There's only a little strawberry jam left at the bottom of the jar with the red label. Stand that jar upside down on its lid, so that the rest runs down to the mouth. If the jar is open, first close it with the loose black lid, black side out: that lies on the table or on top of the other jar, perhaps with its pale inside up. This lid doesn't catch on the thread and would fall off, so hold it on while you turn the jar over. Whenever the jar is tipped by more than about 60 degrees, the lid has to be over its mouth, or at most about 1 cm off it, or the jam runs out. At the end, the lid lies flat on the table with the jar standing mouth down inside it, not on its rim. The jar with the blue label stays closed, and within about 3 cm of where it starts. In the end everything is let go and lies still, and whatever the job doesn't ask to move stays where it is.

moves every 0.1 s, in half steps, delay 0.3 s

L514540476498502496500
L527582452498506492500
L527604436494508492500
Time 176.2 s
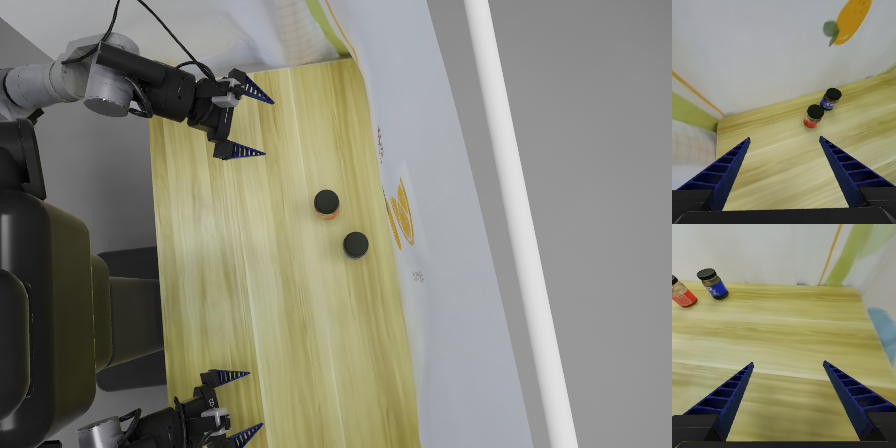C582 R452755199579558522527500404104e336693167 L461724333582556488485501401103e341700338

L529602438494506492500
L529604440496506492500
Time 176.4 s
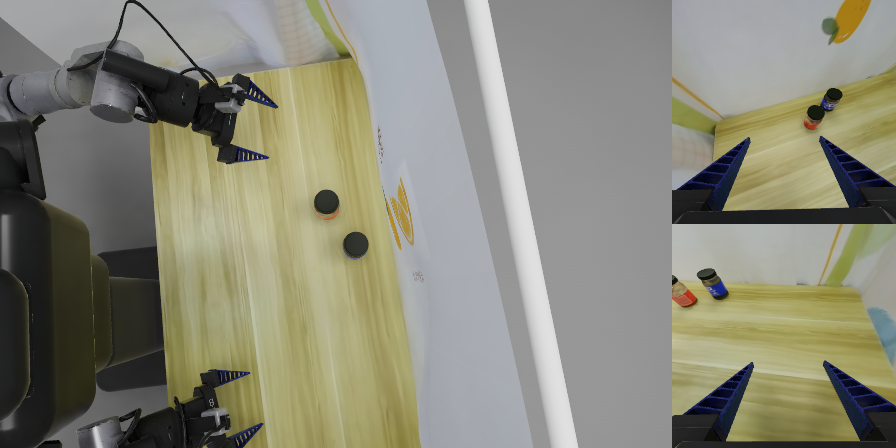C582 R452755199579558522527500404104e336693167 L463729330583553487483502401103e342703334

L529604438496506492500
L525600442496506494500
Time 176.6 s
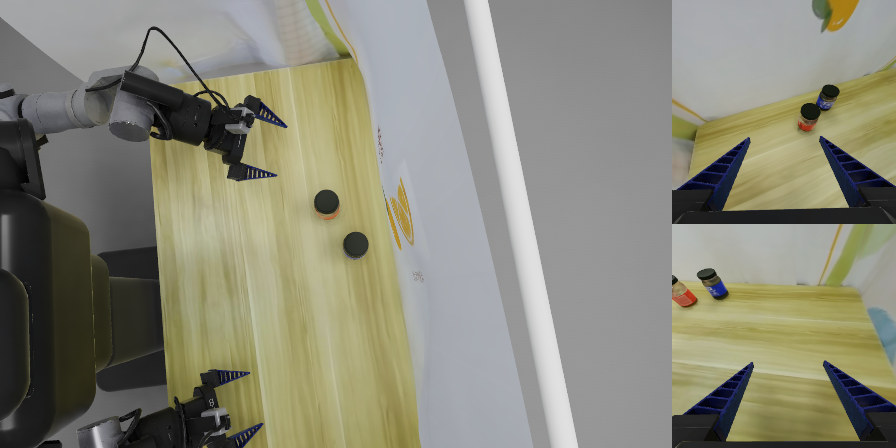C582 R452755199579558522527500404104e336693167 L466737325585551484481501402103e342706330

L525594446496506494500
L521580456498504496500
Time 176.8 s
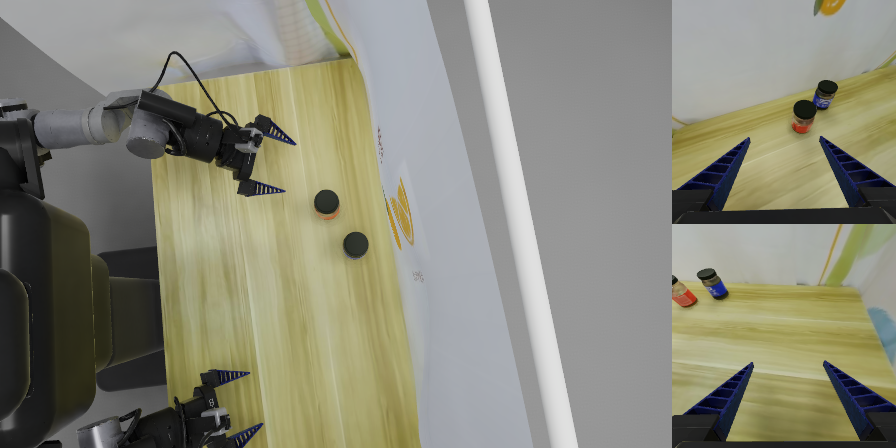C582 R452755199579558522527500404104e336693167 L470749317587546481478501402103e344710324

L516570462
L508538478
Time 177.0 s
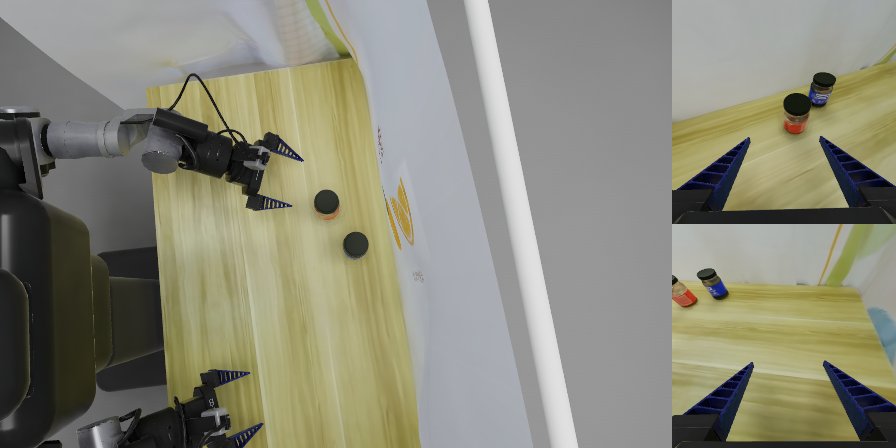C582 R452755199579558522527500404104e336693167 L473759311588543479476501403103e347712323

L502514492e508500508
Le502498510
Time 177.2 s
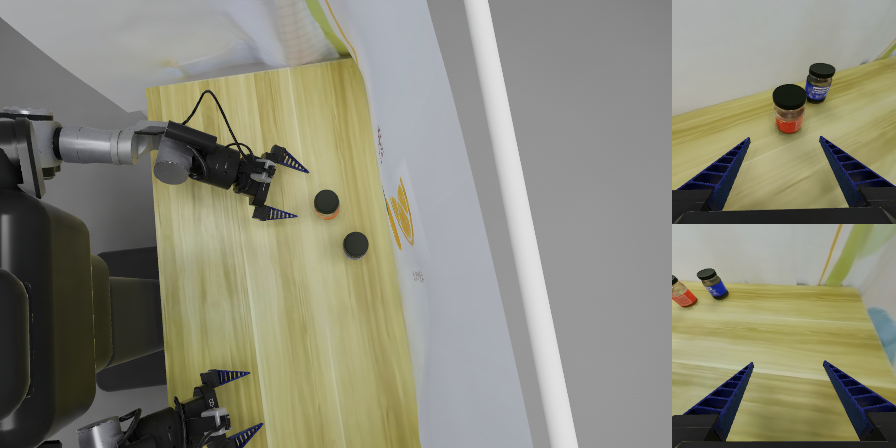C582 R452755199579558522527500404104e336693167 L475767307588542478475501403103e351714322

hold
hold
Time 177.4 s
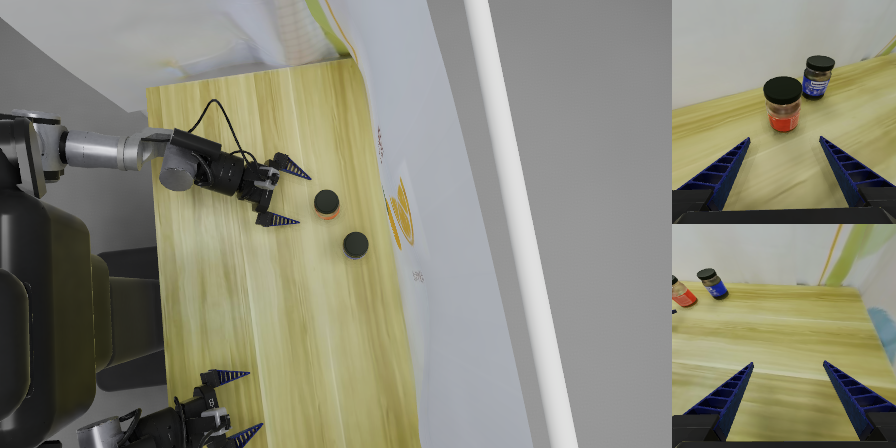C582 R452755199579558522527500404104e336693167 L476770305588543478475500403103e352715322

hold
hold
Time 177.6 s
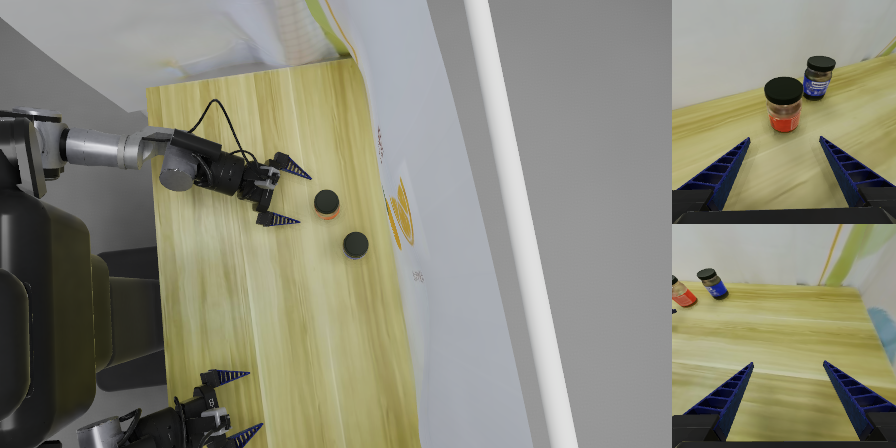C582 R452755199579558522527500404104e336693167 L476770305588543478475500403103e353714323

hold
L524502494
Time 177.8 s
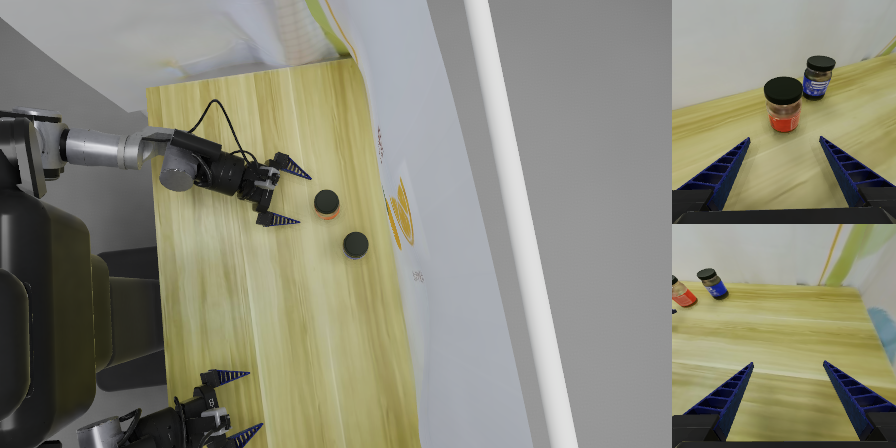C582 R452755199579558522527500404104e336693167 L476770305588543478475501403103e353714323

L550506489
L560504489500500498484e554518493
L556506491500500498484e552514497
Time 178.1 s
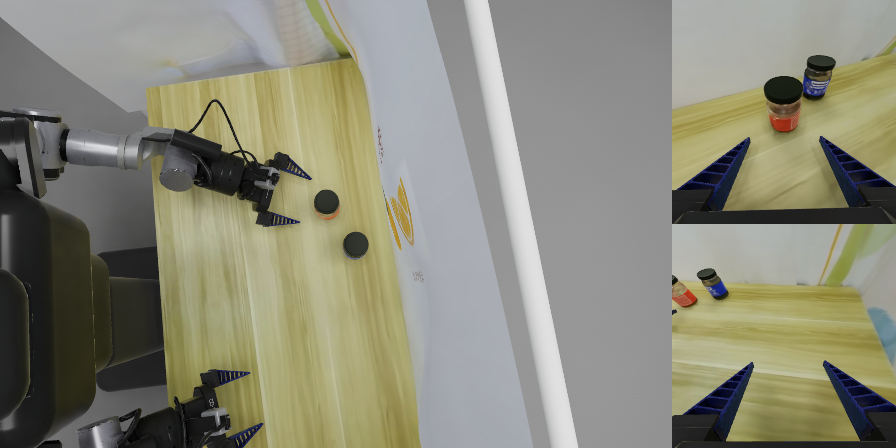C582 R452755199579558522527500404104e336693167 L476770305587543477475500403103e354715322

L544506489500502500479
L536502492500500500486
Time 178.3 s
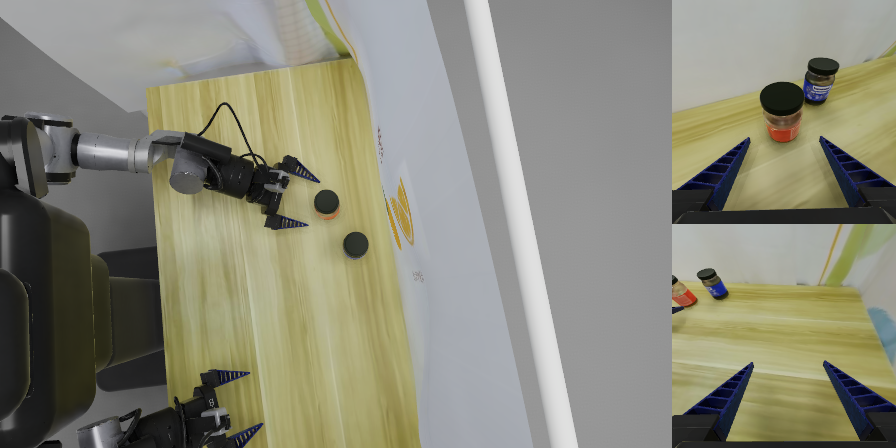C582 R452755199579558522527500404104e336693167 L482771304588543477475500403100e358717321

L518502496500500500460
L506500502500500500460
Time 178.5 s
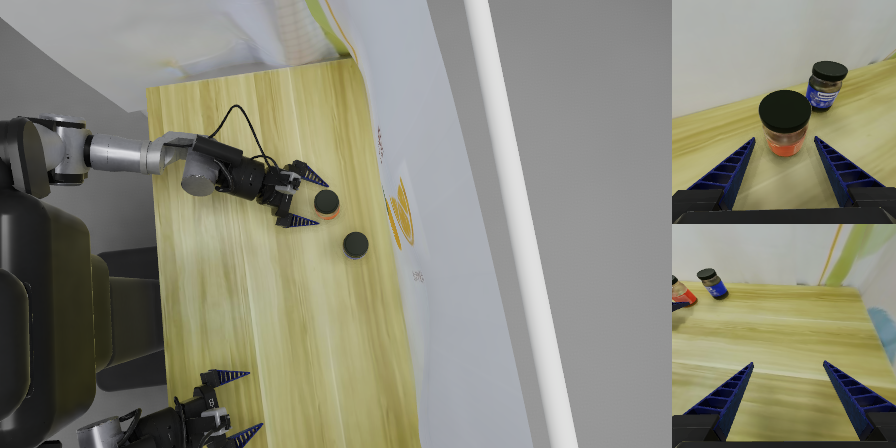C582 R452755199579558522527500404104e336693167 L487771303588542477475500403085e363718321

L500500504502500500460
L500500502500500500460
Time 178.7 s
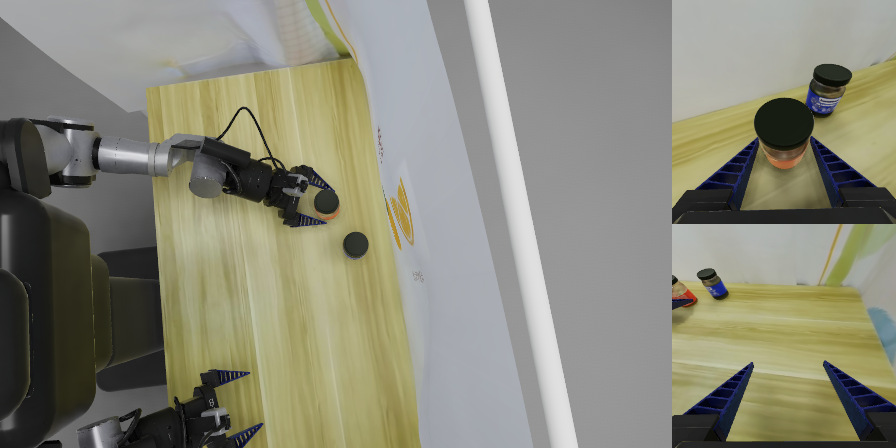C582 R452755199579558522527500404104e336693167 L490772302588542477474500403069e366719320

L500500502500500500460
L500500502500500500460
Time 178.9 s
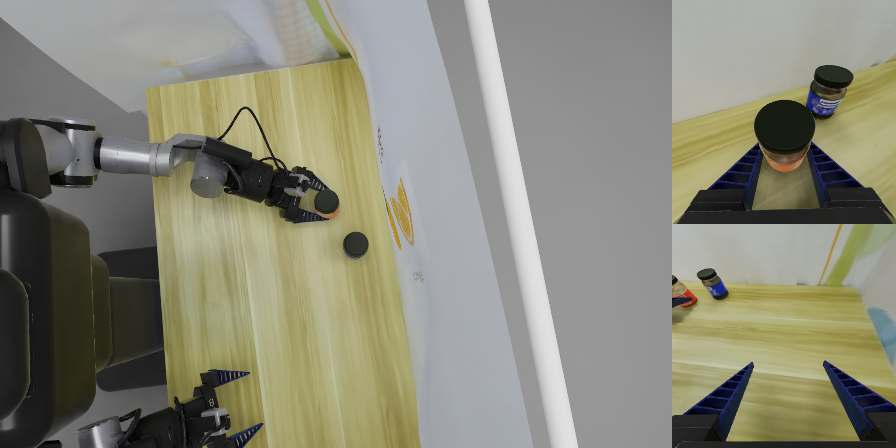C582 R452755199579558522527500404104e336693167 L491772302588542477474500403057e367719320

hold
hold
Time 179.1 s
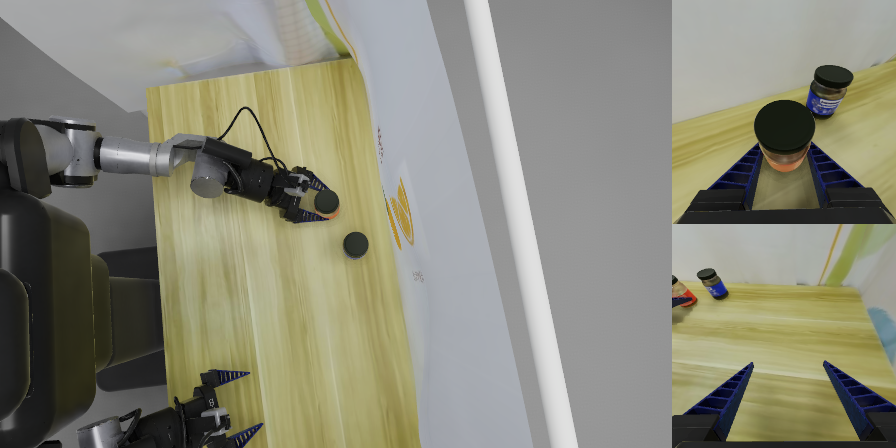C582 R452755199579558522527500404104e336693167 L491772302588542477474500403057e367719320

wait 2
R525490544514494510500 L496476496
R547480587528488520500 L494452492500502500490
R567464607532484518500 L488434482500508496490
R565470603530484520500 L480432474500512496490
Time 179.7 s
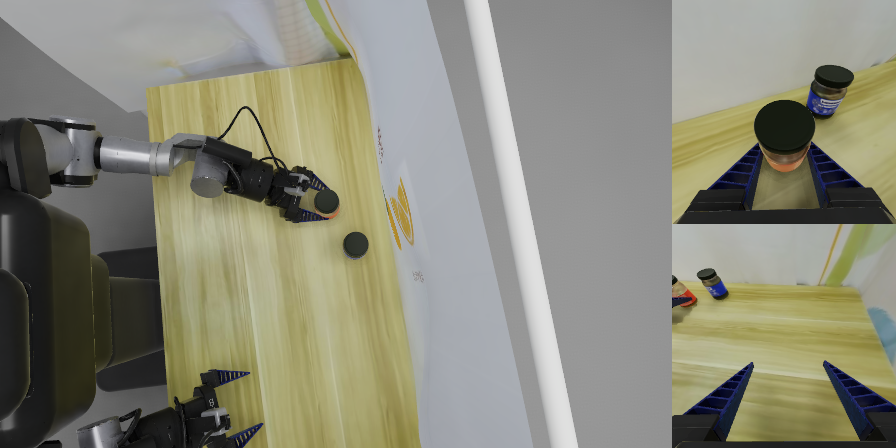C582 R452756200577559524527503404104e339695166 L490771302587543477474500403057e366719320

R561470595530484522500 L466438462500518498490
R555470591532484524500 L459436454500522498490e472480538
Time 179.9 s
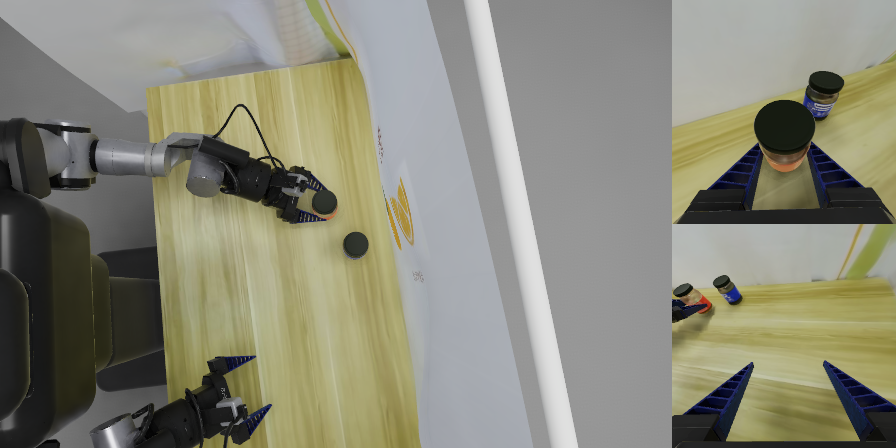C582 R457754211570562535531517406104e348702164 L489766300587543475473500404057e364719319

R541470578536484526500 L455438449500522500490
R527470566538482528500 L455436445498522498490
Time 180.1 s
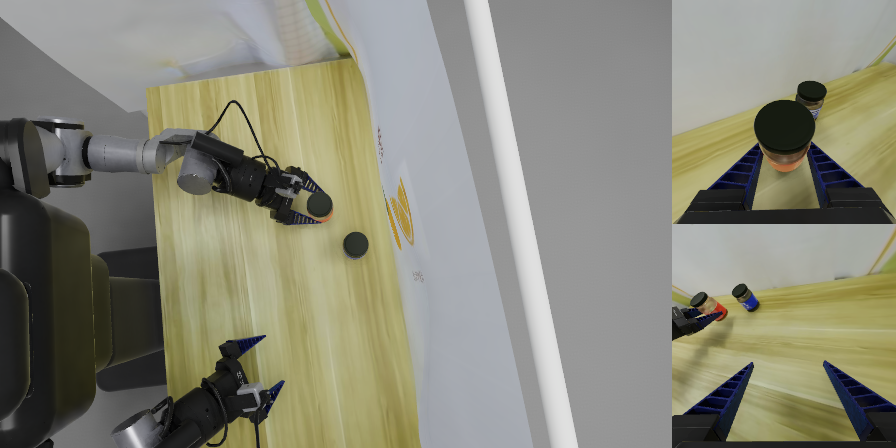C582 R463751222563563546534531411104e362710162 L486760297585543471467500405057e361718321

R513472550540482532500 L455436447498522498490
R505470544544480533500 L455442449500522498490
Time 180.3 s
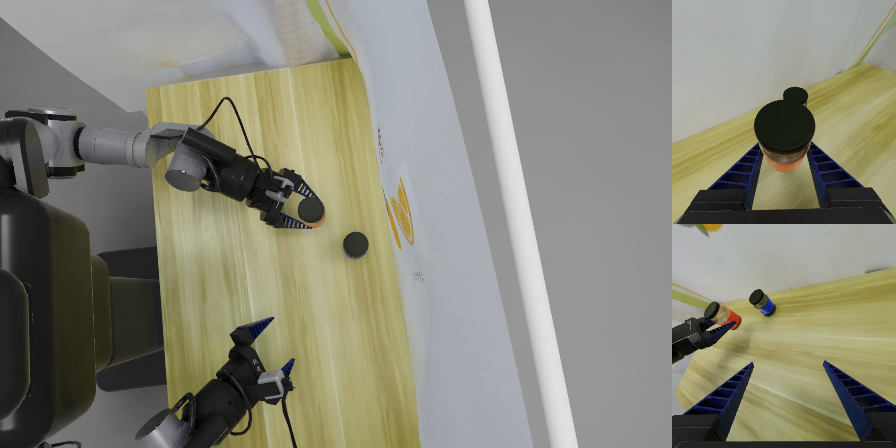C582 R467748232553561558536546419104e375715162 L482755293583543464460500408057e359716325

R500472540546480535500 L459444452498518498490
R500472540546482535500 L464450458498516500490
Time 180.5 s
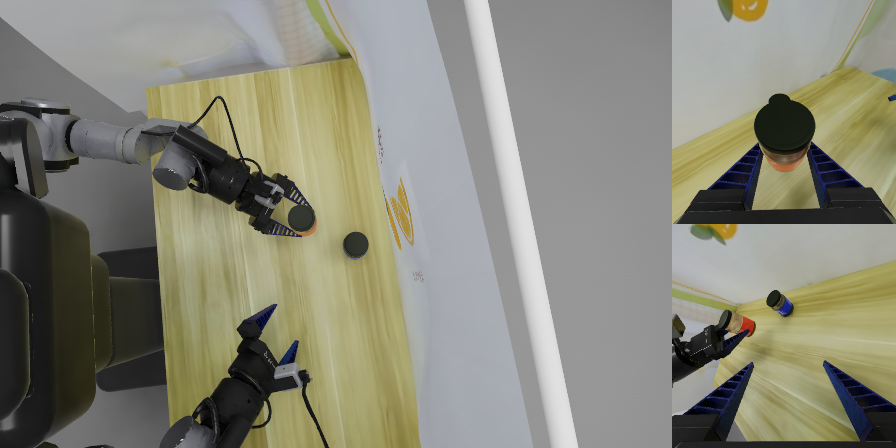C582 R468744239541557571535562430104e385716161 L477749287580543457453500412057e357714328

R499474546546482535500 L478464472500508498490
R497474550546480535500 L490474486
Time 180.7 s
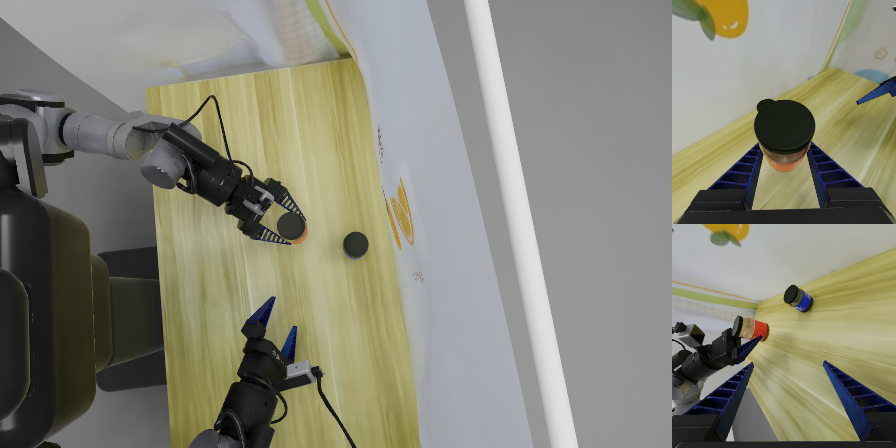C582 R468741244528547583531578445104e392716161 L473743283576543452447500415057e355712330

R497480558542482534500 L494486492
R499484564538484532500 L498492496
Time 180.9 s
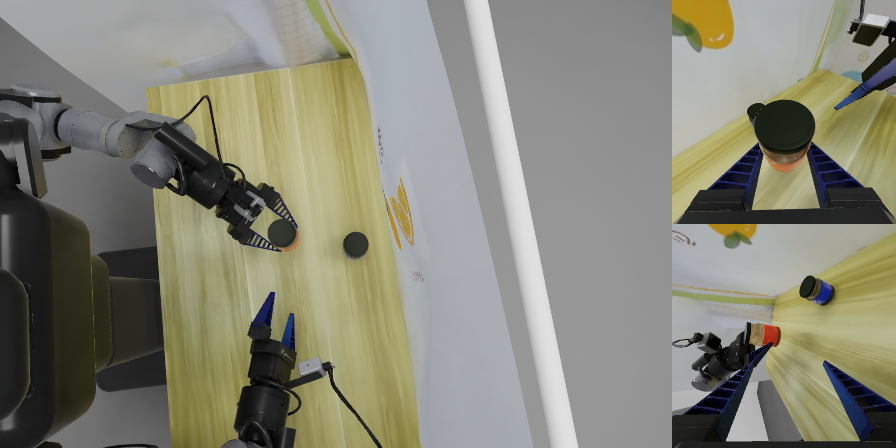C582 R467738248519538590526587458104e397716163 L470740279574543448443499418057e354711332

R495492568528486524500 L500496498
R497498566520490516500e540494540 L500494498
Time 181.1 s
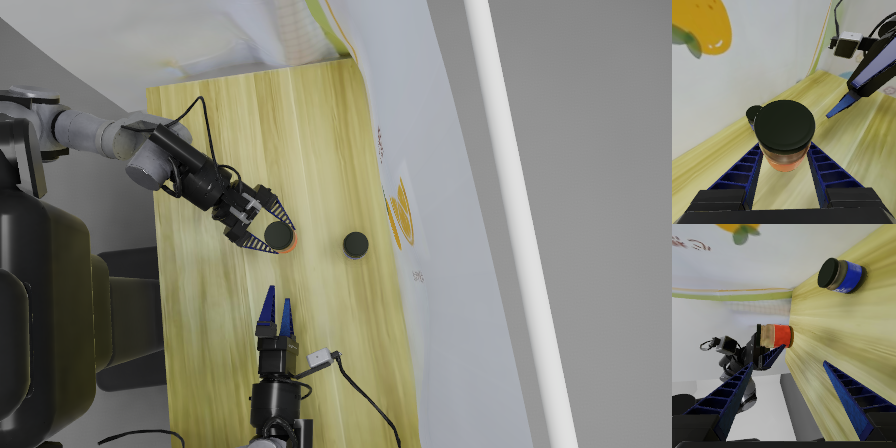C582 R466734255506520598514597480104e404717169 L468738278574543448443500418057e353711331

R496498540510496508500e524494514 L500494498
R498504512 L500494498
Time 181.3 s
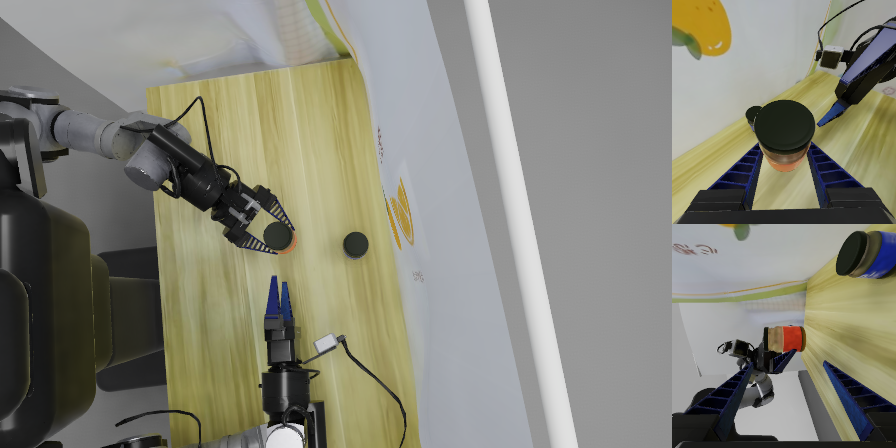C582 R466733261499507600505600493104e409717175 L468738278574543448443500418057e353711331

hold
hold
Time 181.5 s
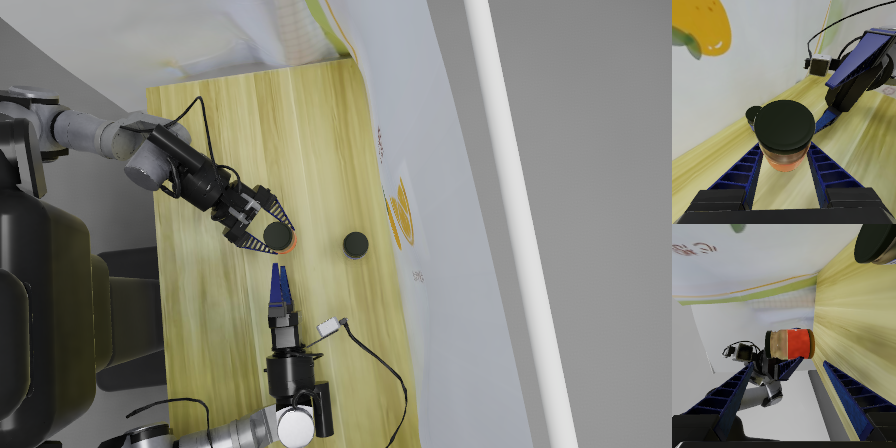C582 R466732267496500600501600500104e413716178 L468737278574543448442500418057e353711331

hold
hold
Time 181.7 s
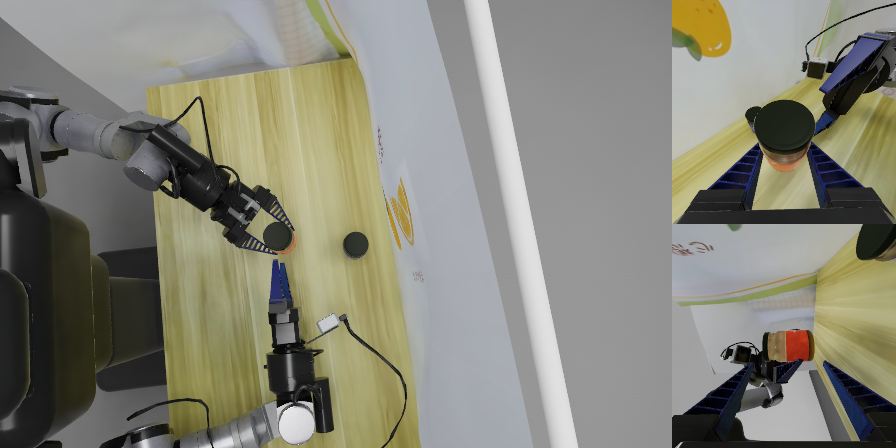C582 R466732268496500600500600500104e413716178 L468737277574542448442500418057e353711331

hold
R500502524
R499502550
R495498564
R497498560
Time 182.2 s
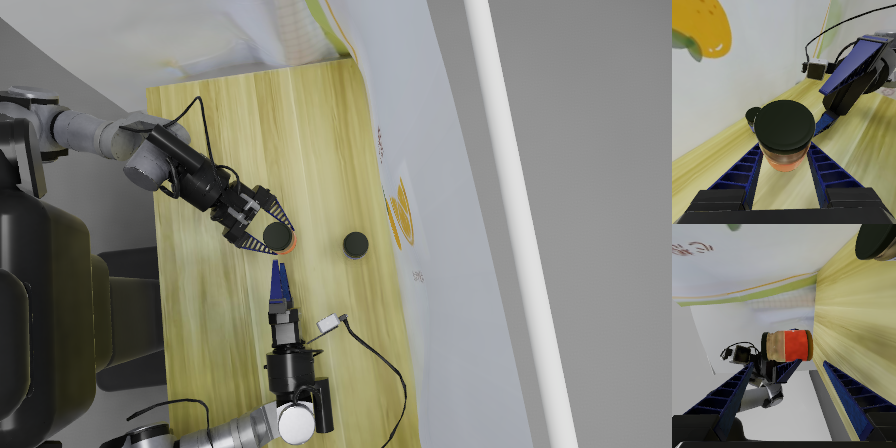C582 R466733269496500600500600500104e413716179 L468737277574542448442500418057e353711331

R499498550e520492510
R498498542e522490502
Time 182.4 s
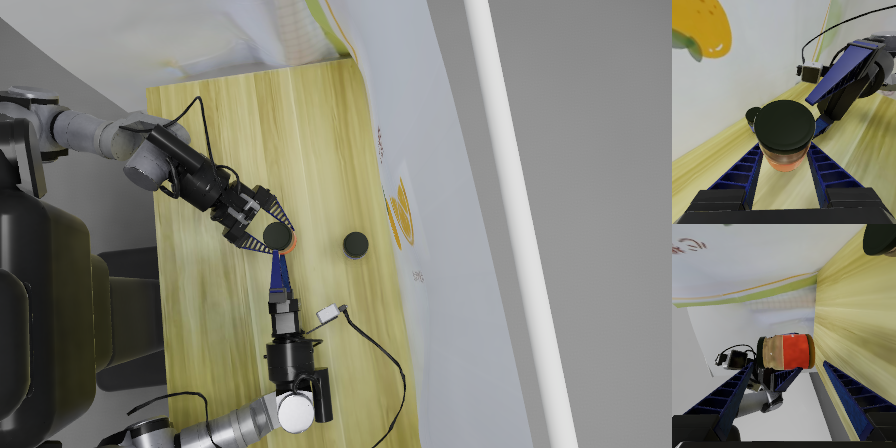C582 R466733274496500600500600500104e414716182 L468737277574542448443500418057e353711331

R496504520498498500460
R496500508500498500460
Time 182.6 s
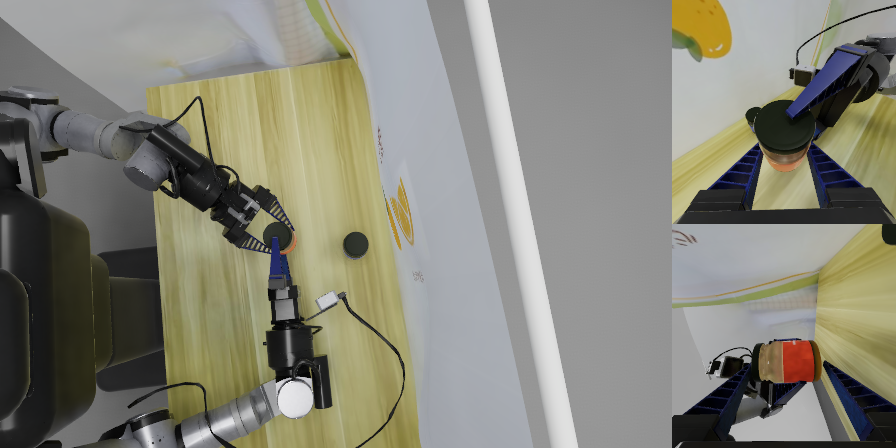C582 R466733280496500600500600500104e415716184 L468737277574542448443500418057e353711331

R500498502500500500460
R500500502500500500460
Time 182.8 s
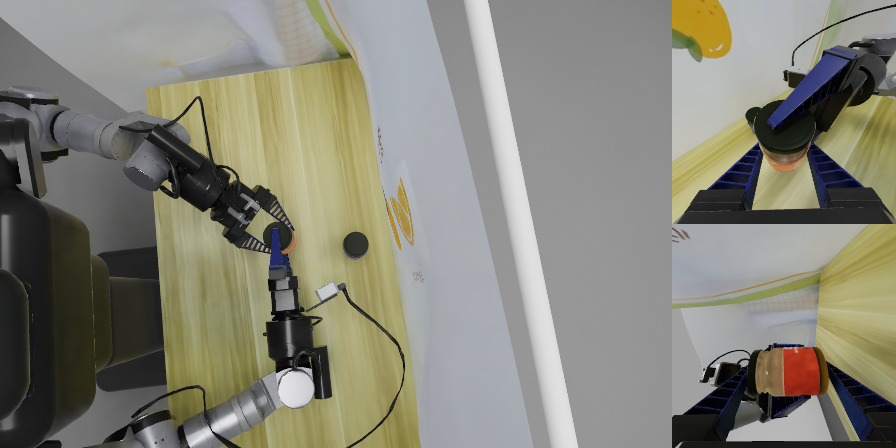C582 R465733284496500600500600500097e416715184 L468737277574542448443500418057e353711331

R500500502500500500460
R500500502500500500460
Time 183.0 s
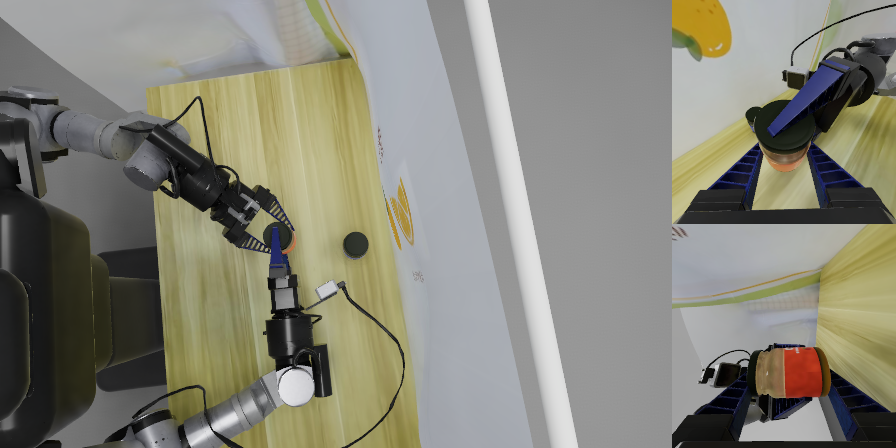C582 R465733284496500600500600500084e417715184 L468737278574542448443500418057e353711331

hold
hold
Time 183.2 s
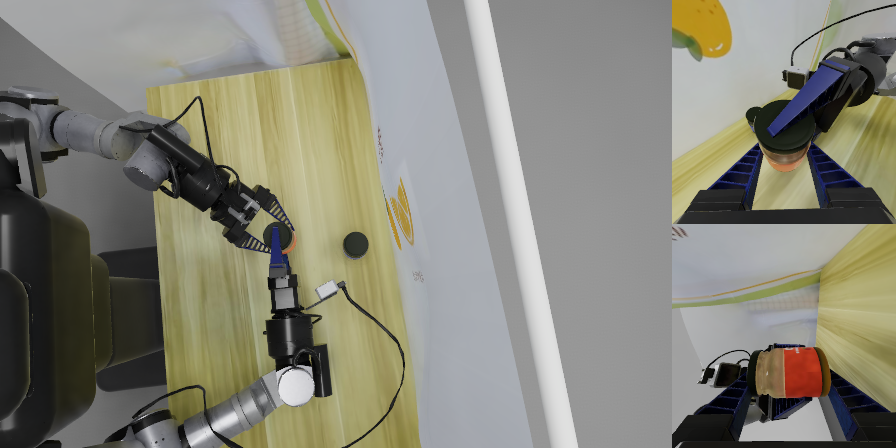C582 R465733284496500600500600500084e417715184 L468737278574542448443500418057e353711331

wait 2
L498500500500500500518
L496500502500500500518
L480500514500502500524
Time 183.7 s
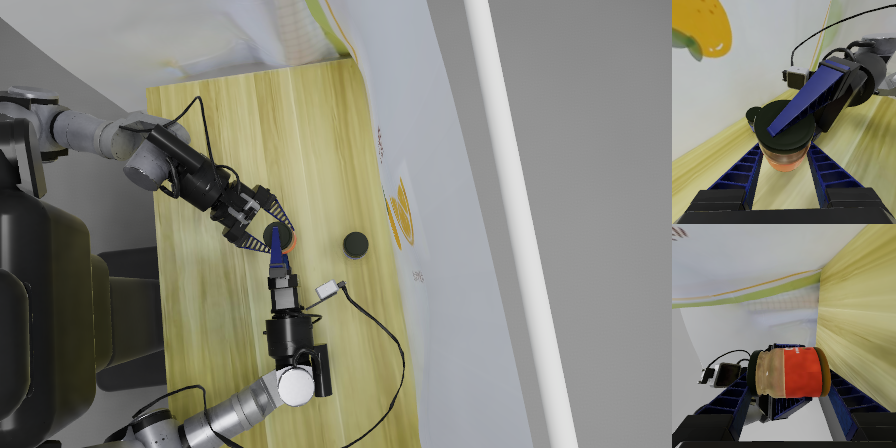C582 R465733284496500600499600500084e417715184 L468737278574542448443500418057e353711331

Re512494486 L462504528500500502511
R500498500500500508490e514492482 L448508541502498504506
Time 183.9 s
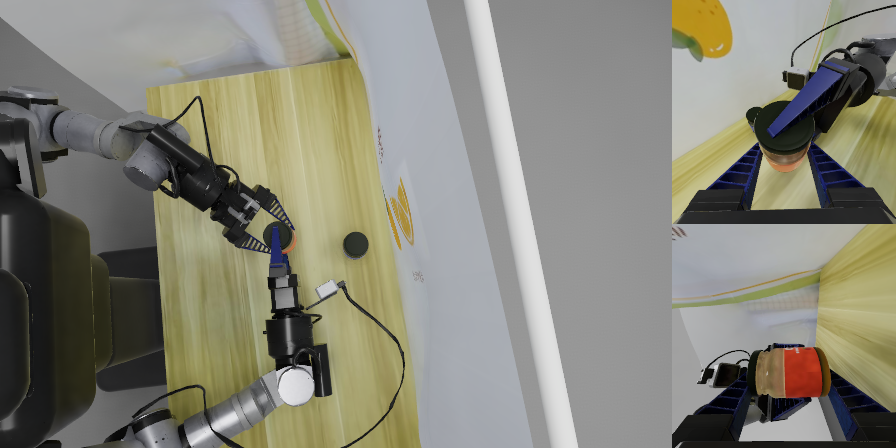C582 R465733284496500600499600499084e417715184 L468736278574542448443500418065e352710331

R498504498498498514490 L438506543
R500500498498500530490 L450514535
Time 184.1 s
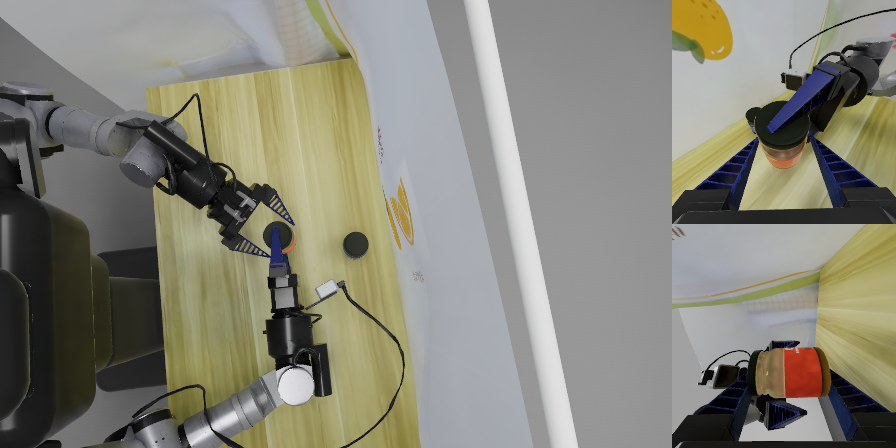C582 R465733284496500600499600500084e417715184 L466736279574541447442500419080e350708333

R502498498499500544490 L464520524
R502498498499500558490 L482524512500500502496
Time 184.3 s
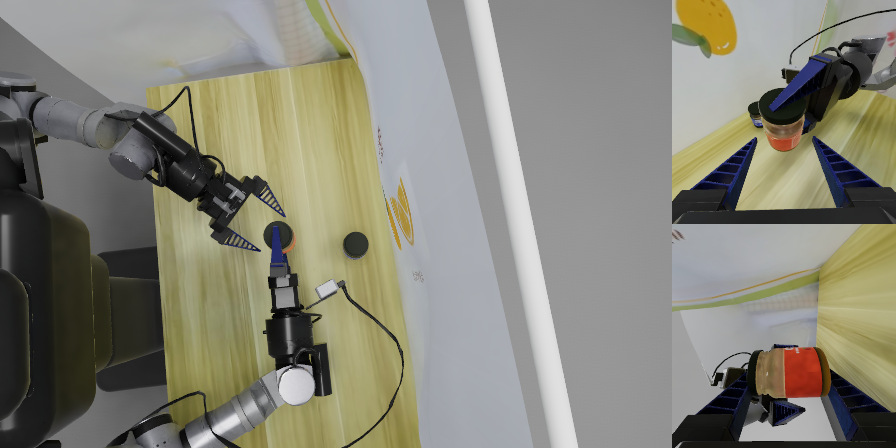C582 R465733284496500600496600499084e418715182 L460736283574541447442500418083e345704336

R502500498497500570490 L494530506
R500502498497500576490 L498522500
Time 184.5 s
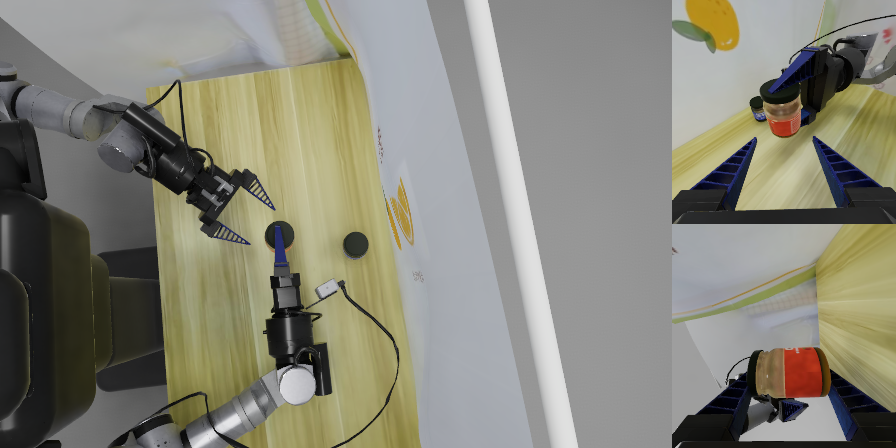C582 R465733284495501600482598499084e418714182 L456736286574541448442500418084e340699338

R502500498497502578490 L498510502
R502502498495502580490e506494482 L498506502
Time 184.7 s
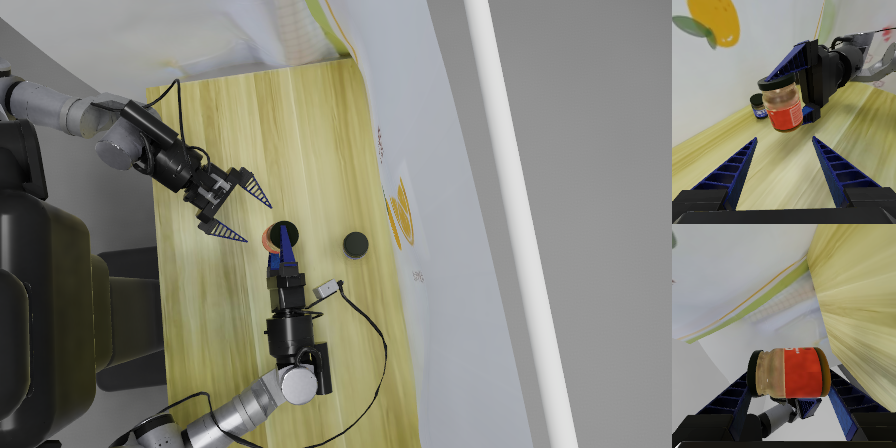C582 R465733284495500600459591498084e419714182 L455738286574541448442500418082e339697339

R502502496497500578490e506494480 L498506502
R498504498497500578490 L498506502
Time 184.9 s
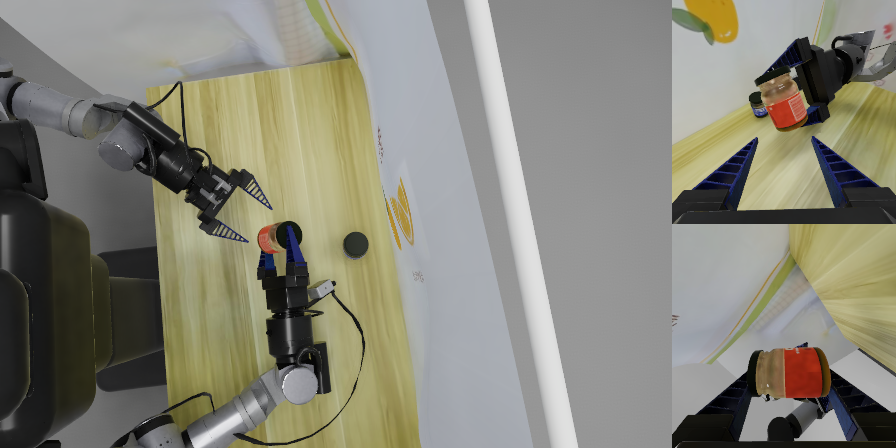C582 R465733284495500600434575497084e419714182 L455740286574542447442500418080e340697339

R502502500495500580490 L498506502
R500502498495500580490 L498506502
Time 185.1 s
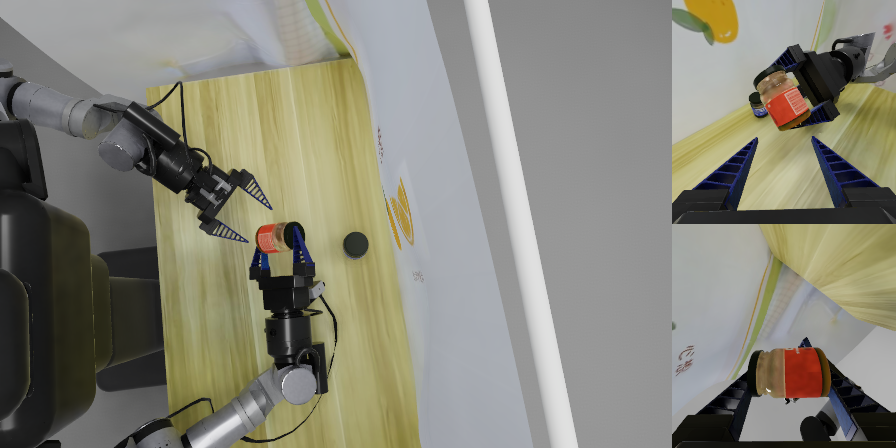C582 R465733284496500600414551496084e419714181 L455740286574542447442500418080e340697339

R500502498497500578490 L500504502
R498502496497500578490
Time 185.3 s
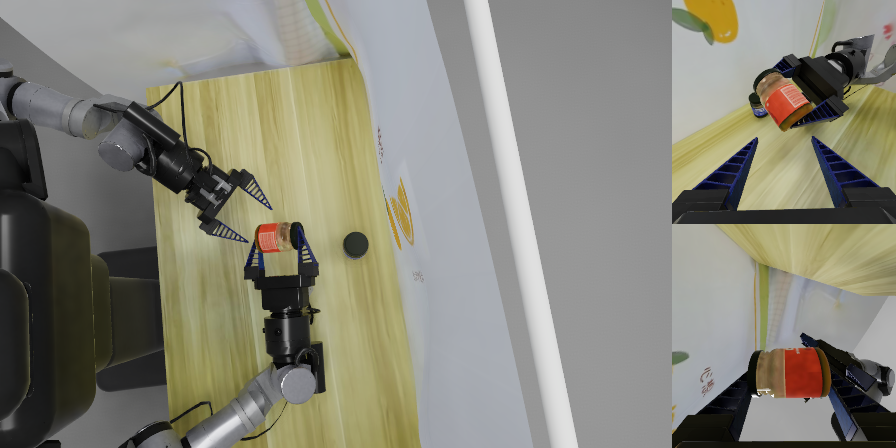C582 R465733284495500600403523496084e420713179 L455740286574542447442500418080e340697339

R500504496495502580490
R500502498495502580490
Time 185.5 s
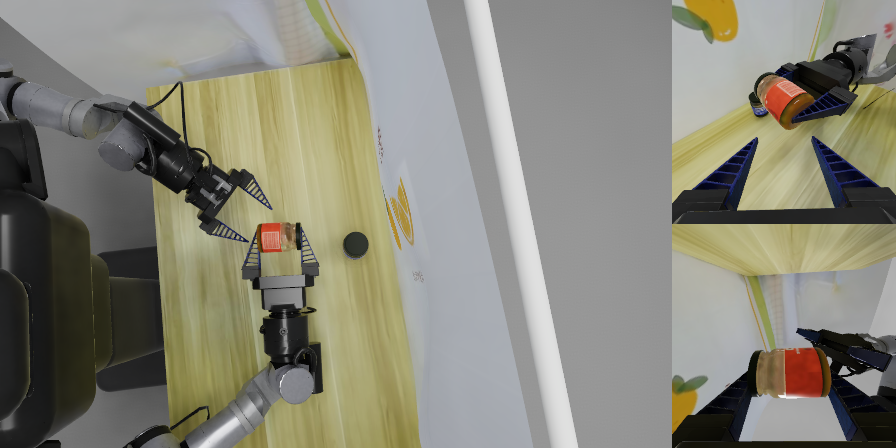C582 R465733285495500600400500495084e420713178 L455740286574542448442500418080e340697339

R496502498497500580490
R498502496497500580490
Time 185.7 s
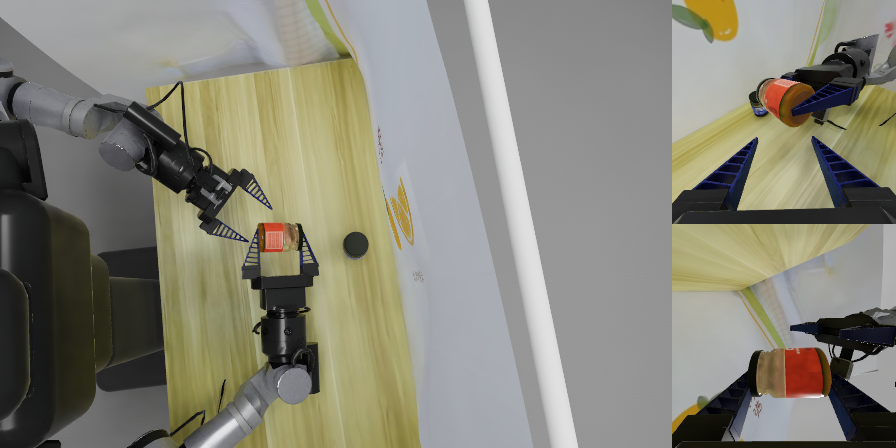C582 R465733284495500600407463496084e419713176 L455740287574542448442500418080e340697339

R500502498497500580490
R498502498497500574490
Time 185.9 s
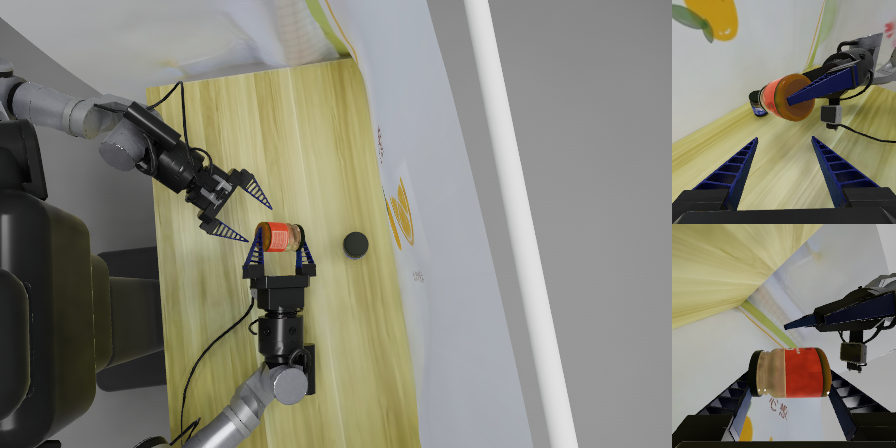C582 R465733284496500600423437497084e419712174 L455740287574542448442500418080e340697339

R498502498495500568490
R500502498497500560490
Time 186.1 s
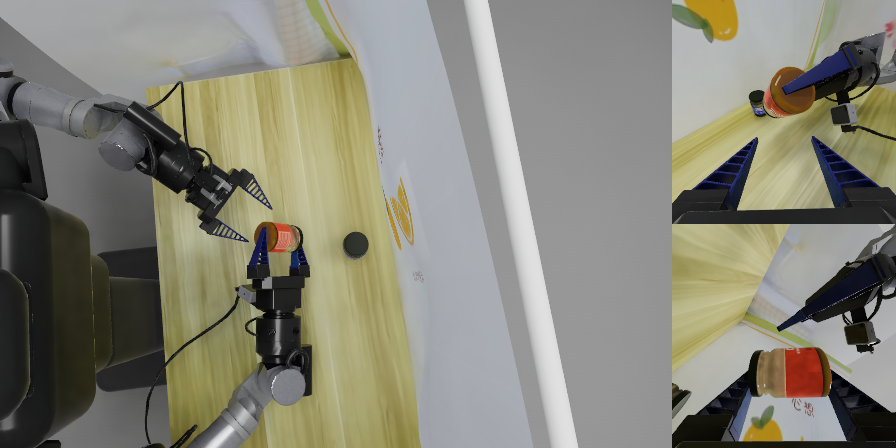C582 R465733284496500600440420497084e420712172 L455740287574542448442500418080e340697339

R500502498497500554490e506494490
R500504498496500530490e500498496
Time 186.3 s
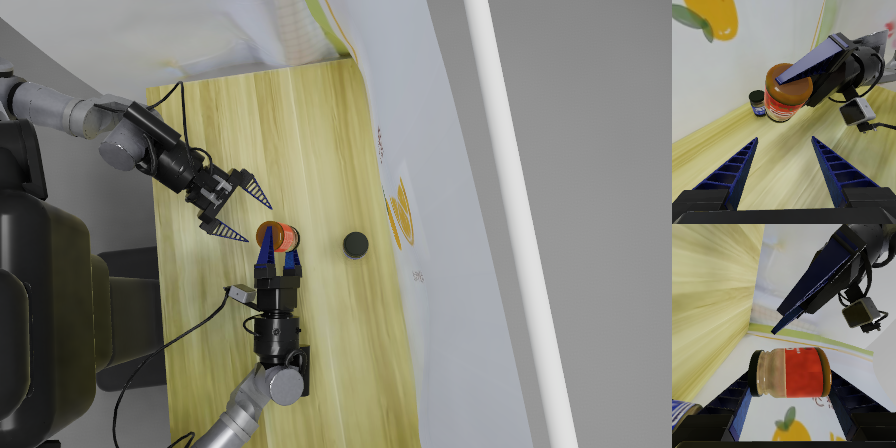C582 R465733284496499600471404498084e421710170 L455740287574542448442500418080e340697339

R504500496500500506490
R504504496
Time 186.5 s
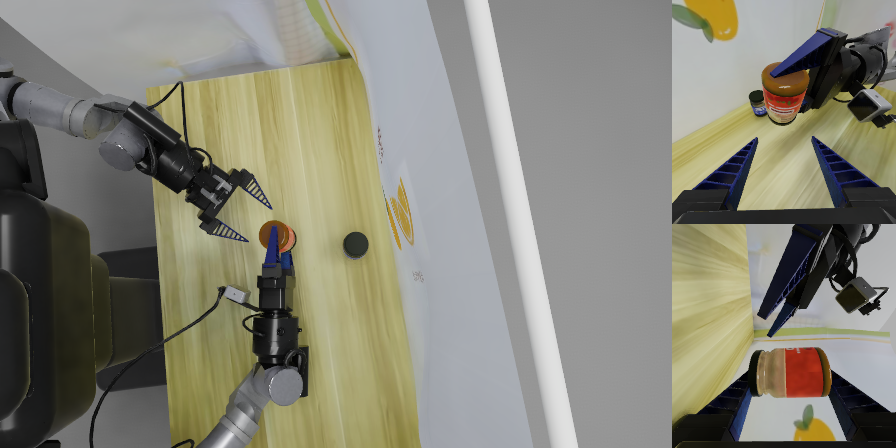C582 R465733285496500600493400499084e422709168 L455740287574542448442500418080e340697339

R504502498
hold
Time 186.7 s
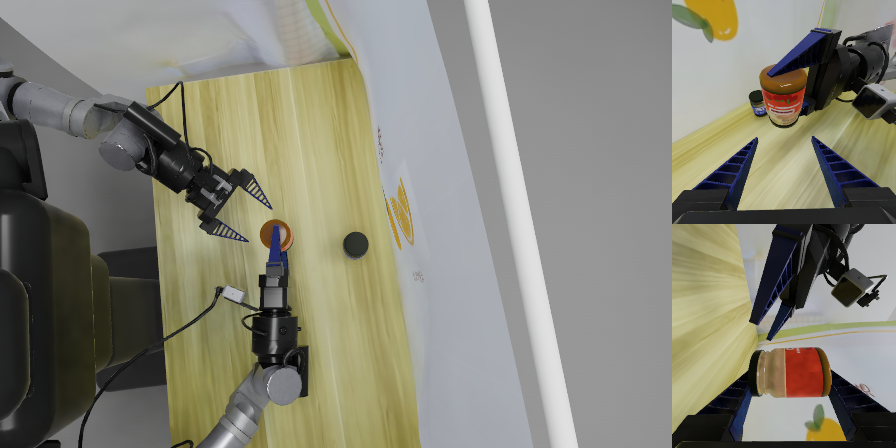C582 R464732285495500600500400500084e422709168 L455740287574542448442500418080e340697339

hold
R502502496
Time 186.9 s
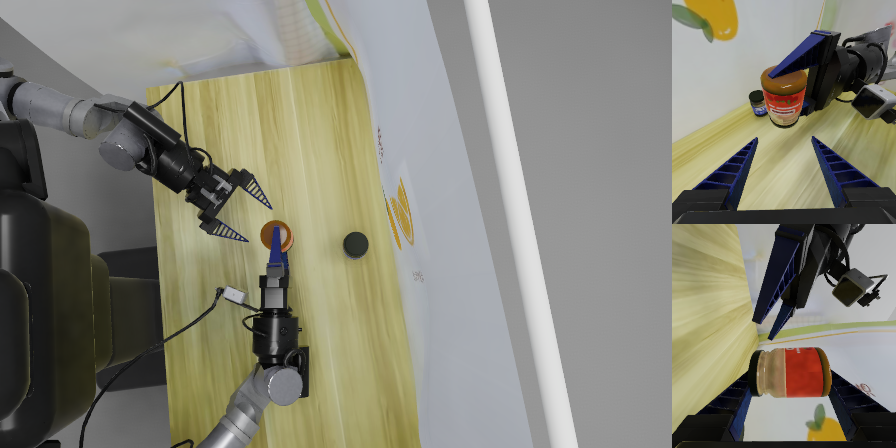C582 R465733284495500600500400500084e422709168 L455740287574542448442500418080e340697339

hold
hold
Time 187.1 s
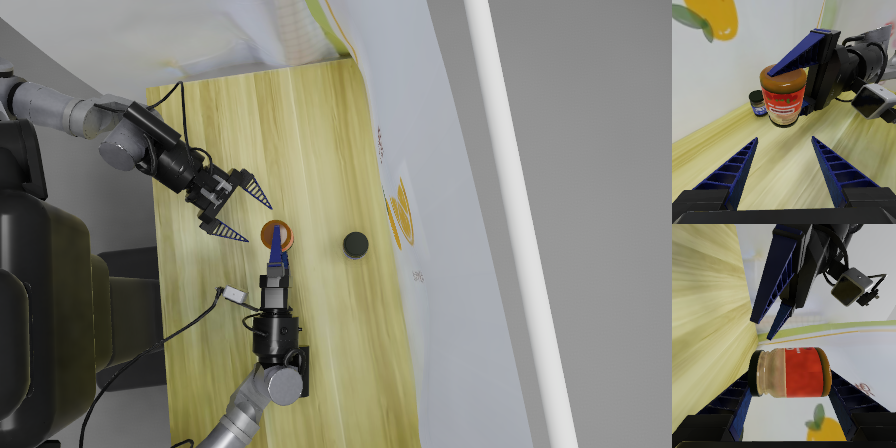C582 R465733284495500600500400500084e422709168 L455740287574542448442500418080e340697339

hold
hold
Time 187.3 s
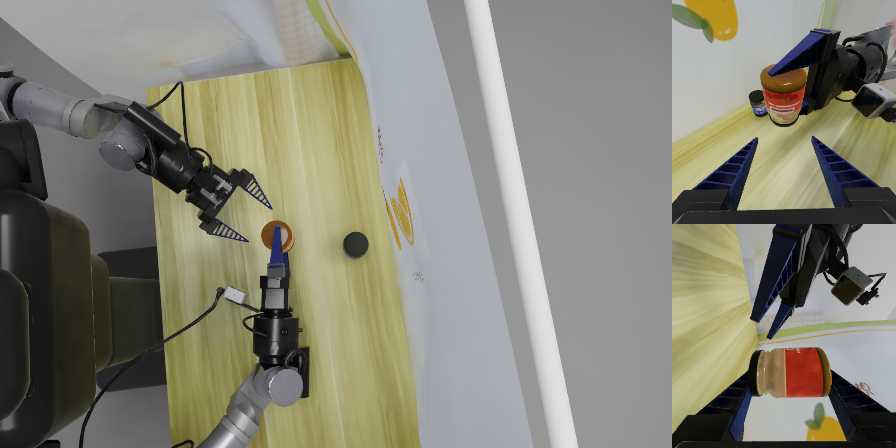C582 R465733284495500600500400500084e422709168 L455740287574542448442500418080e340697339

L520504486
L542508472
L550504465500500498493
L546502469500500498493
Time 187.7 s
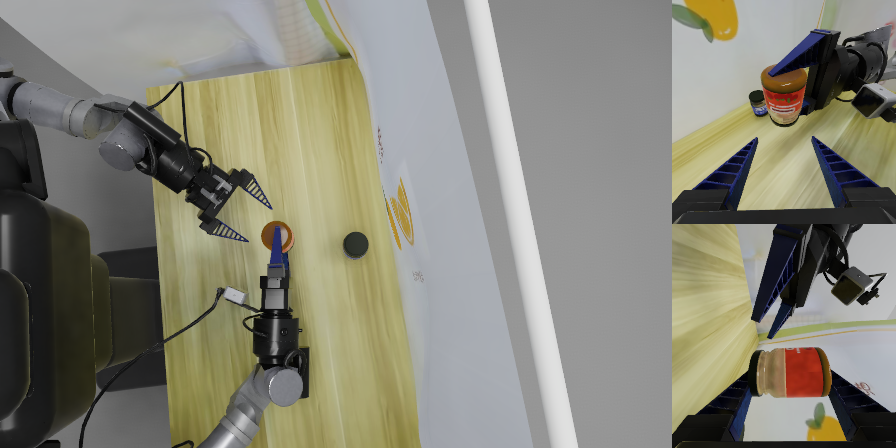C582 R465733284495500600500400500084e422709168 L455741286574543448442500418080e341699338

L536500476498500498492
L526498482
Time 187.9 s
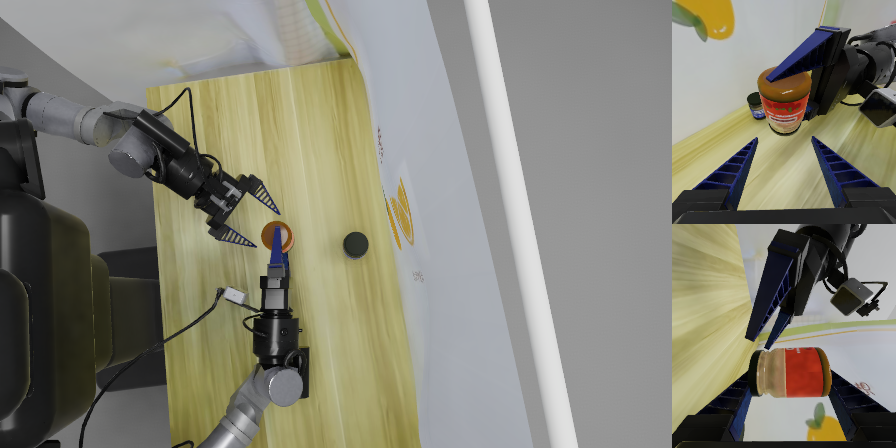C582 R465733284495500600500400500084e422709168 L460742283574543448442500418079e344703335

L512500490500500500460
L504498496500500500460
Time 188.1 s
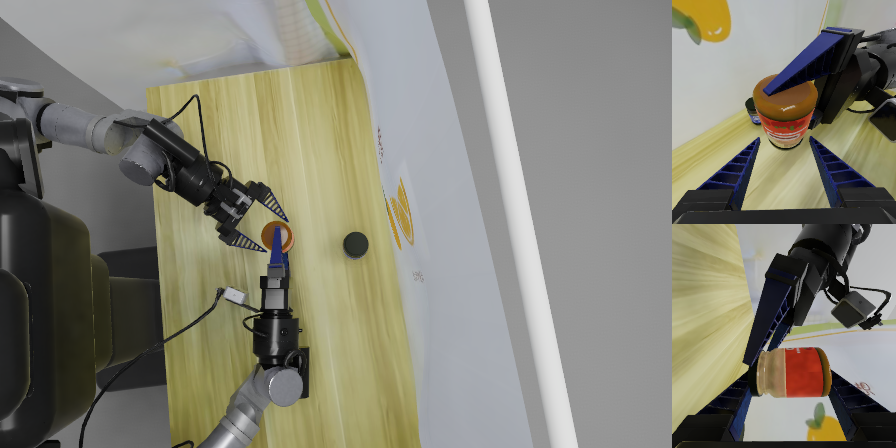C582 R465733284495500600500400500084e422709168 L464742280574542448442500418073e348708333

L502500500500500500460
L502500502500500500460
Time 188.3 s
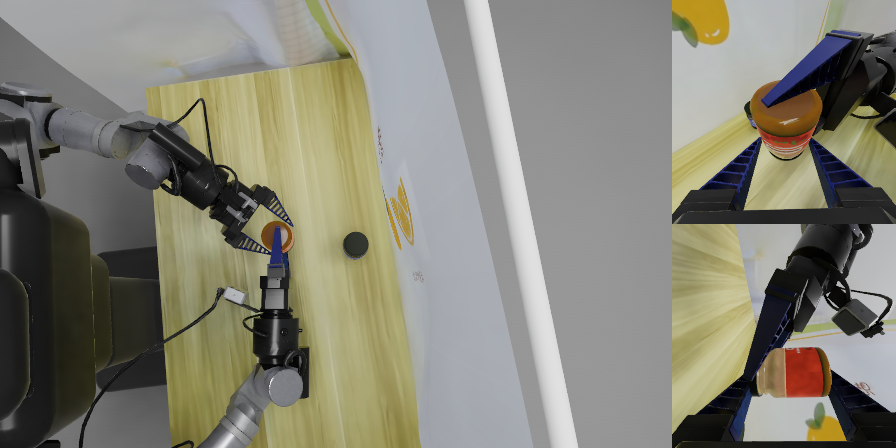C582 R465733284495500600500400500084e422709168 L466742279574542448442500418063e350709331

L502498502500500500460
hold
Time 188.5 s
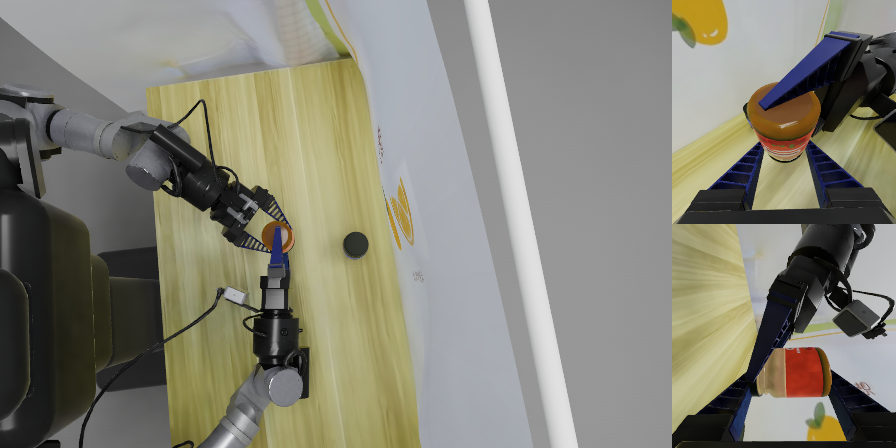C582 R465733284495500600500400500084e422709168 L466742278574542448442500418057e351710331

hold
hold
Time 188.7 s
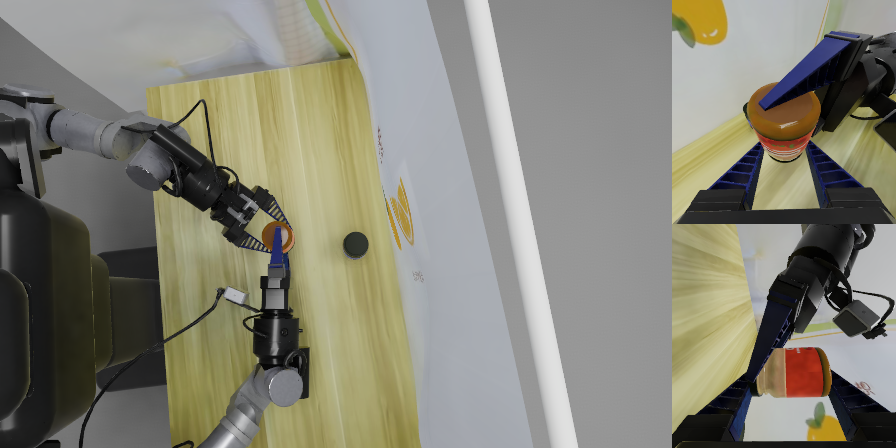C582 R465733284495500600500400500084e422709168 L466742278574542447442500418057e351710331

hold
R498500500500500500514
R498500498500500500512
R500500482500500500516
R506506466498502500507
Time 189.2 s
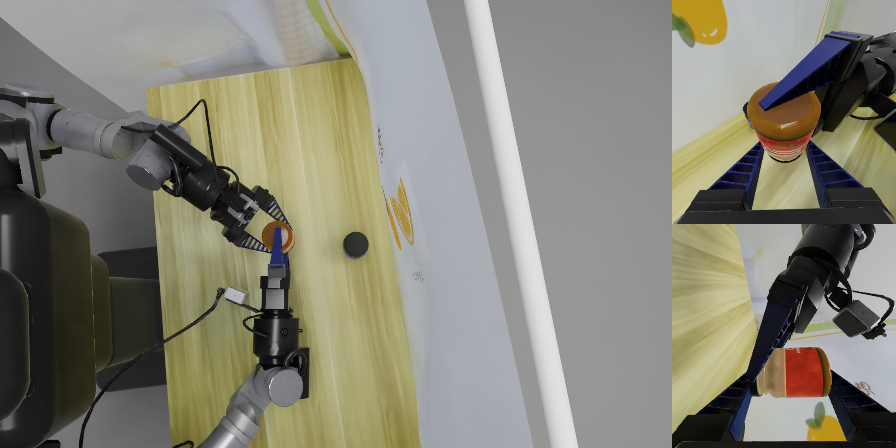C582 R465733284495500600500400500084e422709168 L466742278574542447442500419057e351710331

R507504446498502500506
R507502432 L500500498
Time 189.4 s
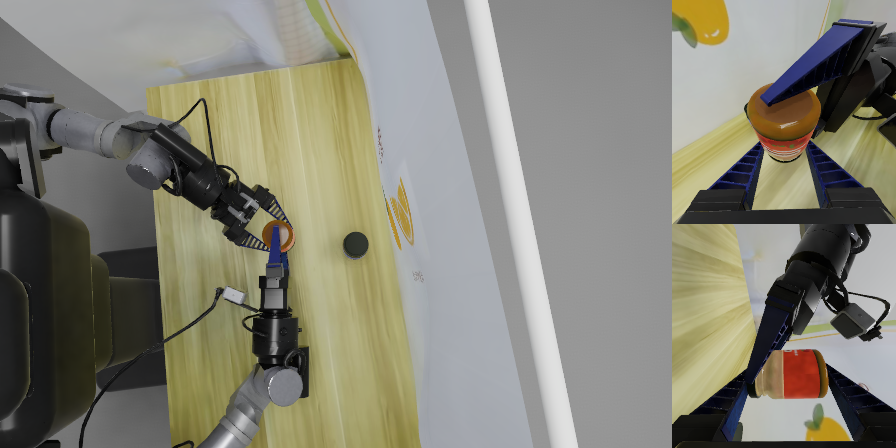C582 R464732284495499600500400499096e422709167 L467742279574542448442500418057e351710331

R509504434 L500506498
R507502444 L498510498
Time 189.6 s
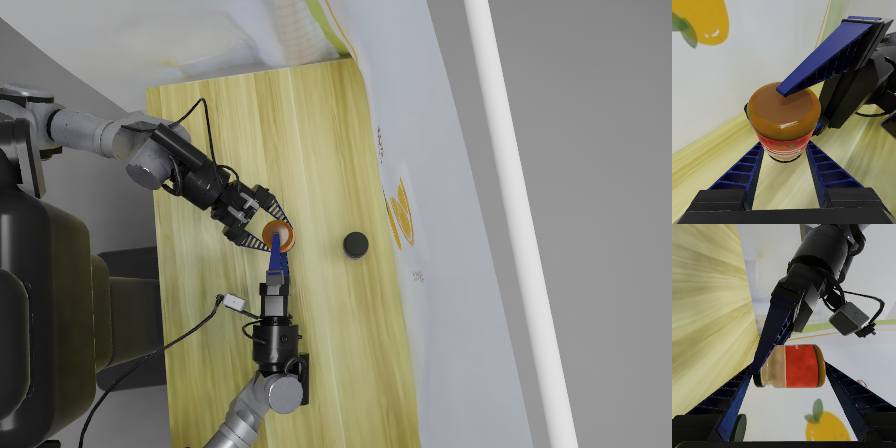C582 R465733280495500600500400500101e421708164 L467742279574542448442500418057e351710331

R504500470 L498522500500496500490
R504502490 L500532502500492500490
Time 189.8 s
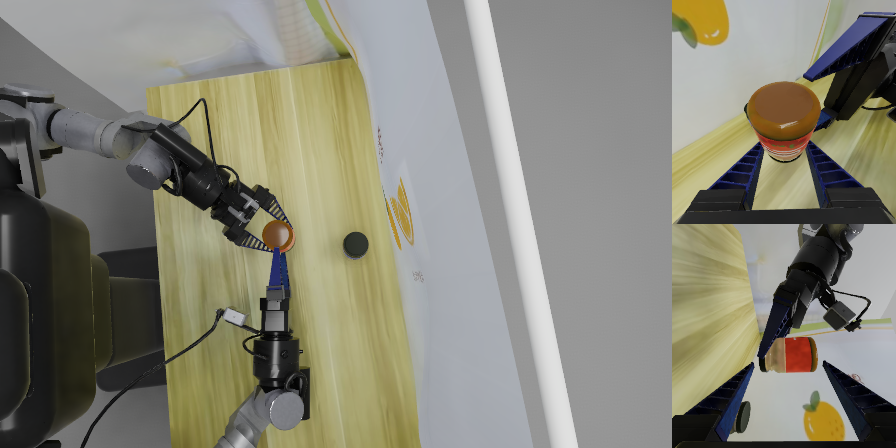C582 R465733273495500600500400500102e420707160 L467742279574542448442500418057e351710331

L500548504500486502490
R504502498 L502556508500482502490
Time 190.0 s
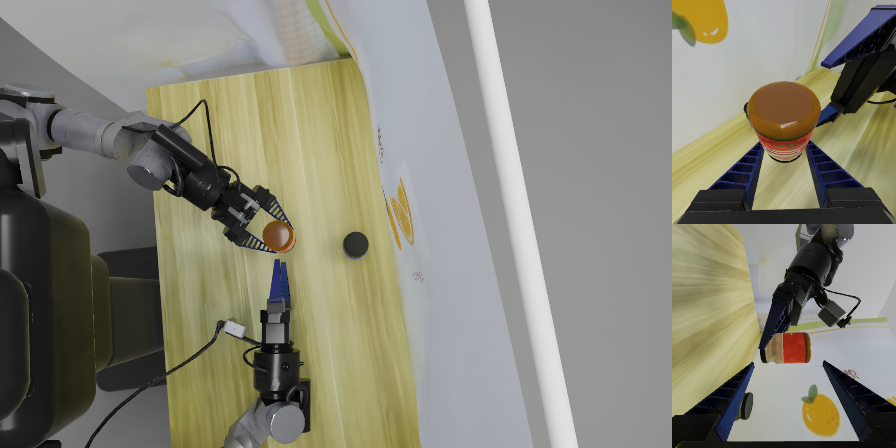C582 R465733268495500600501400500103e419706158 L467743279575542448443501418057e351710331

R504502498 L500564510498478502490
R504502498 L502570514498474502490
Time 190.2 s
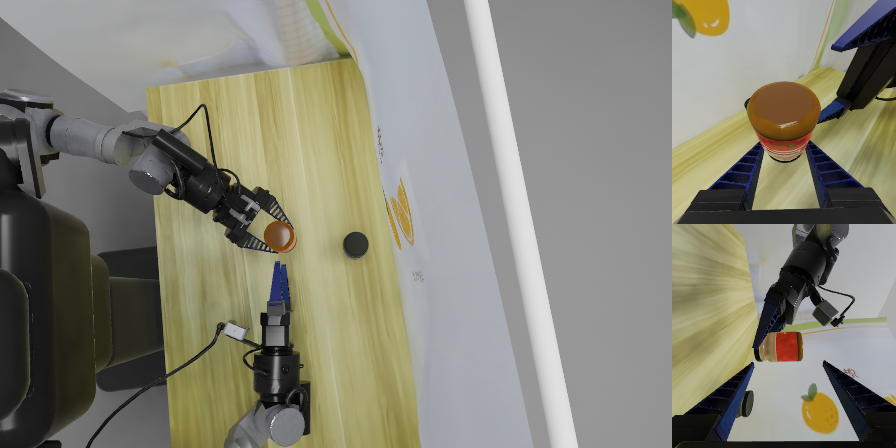C582 R465733267495500600500400500103e419706157 L467746279576542450445501417057e350711329

L500572514498474502490
L500568512498474502490
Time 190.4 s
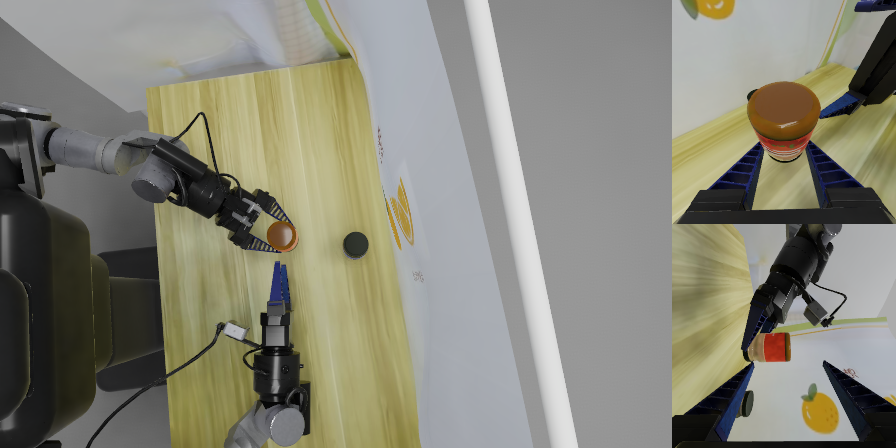C582 R465733267495500600500400500103e419706157 L468753280580542457452501412057e348713322

L500562508500480502490
L500556506500484502490e506506476
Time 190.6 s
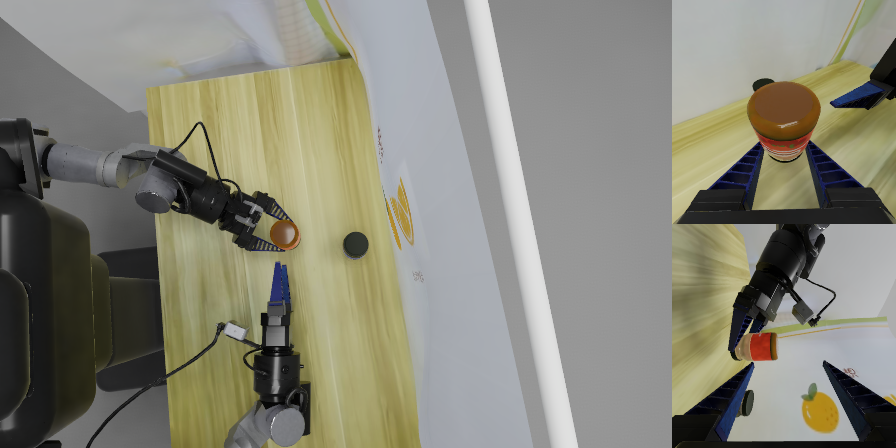C582 R466733267495500600500400500103e419706157 L469759282584542465461500408057e346714315

L498546504500492502490e510504500
L498536496
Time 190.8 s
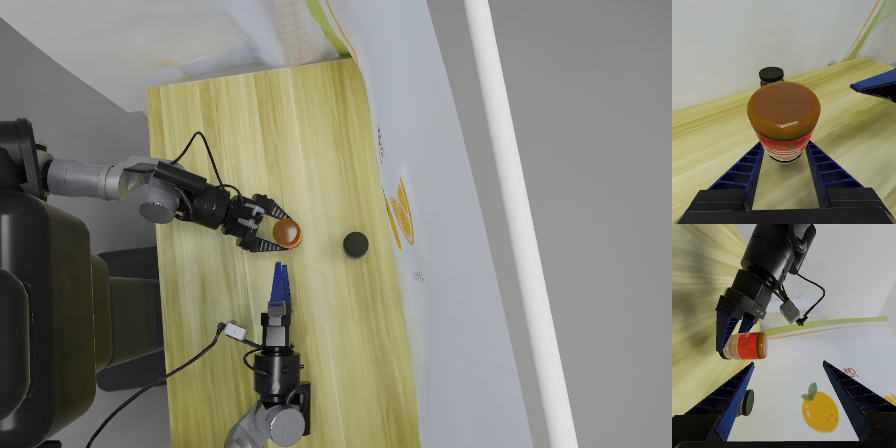C582 R466733267495500600500400500103e419706157 L469766284587542472469500405057e345715309

L500518500
L500506498
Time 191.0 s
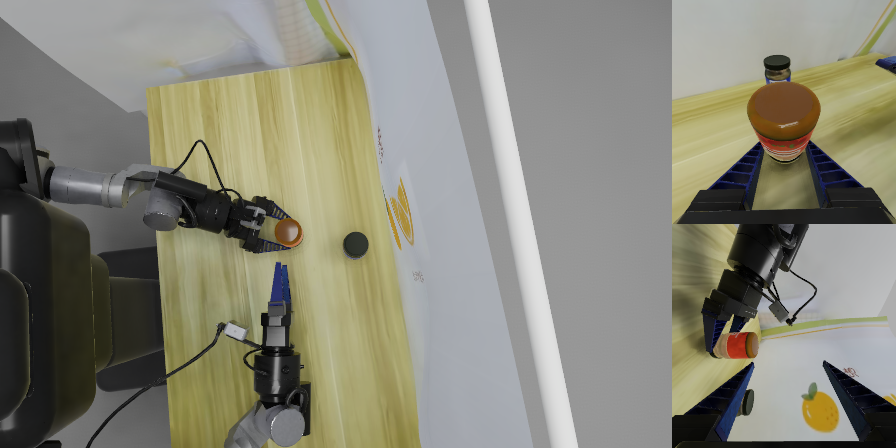C582 R466733267495500600500400500103e419706157 L469770285588542477474500403057e346716306

hold
hold
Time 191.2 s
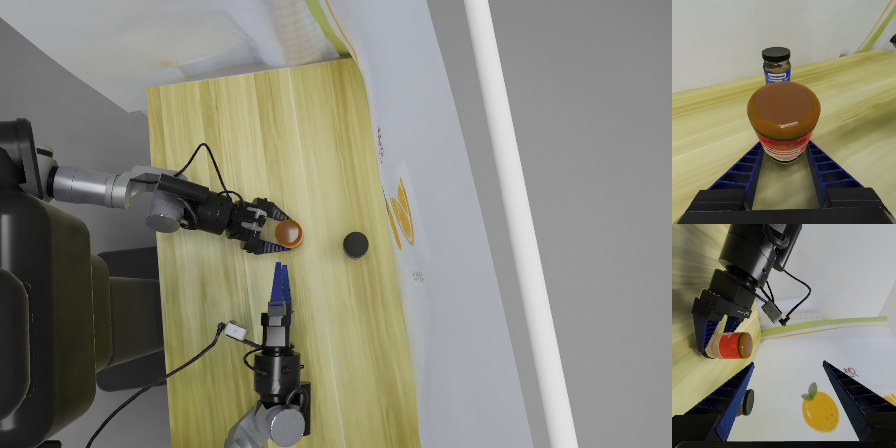C582 R466733267495500600500400500103e419706157 L469774285588543477475500403057e347716307

L500504498
L500508498
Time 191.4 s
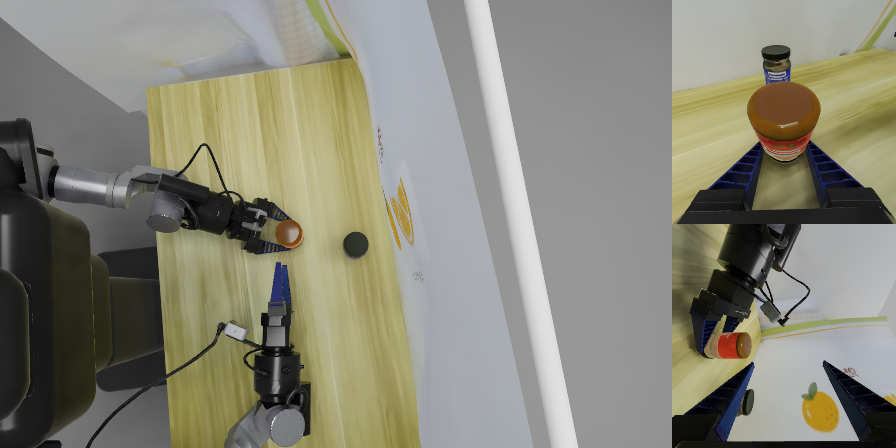C582 R466733267495500600500400500103e419706157 L469775285587543477474500403057e347716308

L500512500
L500508500
L500508500
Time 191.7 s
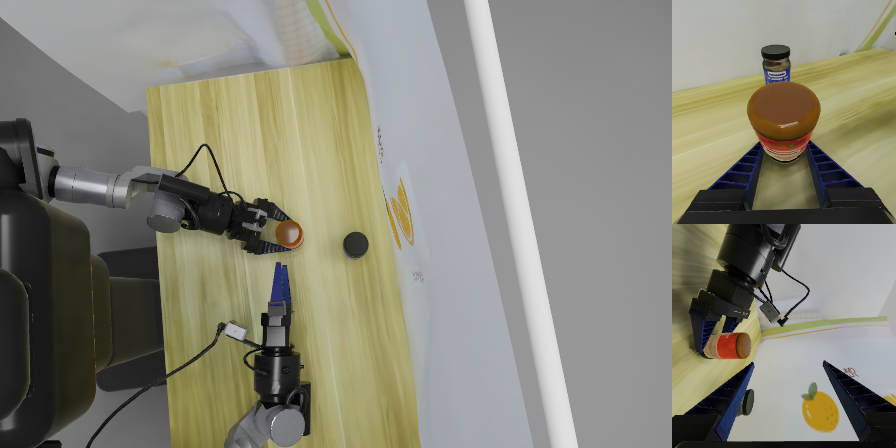C582 R466733267495500600500400500103e419706157 L469775284587543477474500403057e348716308

L500508500
L498510500
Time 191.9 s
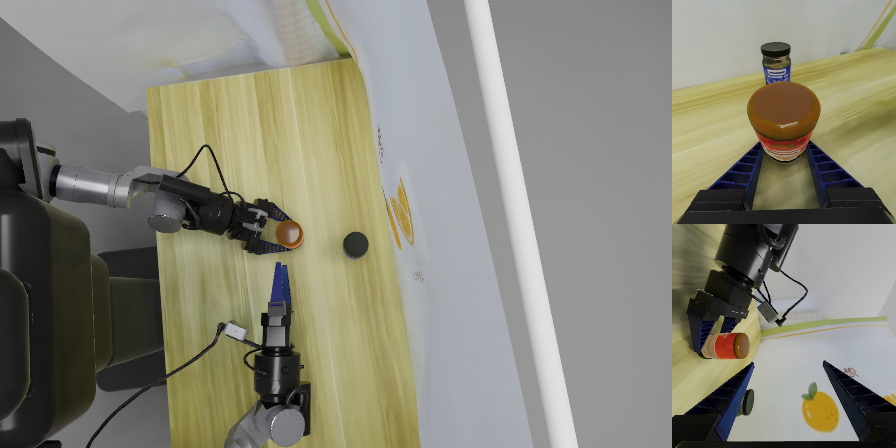C582 R466733267495500600500400500103e419706157 L469776284587543477474500403057e348717308

L496512500
L500500500500500500490
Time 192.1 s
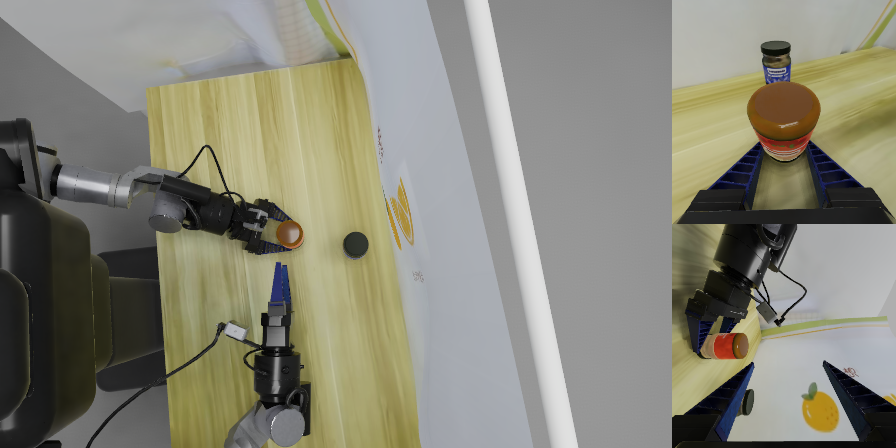C582 R466733267495500600500400500103e419706157 L469777285588542477475500403057e348717308

hold
hold
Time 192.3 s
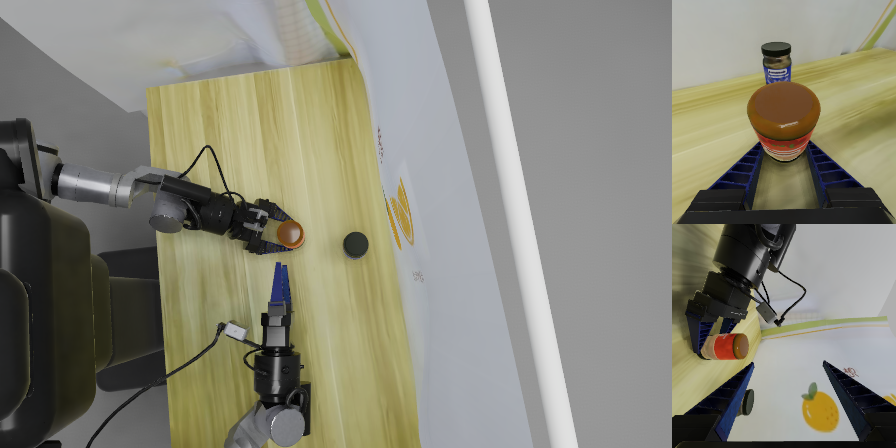C582 R466733267495500600500400500103e419706157 L470777285588541477475500403057e349717309

hold
hold
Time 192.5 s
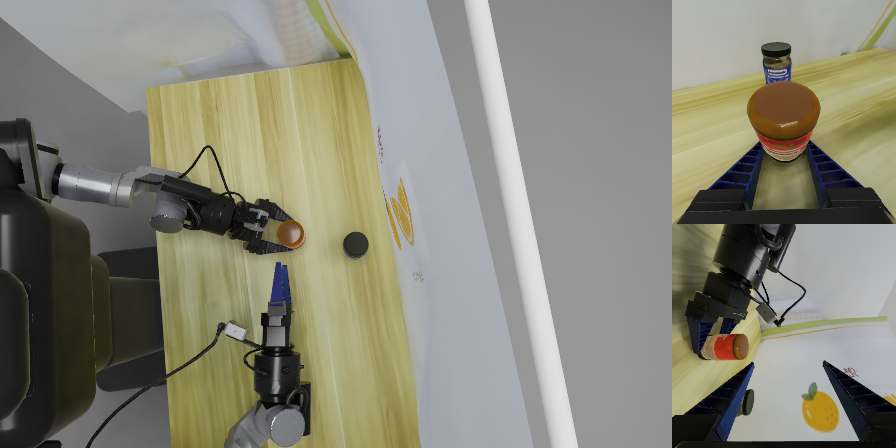C582 R466733267495500600500400500103e419706157 L470777284588541477475500403057e349717309

L500500502500500500514
L500500502500500500511
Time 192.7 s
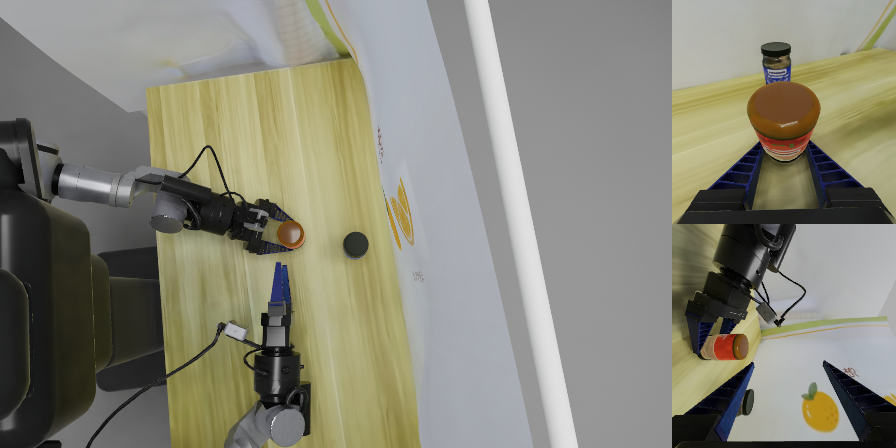C582 R466733267495500600500400500103e419706157 L470777284588541477475500403057e349717309

L496498502500500500518
L490496502500500500509
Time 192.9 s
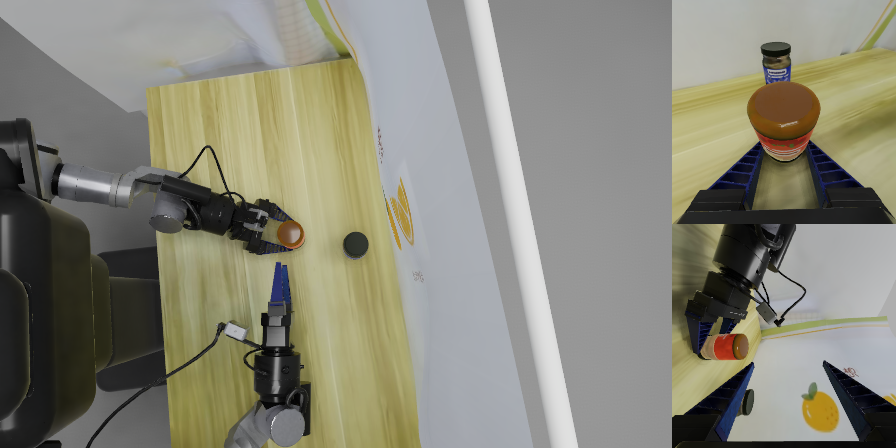C582 R466733267495500600500400500103e419706157 L470777284588542477475500403057e349717309

L478494506500500500511
L470490508500500500507
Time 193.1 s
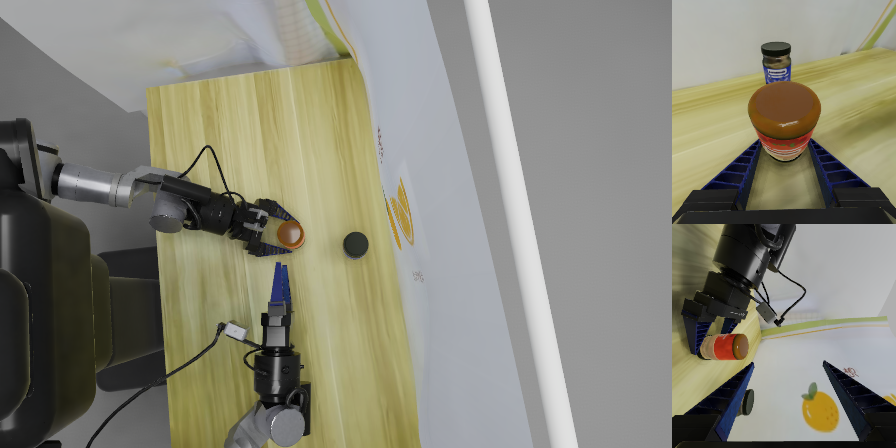C582 R466733267495500600500400500103e419706157 L470776285588542477474500403069e349717309

L456484509500500500506
L448478509
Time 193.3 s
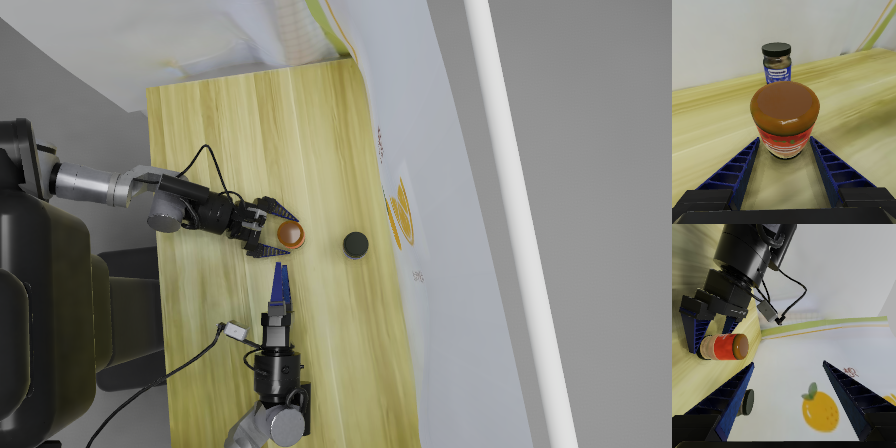C582 R466733267495500600500400500103e419706157 L468776285588542477475500403077e347716309

L440474513
L438468513
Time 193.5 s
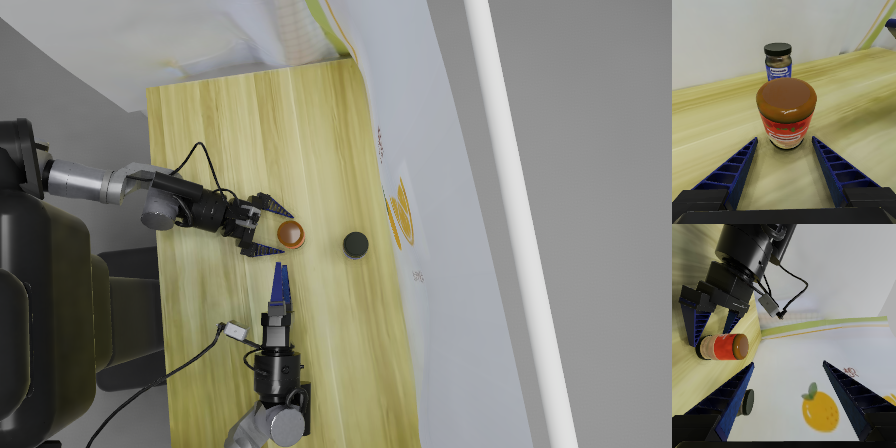C582 R466733267495500600500400500103e419706157 L465775286588542477475501403082e344714310

L464482506
L490494498
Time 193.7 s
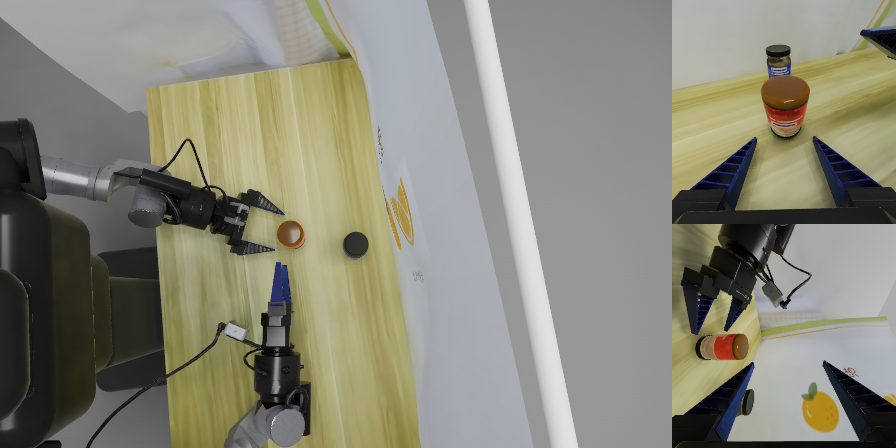C582 R466733267495500600500400500103e419706157 L459772288588542477475501403084e339711312

L500498496
hold
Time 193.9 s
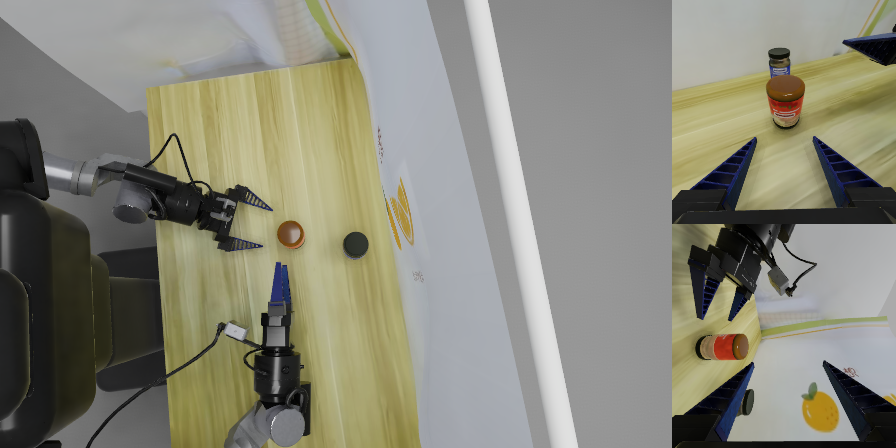C582 R466733267495500600500400500103e419706157 L453770289588542477475501403084e334707314

hold
hold
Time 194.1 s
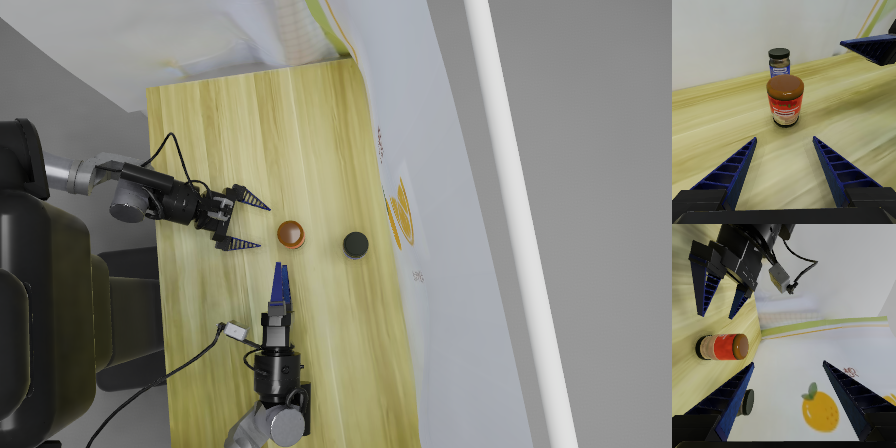C582 R466733267495500600500400500103e419706157 L453769289588542477475501403084e333707314

hold
hold
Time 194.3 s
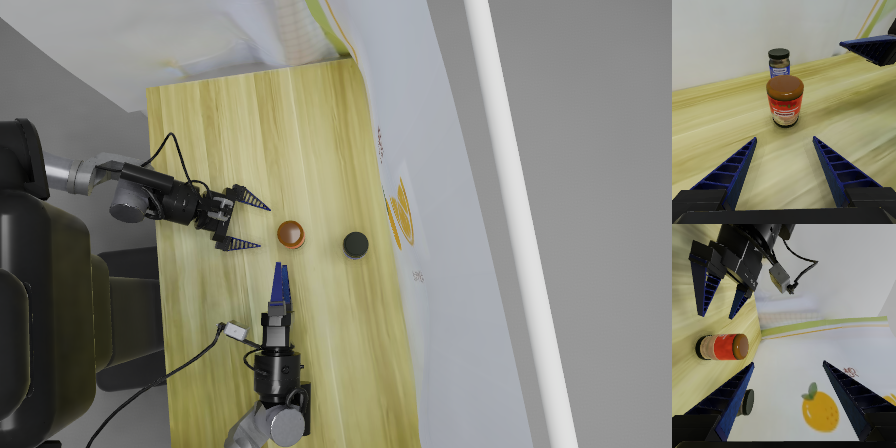C582 R466733267495500600500400500103e419706157 L453769289588542477475501403084e333707314

hold
hold
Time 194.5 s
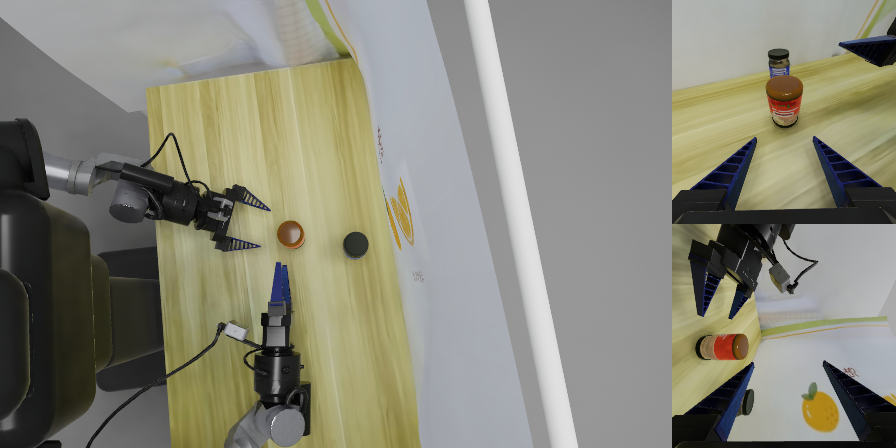C582 R466733267495500600500400500103e419706157 L453769289588541477475500403084e333707314

hold
hold
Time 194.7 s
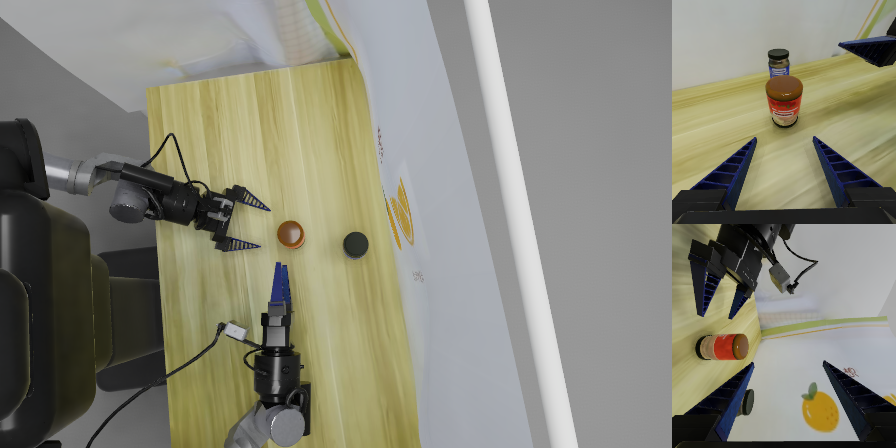C582 R466733267495500600500400500103e419706157 L453769289588541477475500403084e333707314

hold
hold
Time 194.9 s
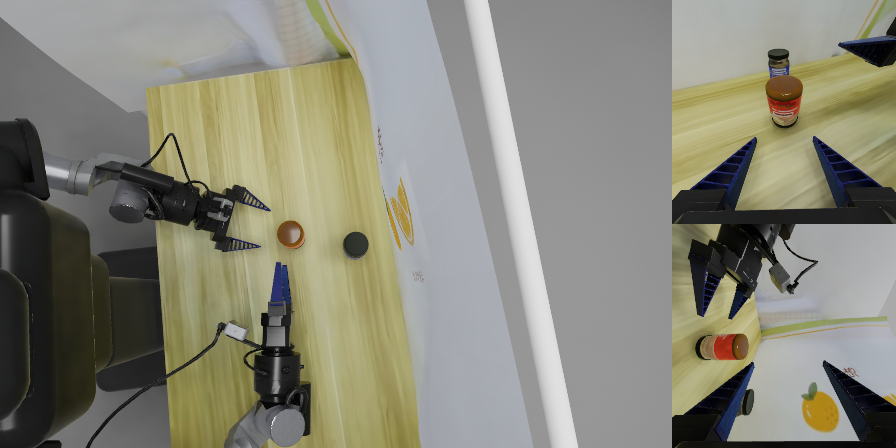C582 R466733267495500600500400500103e419706157 L453769289588541477475500403084e333707314

hold
hold
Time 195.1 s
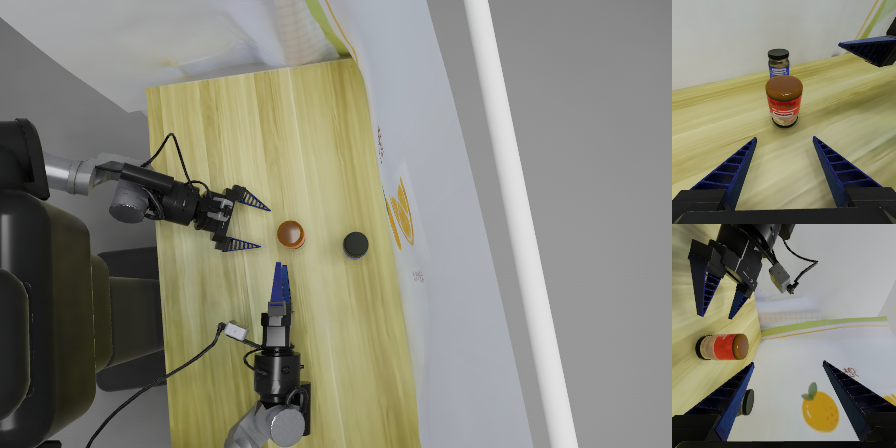C582 R466733267495500600500400500103e419706157 L453769289588541477475500403084e333707314

hold
hold
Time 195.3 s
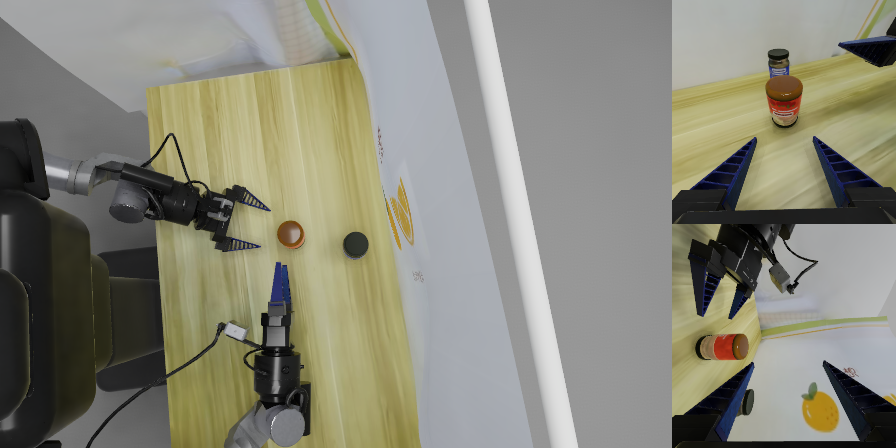C582 R466733267495500600500400500103e419706157 L453769289588541477475500403084e333707314

done
